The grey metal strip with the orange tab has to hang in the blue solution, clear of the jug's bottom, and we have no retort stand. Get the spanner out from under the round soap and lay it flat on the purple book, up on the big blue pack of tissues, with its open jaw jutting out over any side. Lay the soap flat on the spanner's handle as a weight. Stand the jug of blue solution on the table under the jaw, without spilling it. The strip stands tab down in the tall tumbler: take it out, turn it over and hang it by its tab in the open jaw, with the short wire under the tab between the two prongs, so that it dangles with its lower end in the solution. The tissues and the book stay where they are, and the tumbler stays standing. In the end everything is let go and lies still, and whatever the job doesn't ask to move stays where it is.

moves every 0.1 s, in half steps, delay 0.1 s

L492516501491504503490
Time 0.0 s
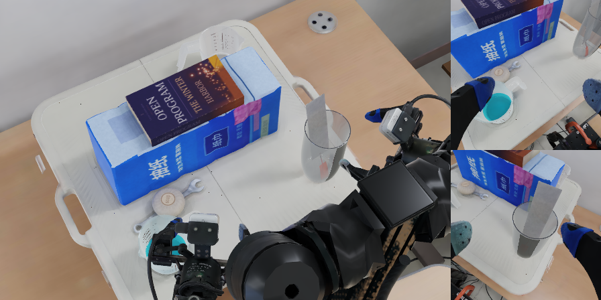C559 R554773422422537550550489586093e622738351 L495774382511541591599500488093e506736287

L484532501485508507490
L467556504473516514473
L457576505463520516478e418510539
L448580507460522520467e412510550
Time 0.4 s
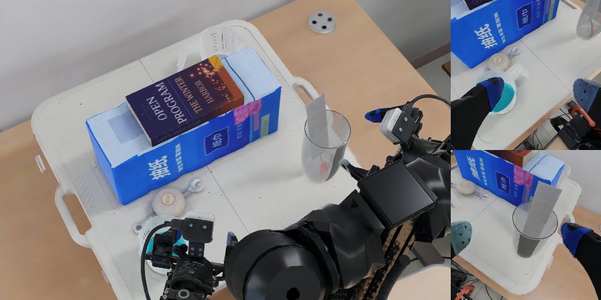C559 R554773422422537550550489586093e622738351 L492783382516554582598502480068e501738290

L450580506460522520477
L460560507471516515479
L468540507480512511489
L481520505489506506495e468494521
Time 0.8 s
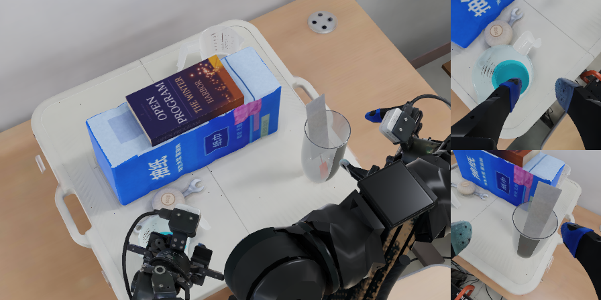C559 R554773422422537550550489586093e622738351 L484797382519574565594505467033e489741299

L487506504e476488508
L494500499
L496498499
L494498501
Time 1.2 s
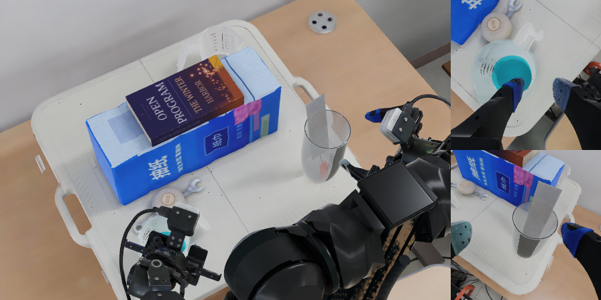C559 R554773422422537550550489586093e622738351 L483799382519577561593505464031e485740301

L494498501
L496498501
hold
hold
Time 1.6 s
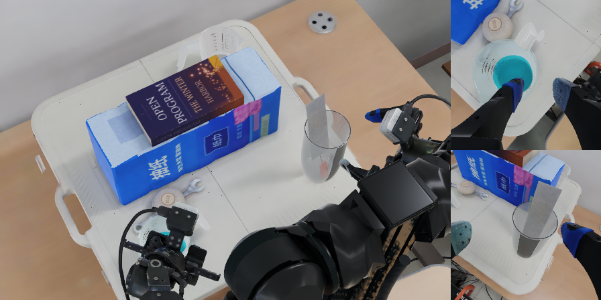C559 R554773422422537550550489586093e622738351 L483799382519577561593506464031e485740302

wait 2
L499514506
L498528512
L505540517
L509542520e495516530
L511540518e493512527
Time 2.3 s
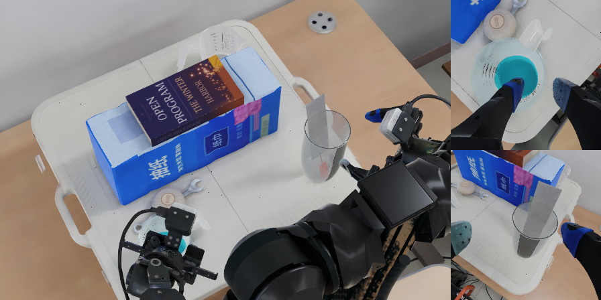C559 R554773422422537550550489586093e622738351 L482805385518577561594506465031e486743305

L510536514
L508522510500502500470
L507508505500502498470
L504502503502502500485
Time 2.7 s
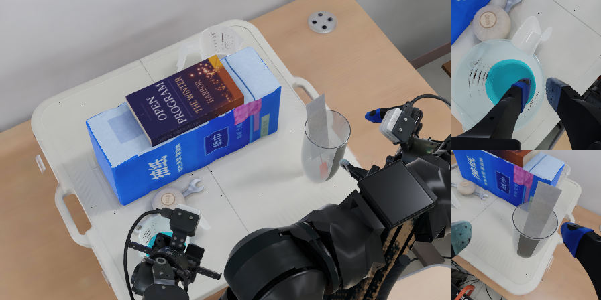C559 R554773422422537550550489586093e622738351 L483810387519577561593506465010e485745308

hold
L504500501
L504500501
L504500501
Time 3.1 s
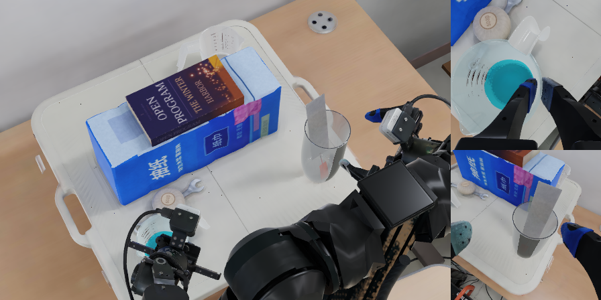C559 R554773422422537550550489586093e622738351 L483810387518577561593506464004e485745309

L504500501
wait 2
L504486501501500506498
L504474503504500513498
L528470515504502511498
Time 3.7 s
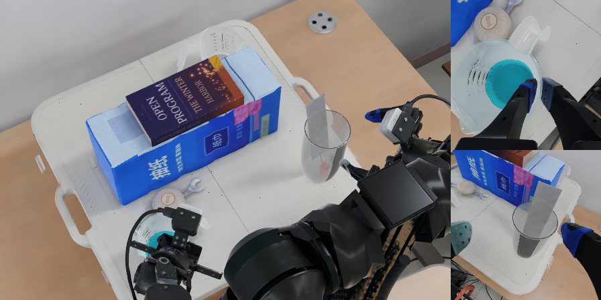C559 R554773422422537550550489586093e622738351 L484809387516577562593509464004e486745308

L542476528504500511498
L565484538503500505498
L578490542
L574494543
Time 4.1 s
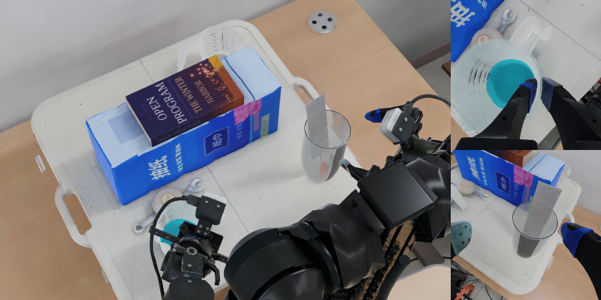C559 R554773422422537550550489586093e622738351 L493807392512578562592514465003e489748309

L569490548
L564492552
L563494556
L550494563
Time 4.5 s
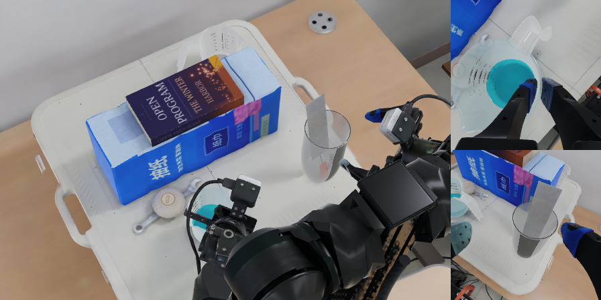C559 R554773422422537550550489586093e622738351 L507806400512577562592514464003e496753316

L539496570
L523496577
L513496577
L505496578
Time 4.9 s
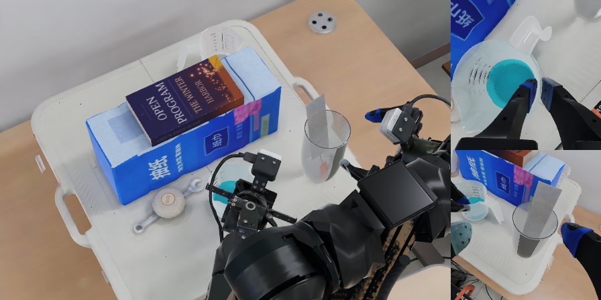C559 R554773422422537550550489586093e622738351 L515806413513577562592514464003e501757328

L503498576
L500508557
L500518536
L497524516
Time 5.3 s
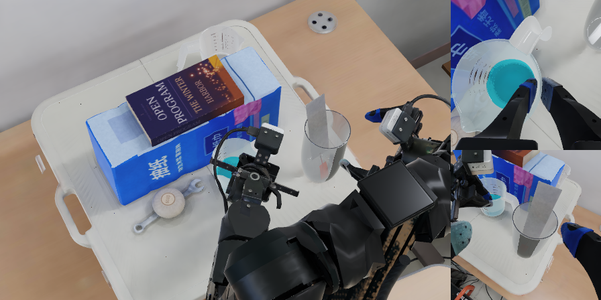C559 R554773422422537550550489586093e622738351 L516807426512576563593514465003e504757340

L497526506
L495514503e486496508
L496506501e487496506
L494504497
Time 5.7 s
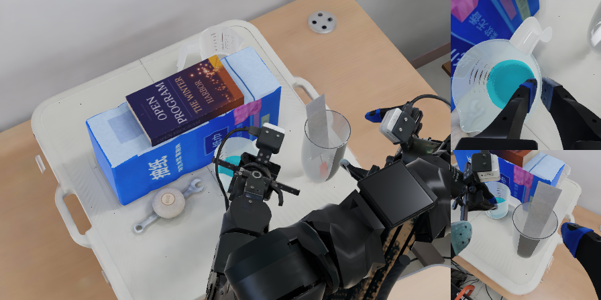C559 R554773422422537550550489586093e622738351 L517810428513576564592514465003e504756343

L492504497
L492504497
L492504497
L492504497
L494504497
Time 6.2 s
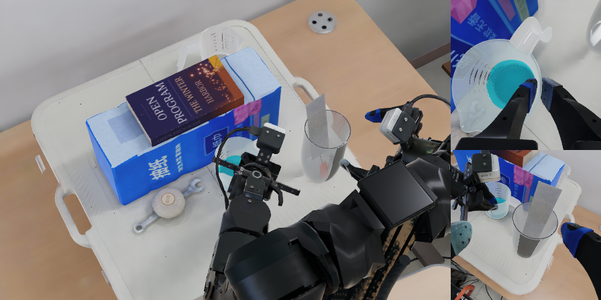C559 R554773422422537550550489586093e622738351 L517810428513576564592514464003e503756343

L494504497
L496502497
L496502497
L496502497
L496502497
L496502497
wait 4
L500500500500500500528
L500500500500500500528
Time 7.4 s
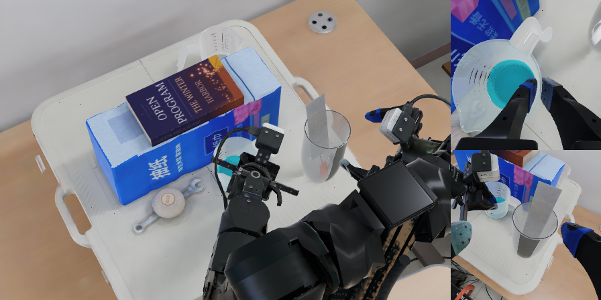C559 R554773422422537550550489586093e622738351 L516811428512576563592515464007e503756343

L506498503502502498518
L509494506
L509494506
L505496505
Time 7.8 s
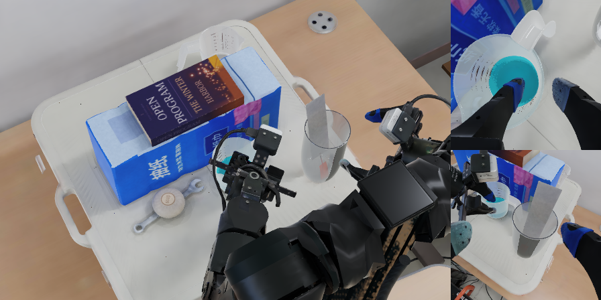C559 R554773422422537550550489586093e622738351 L515811427511577563592515465030e503756343

L504498503
L499478492
L497456481
L468442464500498498500
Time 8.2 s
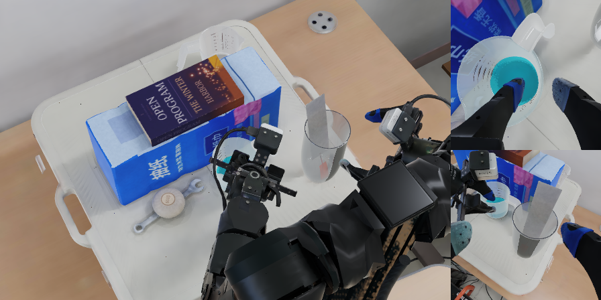C559 R554773422422537550550489586093e622738351 L515808427511577563592516464030e501756341

L438444445496498497500
L400464432492496501507
L386480430492494501507
L376500432489492502506
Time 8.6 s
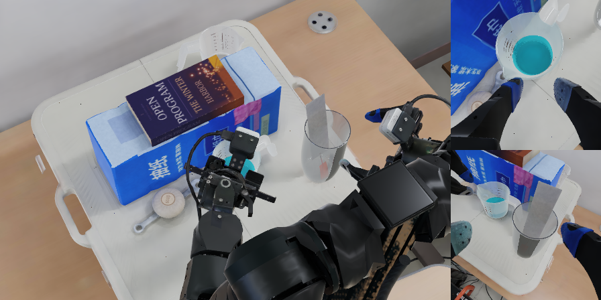C559 R554773422422537550550489586093e622738351 L502799416512578561593512465034e493754331

L377514434487494502500
L383528451490494500500
L384546458489492502500
L392556469490494500500
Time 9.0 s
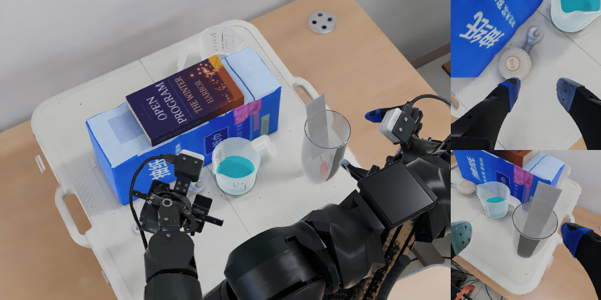C559 R554773422422537550550489586093e622738351 L480803405511583555594510468038e484749324

L396558478492494501500
L416548483492494501500
L437538487494496501500e473480538
L470518497e482484523
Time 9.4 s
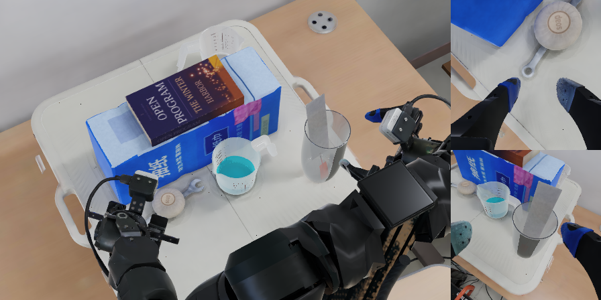C559 R554773422422537550550489586093e622738351 L462814400509585552595508470038e480747329

L488504498
L494498499
hold
hold
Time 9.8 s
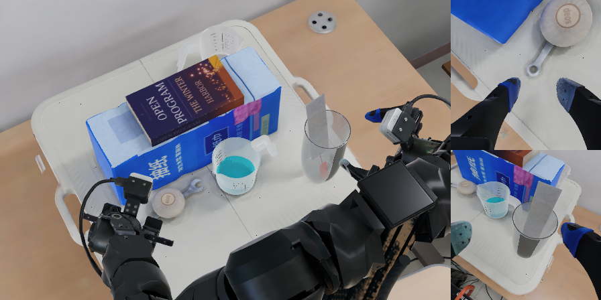C559 R554773422422537550550489586093e622738351 L460815400509586551595508470038e479745333

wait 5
L497518506
L494536511498498498500
L500546512
L504542513
L503538507
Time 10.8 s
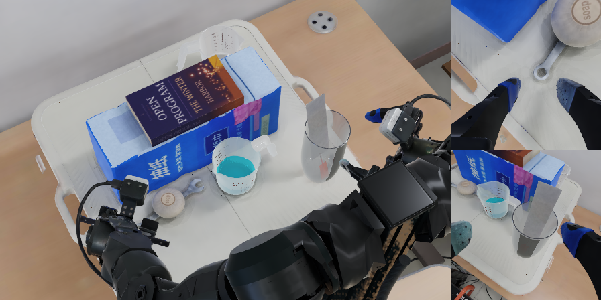C559 R554773422422537550550489586093e622738351 L458822402508585551595508471038e480745340

L501536504
L502520502498500502471
L502508500496500501471
L502504500498500500484
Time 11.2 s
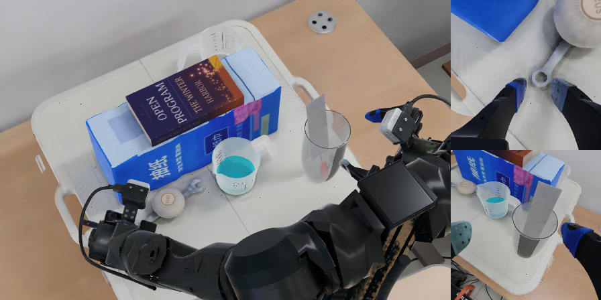C559 R554773422422537550550489586093e622738351 L458826403509585551596507472022e483744352

L502504498500502500491
L504504499500502500491
L504504499498502500491
L504504499
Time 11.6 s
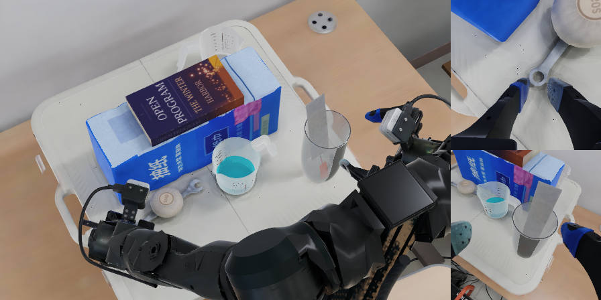C559 R554773422422537550550489586093e622738351 L458826403509585551596507472019e483743353

L504504499
hold
hold
hold
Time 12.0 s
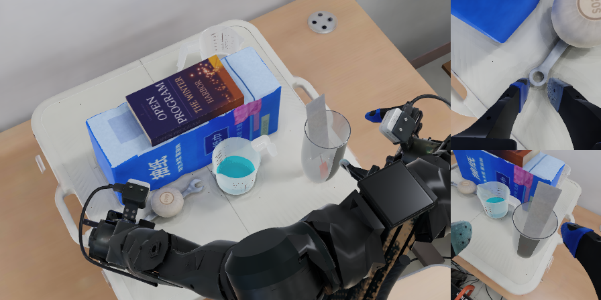C559 R554773422422537550550489586093e622738351 L458826403509585551596508471019e484743353

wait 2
L505500493500506500490
L513500486500512500490
L519500473500518500490
L525500462500524498490
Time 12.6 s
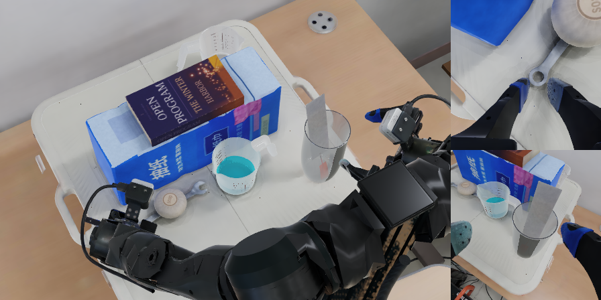C559 R554773422422537550550489586093e622738351 L460826402511586551593509465019e482744349

L527498460500526498490
L529500460500526498490
L531500461500526498490
L531498463498526498490
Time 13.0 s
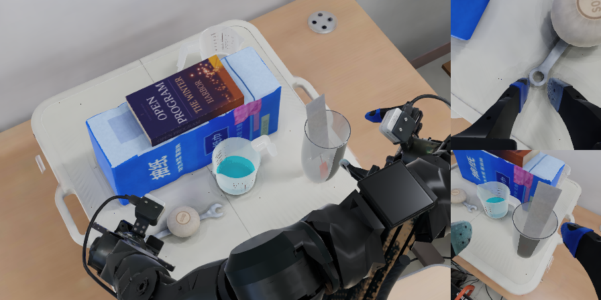C559 R554773422422537550550489586093e622738351 L464826395519586548586509449019e479745339

L531498463498526498490
L528496464500526498490
L523496472500520498490e481482482
L518496477500514498490e481482491
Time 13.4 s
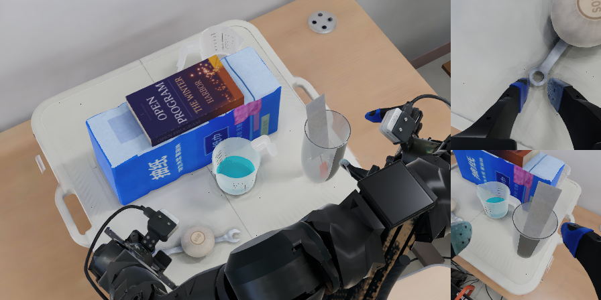C559 R554773422422537550550489586093e622738351 L470826388528586543575508435019e477744333

L509500483500510500490
L503498496
hold
L500496502
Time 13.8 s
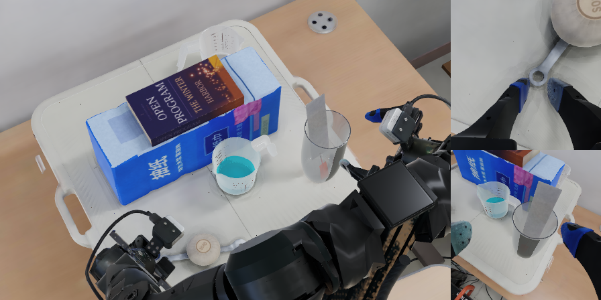C559 R554773422422537550550489586093e622738351 L472826386530586541571509430019e475742332

hold
hold
L500498500500500498516
L500498500500500498516
L498498500500500500511
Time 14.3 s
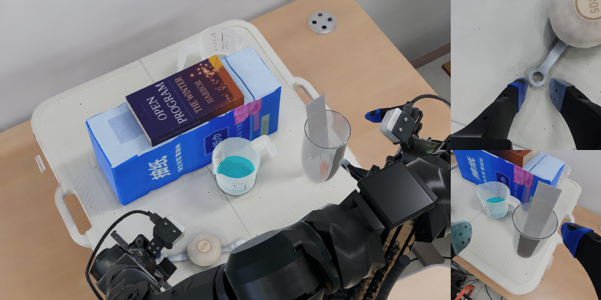C559 R554773422422537550550489586093e622738351 L473826386531586541571508430028e475742332

hold
hold
hold
hold
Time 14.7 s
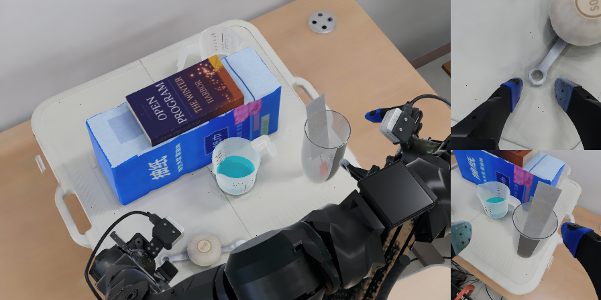C559 R554773422422537550550489586093e622738351 L472826385531586541571508430034e475742331

L500478498500492498507
L501456496501484496507
L517438493503472492521
L537432488502464490518
L567456489502458488529e499476435
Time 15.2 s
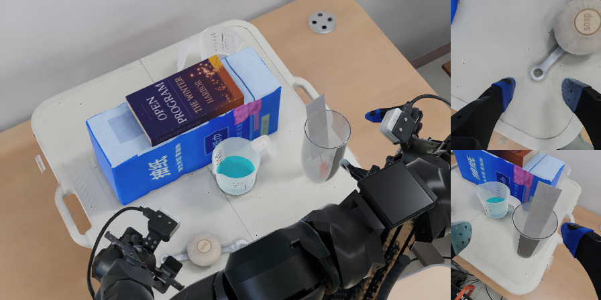C559 R554773422422537550550489586093e622738351 L473817385526585546583505444053e473739322

L584480494504456489521e512494453
L583498488500468490519
L567500489500478490510
L533498500501488494505
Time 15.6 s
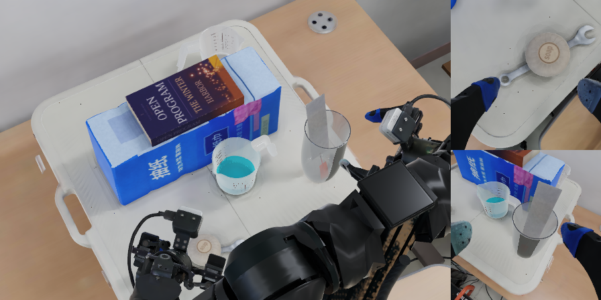C559 R554773422422537550550489586093e622738351 L485813384517583553595501469084e474737313

L514498502
hold
hold
hold
hold
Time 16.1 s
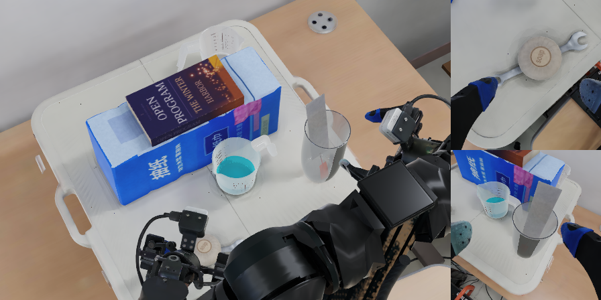C559 R554773422422537550550489586093e622738351 L488812384516582554596500472086e475738312

hold
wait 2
L505514509
L509528518
L510538526500500500495
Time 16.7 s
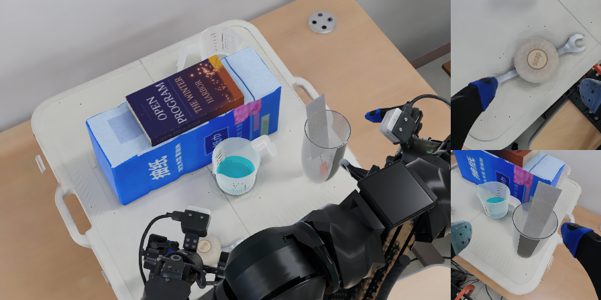C559 R554773422422537550550489586093e622738351 L489814385517582554596498473086e476739313

L507540530502500502495
L505538527502500502492
L504534523500500500494
L499518516500500500473
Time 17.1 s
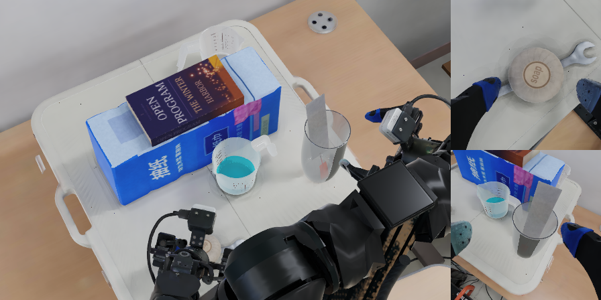C559 R554773422422537550550489586093e622738351 L491822389516582555597499474078e480745318

L497506508502500502476
L495500503502502502488
L498500502500502500491
L498500502500502502491
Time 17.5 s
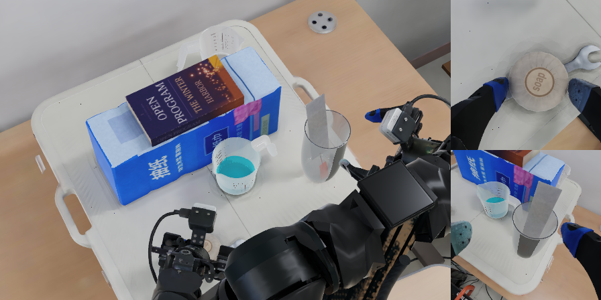C559 R554773422422537550550489586093e622738351 L491823391516582555597499474062e481746320

L498500502500502502491
hold
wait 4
R480508486497492493492 L500480500
R458518474496484487492 L498460500
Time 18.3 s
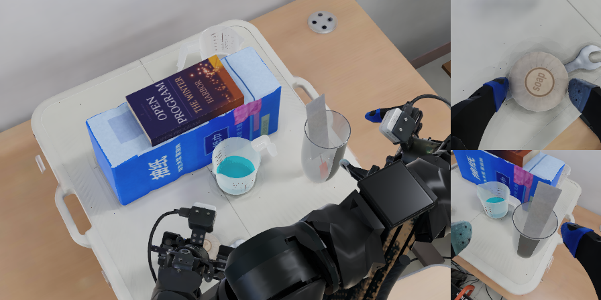C559 R554774421422538550549489586092e621739352 L491823391516583554596499473062e480746320

R421526452494470479478 L498426500
R397534438491460472482 L494404499
R382536433491456472475e459552572 L492392501504498499490
R379540435491456472483e436560578 L488388500
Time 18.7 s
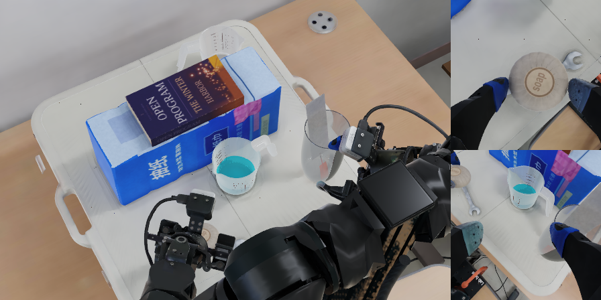C559 R538782410422556529528489595066e617744358 L490809391516583554596499473062e476740316

R386550442492460474480 L463392502506492501490
R391558451492464478487 L444396507508486501490
R402572459491470480487 L417406508510478502490
R408580466493474481492e406524553 L405412512512476502490
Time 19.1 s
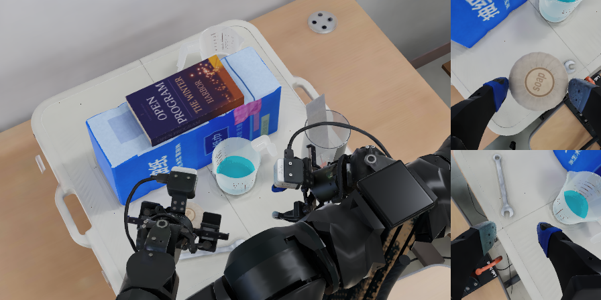C559 R518794399430571504500494600041e602755370 L482789391513581558598498481062e470729311

R422590470495476483492e412512554 L400420513511474504490e489460484
R427592475496478485495 L404422514512476502490e494468487
R444576482496484487495 L426444507508482499490
R456554486498488489500 L445462503506486501490
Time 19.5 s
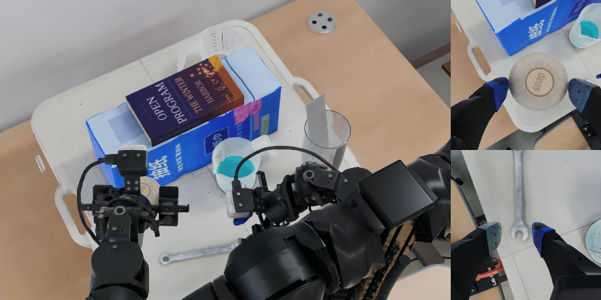C559 R503812392440579491484499599031e584758379 L464773395502575566600499498062e467721308

R476526496499494494500e465492524 L476482500502492500490
R490508498e491494519 L490492498
hold
R503502505
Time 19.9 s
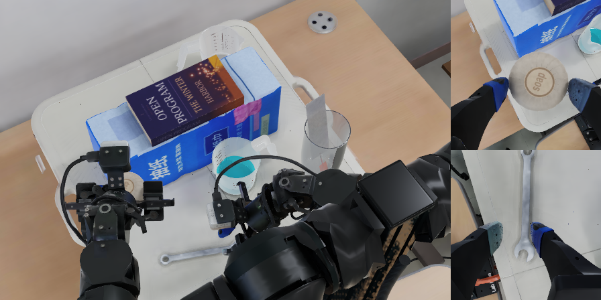C559 R498817390442581487480502598029e577757382 L460770394500575566600499502062e467719307

R504502503
R504502503
hold
hold
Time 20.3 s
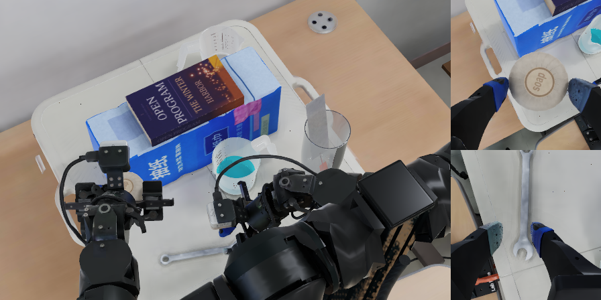C559 R498817391443581487480501598029e577757382 L460770394499575566600499502062e467719307

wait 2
R499514504502502500500
R501528508
R503536507500502498500
R499530504
R496526499
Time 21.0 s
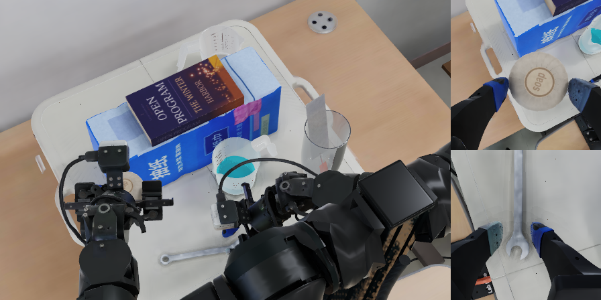C559 R500823393443581489482501598029e575756383 L460770394499575566600499502062e467719307

R496528497
R495516495500500500471e488494512
R497506495500500500471e496496511
R501502496502498498486
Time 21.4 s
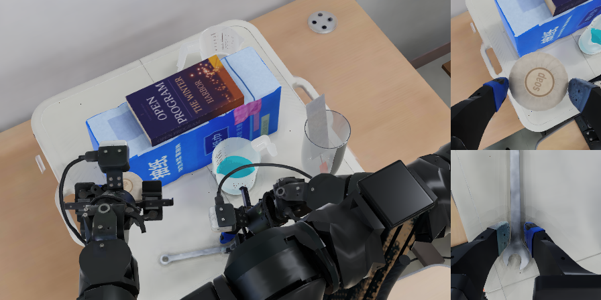C559 R498826392441580489483501599013e572756384 L460770394499575566600499502062e467719307

R504502501500500498490
R504502501500500498490
R504504501500500498490
R504504501
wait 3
R511480494
R518458489500502498490
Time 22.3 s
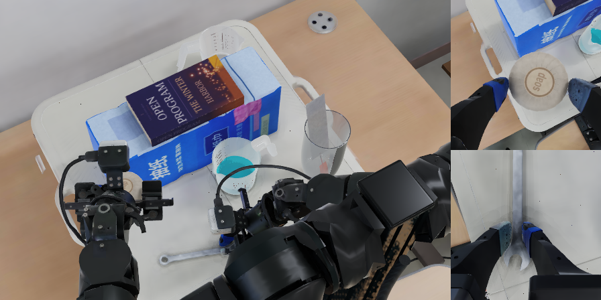C559 R498826392442581489482500598011e574756384 L459770394499575566600499502062e467719307

R526420488499514504490
R531392487499522508490
R539376507498536510490
R545374524499548508490
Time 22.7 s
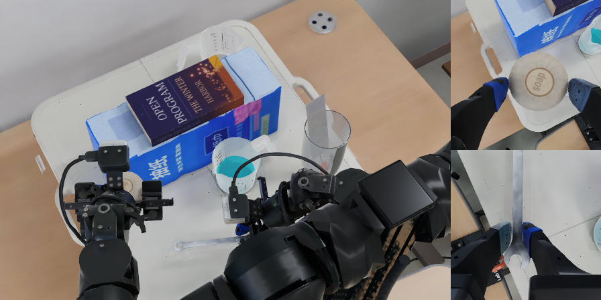C559 R506811393443582497494499600011e586757381 L459770394499575566600499502062e467719307

R533374530499554508490
R518372527500554510490
R494374534500554510490
R477378539500554510490
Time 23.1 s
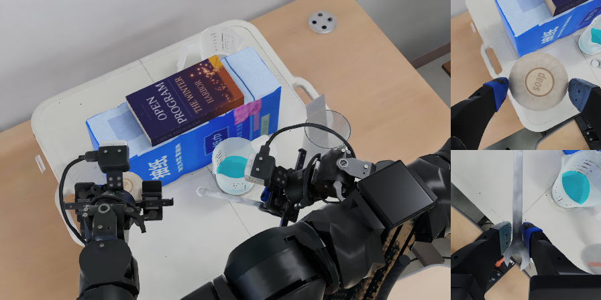C559 R515789399448583519533498594011e592757377 L459770394499575566600499502062e467719307

R452412565502546511490
R435444592504538511490
R437480605503532507490e426482562
R440494603501526506490e438474566
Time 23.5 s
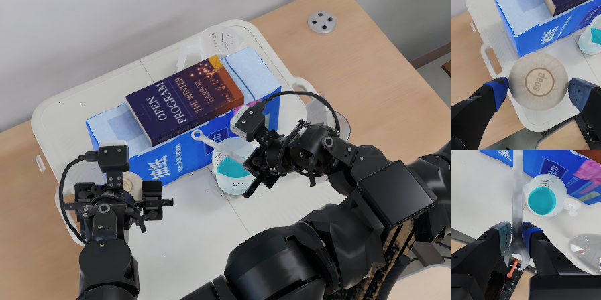C559 R508776413455582535561500580011e578757380 L459770394499575566600499502062e467719307

R443500606504522503490
R440500601503522505490
R448498580501518504491
R460496558499512504490e462464542
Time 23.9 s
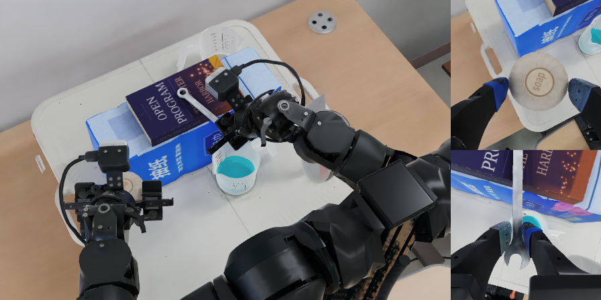C559 R499779433461582542573499569011e567752390 L459770394499575566600499502062e467719307

R473492528501506504490e484476532
R487488514
R495492505
R495494503
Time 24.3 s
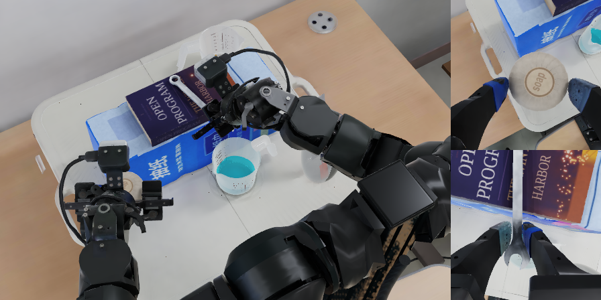C559 R495779438462582543575500566011e563748394 L459770394499575566600499502062e467719307

R495492503
R495492503
R496496501
R496496501
hold
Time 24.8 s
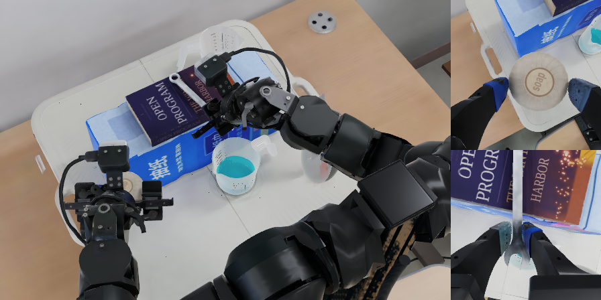C559 R494778438462581544576500566011e563748395 L459770394499575566600499502062e467719307

hold
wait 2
R505508507498498500490
R509516516498496500490
R510522514
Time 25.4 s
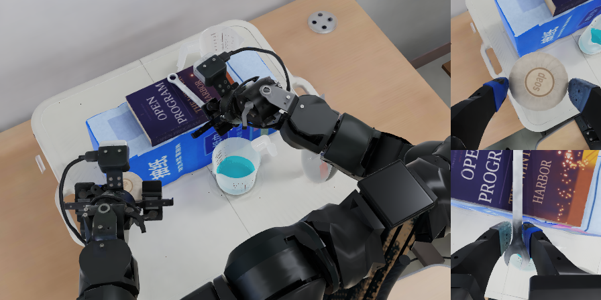C559 R494779438460581543574501567011e563748395 L459770394499575566600499502062e467719307

R510524510
R504516501500500500521e512498512
R504508501500500500521e510496514
R506504503501498496515
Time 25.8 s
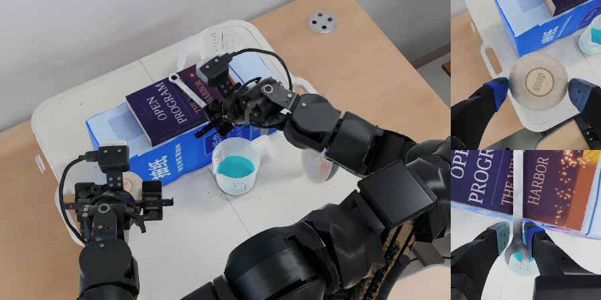C559 R495782440460581543574502567021e564748396 L459770394499575566600499502062e467719307

R501500504
R504502503
R504504499
R504504499
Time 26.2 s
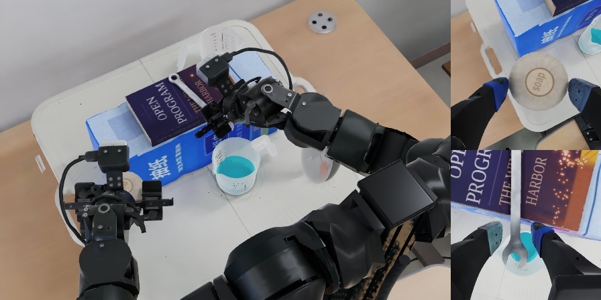C559 R495781440460581543574501567029e565748397 L459770394499575566600499502062e467719307

R502502500
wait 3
R509482493507502505500 L510498522
R519464485512504510500 L521496544
R557464473518504515514 L544488589
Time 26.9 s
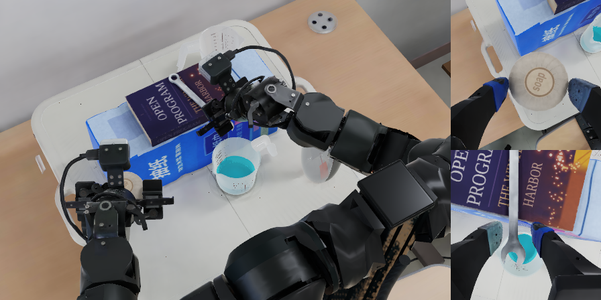C559 R496778441458578547575500566029e568749396 L460770396499576565600499503062e467722310

R592472463521504518514 L555486615
R619484458521506518517 L564484633504502499490
R622484452521504518511 L562488633500500500490
R628492463523506518515e636500394 L562496624495500503490
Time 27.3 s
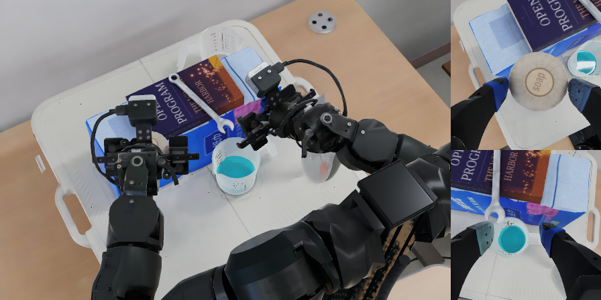C559 R514772434451564559577500564050e589754388 L470769417498577564600500503062e470735329

R628502473523506518510e631476378 L559502620491498505490
R622530497519508518509 L556508613489496504490
R612546521522508516505 L554510609487496506490
R586550531515508509500 L542510584487498506490
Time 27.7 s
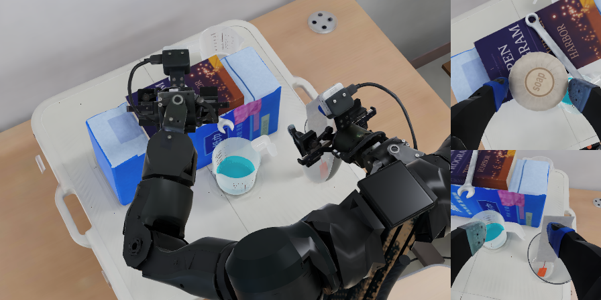C559 R536772432444542571579502562064e612750370 L481771439494581559600503506062e478737354

R558544528510506504500 L532506564491498505490
R528524517506504503500 L512502535495498503490
R513510506 L502498513
L501498504
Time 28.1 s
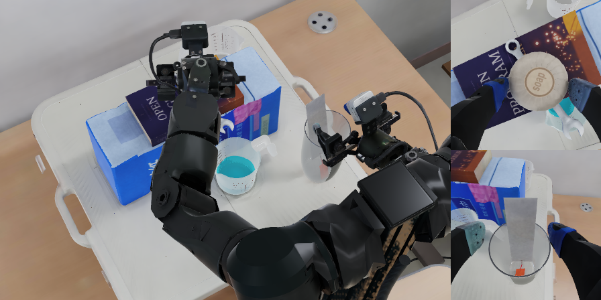C559 R546778437445535576581500559065e617746366 L486773449492584553600505508062e486733368

L501498504
L501496504
L503496505
L503496505
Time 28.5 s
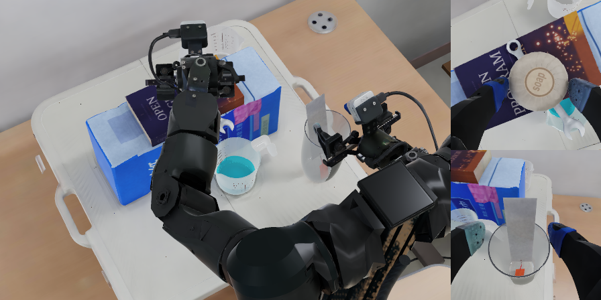C559 R546778437445535576581500559065e617746366 L486773450491584553600505508062e486732368

hold
hold
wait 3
R489506514 L498512498
R481512527 L497522495
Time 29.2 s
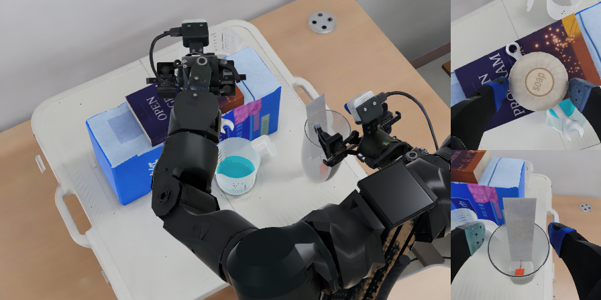C559 R546778437445535576581500559065e616747366 L486773450491584554600506507062e486732368

R474514536 L497530491
R472516536500502500500 L498534489498498502490
R474514532500500498494 L497530491
R475512528498500500494 L501528494
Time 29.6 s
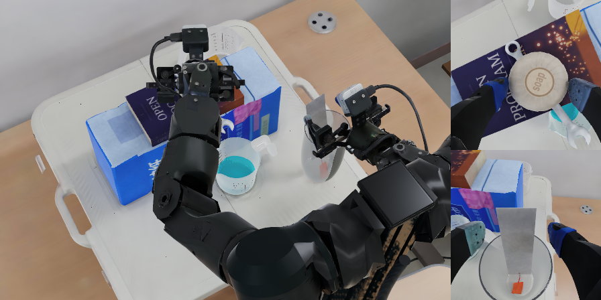C559 R542781444446534577582500558065e611750370 L485776450490583555600507507062e487734367

R485508518500500500470 L503518496
R493504507500500500472 L503510496
R496504499500500500485 L500504498
R498504498498498500491 L500504498
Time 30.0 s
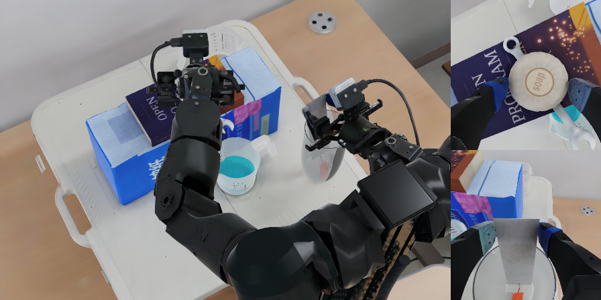C559 R540782447446534577582500558043e608752373 L485779450490583554599507508062e487734367

R498504498498498500491 L501504496
R498502500498500498491 L500504498
L500504498
hold
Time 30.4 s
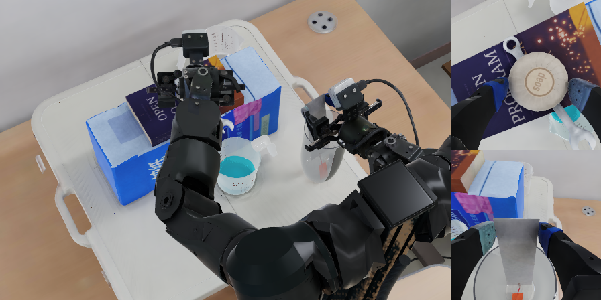C559 R540782447445534576581500558043e608752373 L485779450490583554599507508062e487734367

hold
hold
hold
R500482498 L500502498500500498514
R500464500 L500502498500500500505
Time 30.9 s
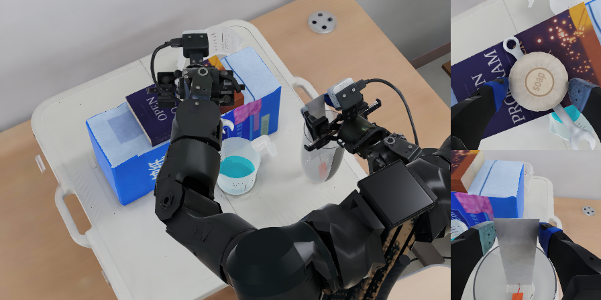C559 R539782446446536576581500558043e608752373 L485779450490583554599507508064e487735367

R499426504 L498502498500500500514
R503406509 L498498502500500500511
R501390508508500503490 L499472496500500500507
R499392508506500503490 L500446490
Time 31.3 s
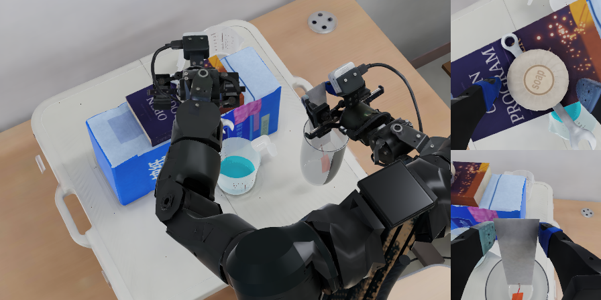C559 R539770446446538575581501559043e611750375 L486780449490584553600507507080e487735366

R498388510506500503490 L505422472514496490500
R498386510508500503490 L508412455523492482500
R498400510508500503490 L512440433532486469500
R499414508507500505490 L517468424537484460500
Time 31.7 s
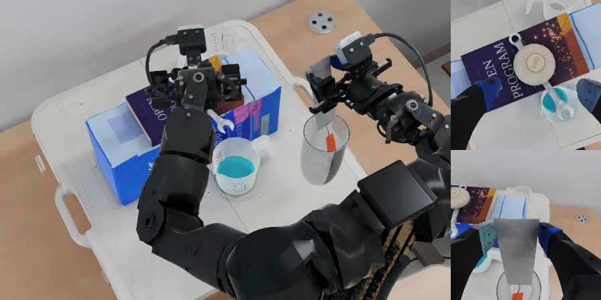C559 R538751446445538575581501559043e612748381 L487765442496578562599496512080e481737358

R501448506506502503490 L517484416536482457494
R501474506506502503490e489506502 L515482413535480459494
R501490504e491508494 L517480416537480460494
R501492504 L516482418535482459500
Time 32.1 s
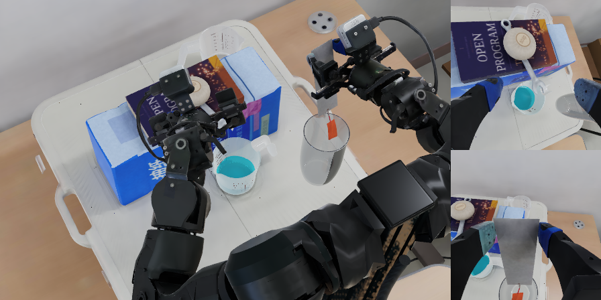C559 R538743447445536576581500559043e610747385 L491759427507558581591462519074e481747335

R502494502 L512490433526486468500
R502494502 L507494448518488477500
R502496502 L503498472510494490500
R502496502 L502502488
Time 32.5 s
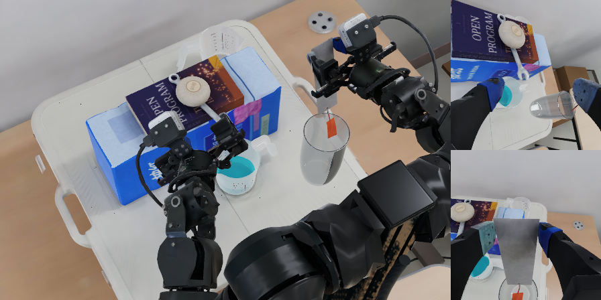C559 R539743447445535576581500558043e610748385 L493757416509541591579441519072e488750317

hold
L500496500
L498496502
L500496500
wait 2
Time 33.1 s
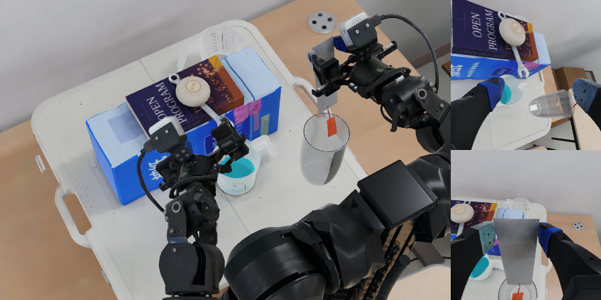C559 R539742448446535576581500558043e610748385 L493757415509540591578441519072e489750315

hold
hold
R493500495496500510490 L501498494505496493500
R487500492490498521490 L504496487513492486500
R478504484484498536490 L513496474521488475500
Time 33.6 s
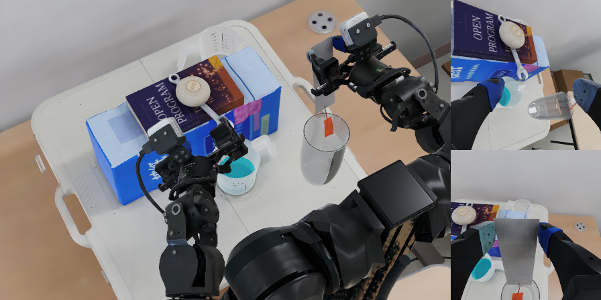C559 R538742447443533575581505559043e609749383 L492756415507537593577439518072e491750313

R474504483480500545490 L518496465528484468500
R471510479475498551490 L519498459530480465500
R471508481477498553490 L520500455531480463500e600496450
R471510479475500552490 L520498455531480461500e602490459
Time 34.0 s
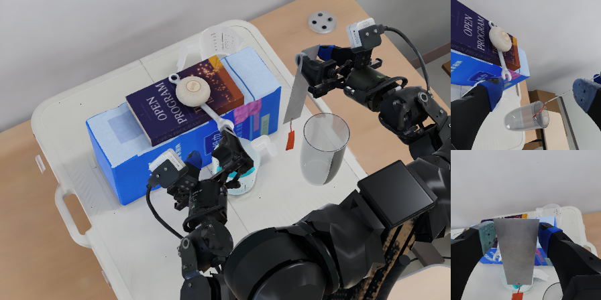C559 R532741443432521570572539558043e604753375 L495753408502514599561421510072e503750304

R471512479475500552490 L514500456531478461500
R469510478475498552490 L516502456531478461500
R471512481475498552490 L515504458529480460495
R471510481475498552490 L519504461529482462495
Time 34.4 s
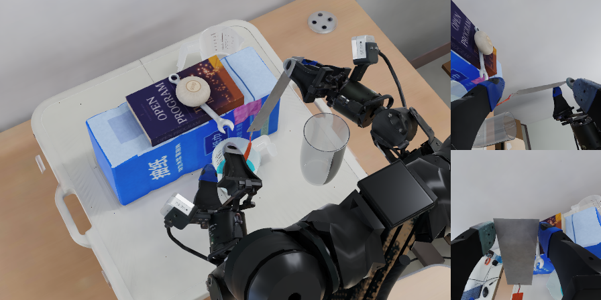C559 R525741439425504567549572550043e596757365 L498750400488489599539408495071e519747297

R469512478475498551490 L517502460528482464500
R468514472475498552490 L515504470521486471500
R469514466475496552490e492496474 L512506480514490478500e500492490
R479524448475496551490e511490469 L506504491506494489500e477498490
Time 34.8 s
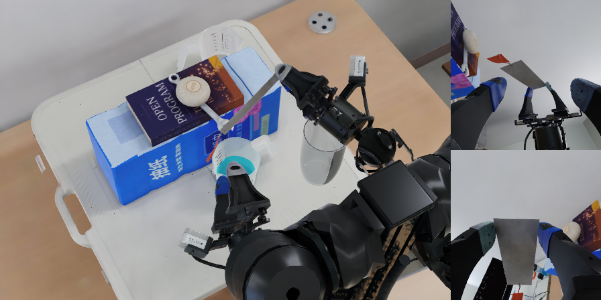C559 R520741435427485567515592537043e590757356 L500749393472475593520404480067e527744295

R486530429478494547490 L511504498
R493536432478496535490 L506502501
R498530443481498525490 L504502501
R500518467490498512490e521494496 Le480502499
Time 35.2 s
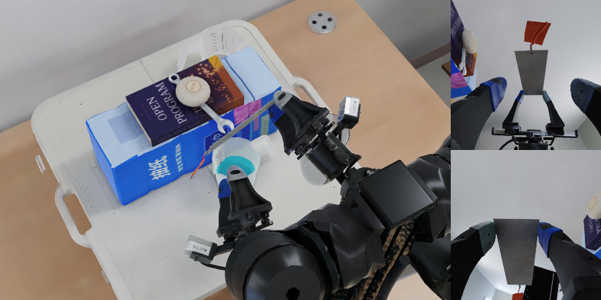C559 R518744423432472568486596525043e591755349 L501749392470474592517404478067e525744294

R498512487e520500512 Le480502499
R495506495 L506500503
R496502499
hold
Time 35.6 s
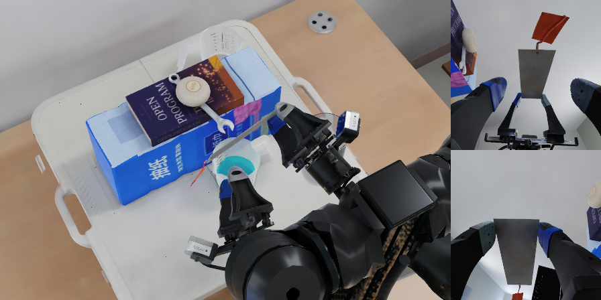C559 R518746420433472569482596522043e593754348 L501749392471474592517404478067e523744294

hold
hold
hold
hold
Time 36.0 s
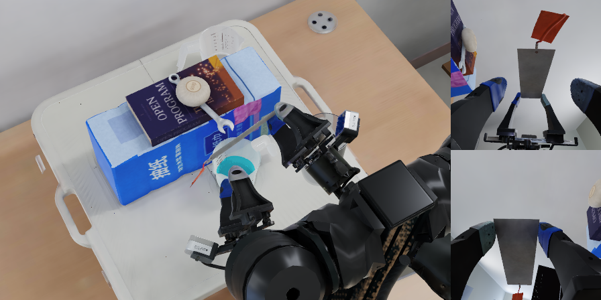C559 R518746420433472568482596522043e593754348 L501749392471474592517404478067e523744294

hold
hold
L490498512
L479498525502500498500
L478492533
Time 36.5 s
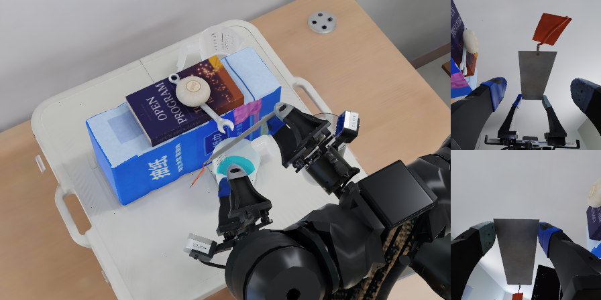C559 R518746420433472568482596521043e593754348 L500749393470474592517404478067e522745295

L482490535
L484488534500498500493
L486488532500498500493
L493492519502500498470
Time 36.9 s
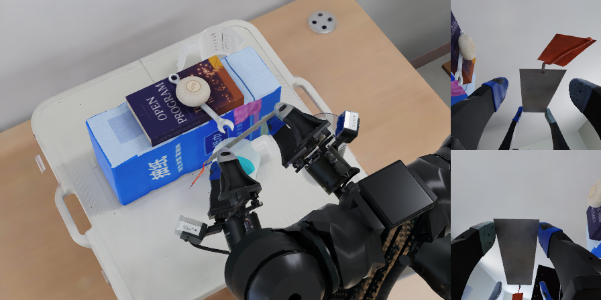C559 R518746420433472568482596521043e593754348 L497748400470474592518404479063e520749300

L497496506502500498473
L500500500500500498486
L500500500500500498492
L500500500500500498492
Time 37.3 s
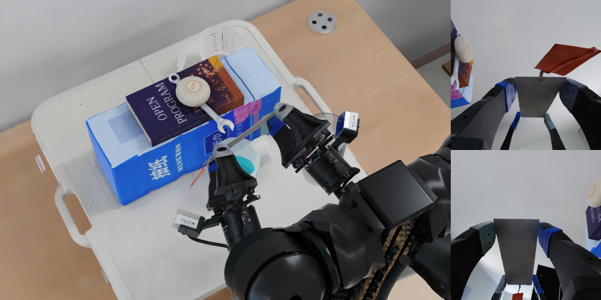C559 R518747420433472569482596521043e593754348 L496747402470474592518404478043e519750301

L500500500500500498492
hold
hold
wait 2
R500500498500500500524
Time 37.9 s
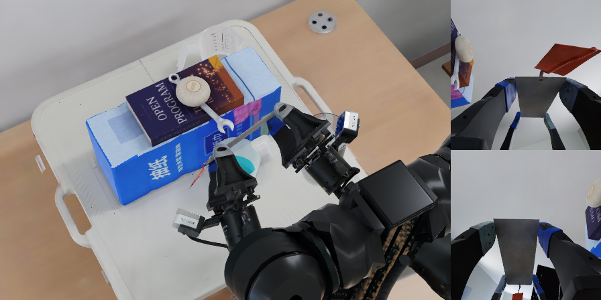C559 R518747420433473569482596521043e593754348 L496747402470474592517404478043e519750301

R500500498500500500524
R500500500500500500516
hold
hold
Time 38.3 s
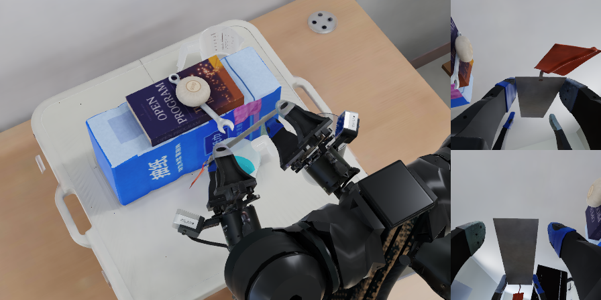C559 R518747420433473569482596521065e593754348 L496747402470474592516404478043e520750301

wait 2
R520506487
R543514473
R557524475512500480500 L503504507492500509490
R559526486523500463500e574472505 L504508513485500518490
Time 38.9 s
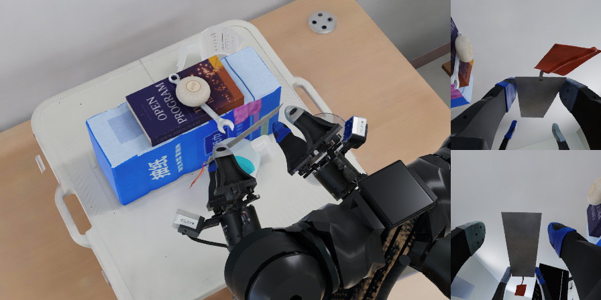C559 R522748417432471567483596523065e597752347 L496748402471475592518404480043e519750302

R548518502532502455500e564478517 L506512521475498528490
R533514510535500449500 L509510530469498537490
R528510515533500449500 L512510535467498539490
R528510517533500451500 L512510535465500541490
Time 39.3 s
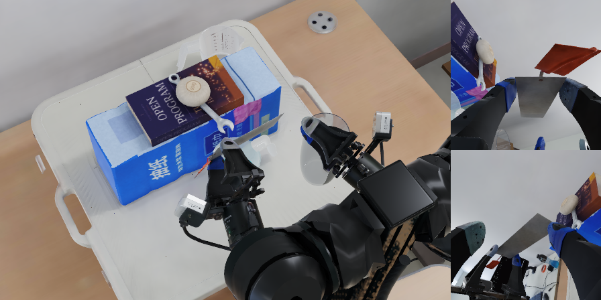C559 R531751417424480562513589544065e608748349 L498752406474489596540408501043e519751303

R528508517535500451500 L514510535465500541490
R529510517535500449500 L514508535467500541490
R530510515535500449500 L516508537467500539490e469518541
R528510515535500449500 L514508537465500541490e467518549
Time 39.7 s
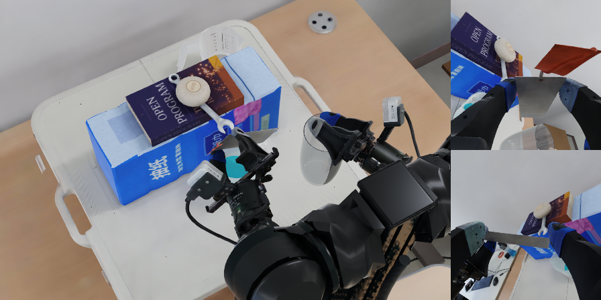C559 R536753420420493559541565564065e615745352 L500757413473509596565428525043e516754309

R528510515535500451500 L518508538464502543490
R528510517535500451500 L516510537465500541490
R528510517533500451500 L518512540465502541490
R528508517533500451500 L518512540465502541490e500510569
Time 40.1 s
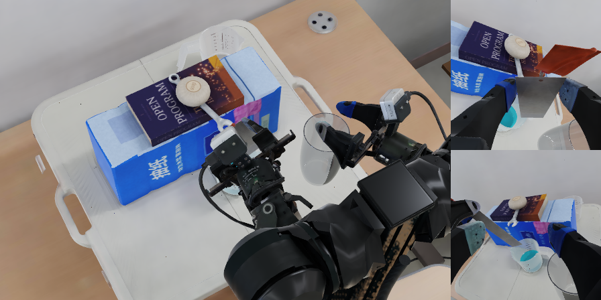C559 R541756423420507559558529576065e620741355 L503760419467527590582461542043e511757320

R522506512527500462500 L511530541470502535490e524506559
R515504509519500475500 L509552540473500526490
R508504503508500487500 L499576532483500517490
R504500503 L493582529495500505490
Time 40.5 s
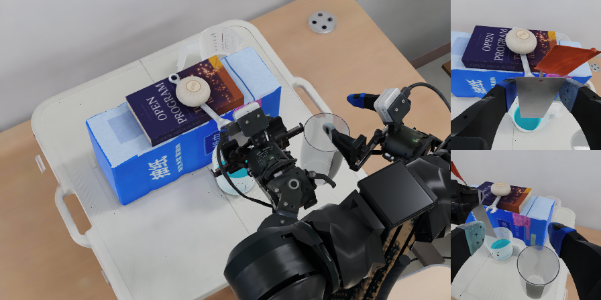C559 R545757425422516561562503578065e623738357 L504768427459536584588491546043e513759331

L491586517e533500508
L492580509e531498507
L495572503
L498570500
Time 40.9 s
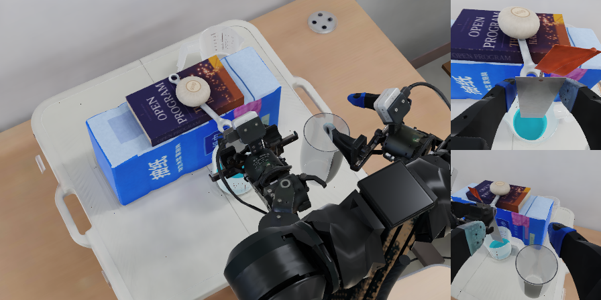C559 R545757426422516561562502578065e623738357 L503782431459535584588493547043e517758334

L498538500
L500512500
L499496504
L499494504
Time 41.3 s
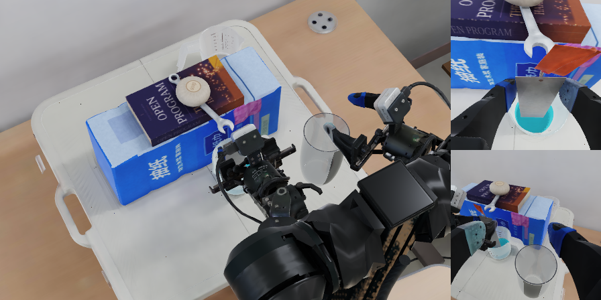C559 R545757426423516561562501578065e623738357 L503790430459538583588494547043e518758335

L499494504
L500496502
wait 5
L495506507496500497490
L490510512492500497490
L487508516490500496490
L489510516490500496490
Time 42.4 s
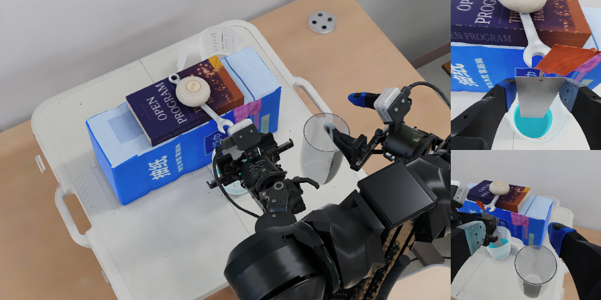C559 R545757426423516561562501578065e623738357 L501790432459540582588493547043e517758337

L491506515492500497490
L492508513
L492510509e482498511
L493512505e480498509
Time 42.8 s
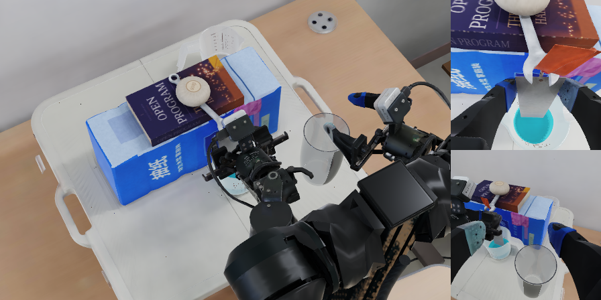C559 R545757426423516561562501578065e623738357 L500791435461544581588492547043e516758340

L494506501
L494506497
L494506497
L494504497
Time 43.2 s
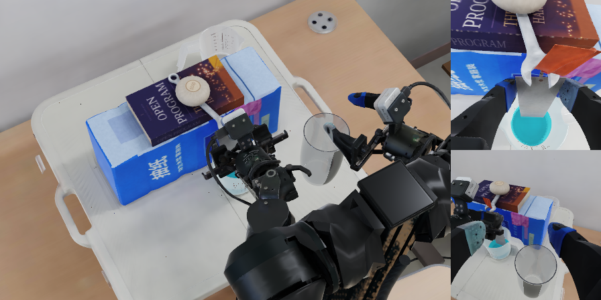C559 R545757426423516561562501578065e623738357 L500791436461544581588491547043e514758341

L494504497
L496504497
hold
hold
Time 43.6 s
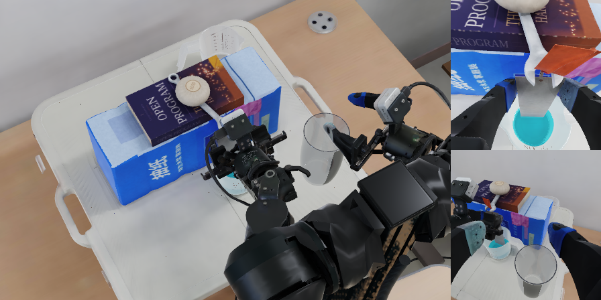C559 R545757426423516561562501578065e623738357 L499792436461544581588492547043e514758341

hold
hold
L498500498
L496500497
L498502498
L500504498
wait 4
L500500500500500498527
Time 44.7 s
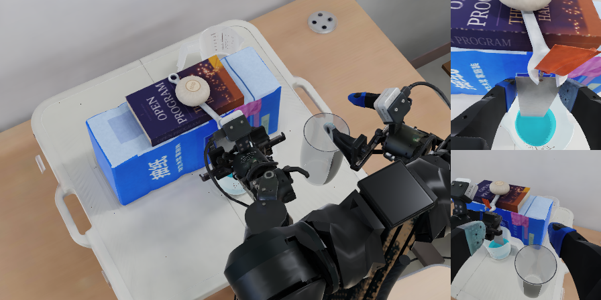C559 R545757426423516561562501578065e623738357 L499792436461544581588493547043e514758341

L500498500500500498527
L500500500500500500517
hold
hold
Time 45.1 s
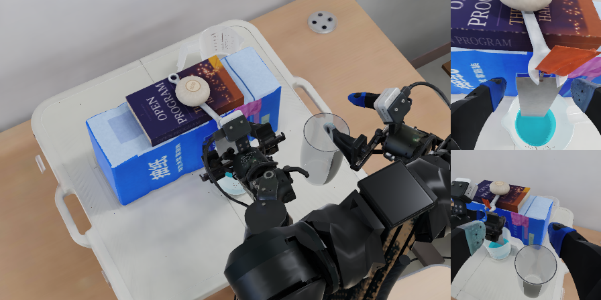C559 R545757426423516561562501578065e623738357 L499792436461544581588493547068e514758341

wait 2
L509490481
L518482465
L530476442
L539476430
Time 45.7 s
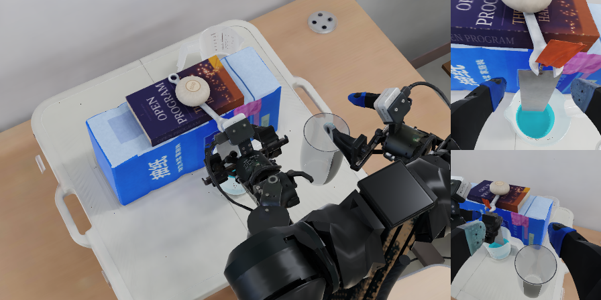C559 R545757426423516561562501578065e623738357 L501789431460544581588492547068e514758336

L538480431
L535484441
L520492465e527496462
L508498487e525498482
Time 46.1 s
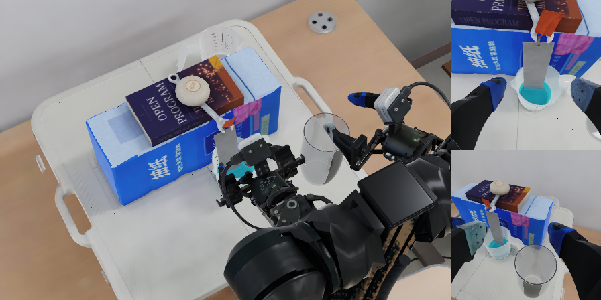C559 R545757426423516561562501578065e623738357 L506785419460543581588493547068e515758325

L503504496
hold
hold
hold
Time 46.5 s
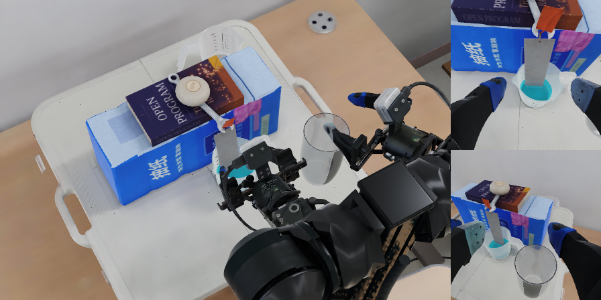C559 R545757426423516561562501578065e623738357 L507785418460544580588493547068e517758323

hold
hold
hold
hold
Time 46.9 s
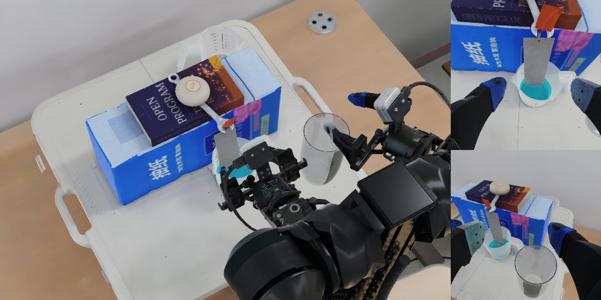C559 R545757426423516561562501578065e623738357 L507785418460544580588493547068e518758323

hold
hold
hold
hold
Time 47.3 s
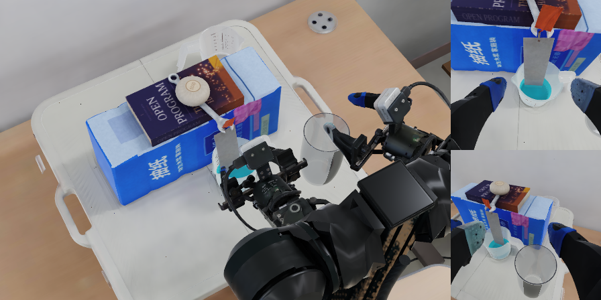C559 R545757426423516561562501578065e623738357 L507785418460544580588493547068e518758323

hold
hold
hold
hold
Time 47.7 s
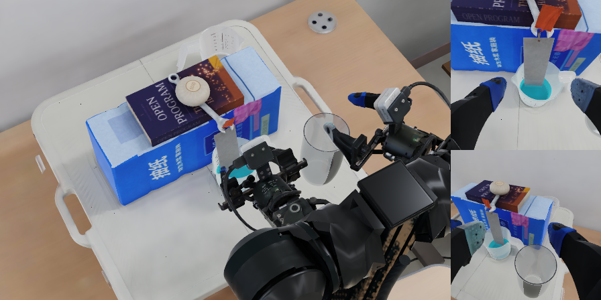C559 R545757426423516561562501578065e623738357 L507785418460544580588493547068e518758323

done
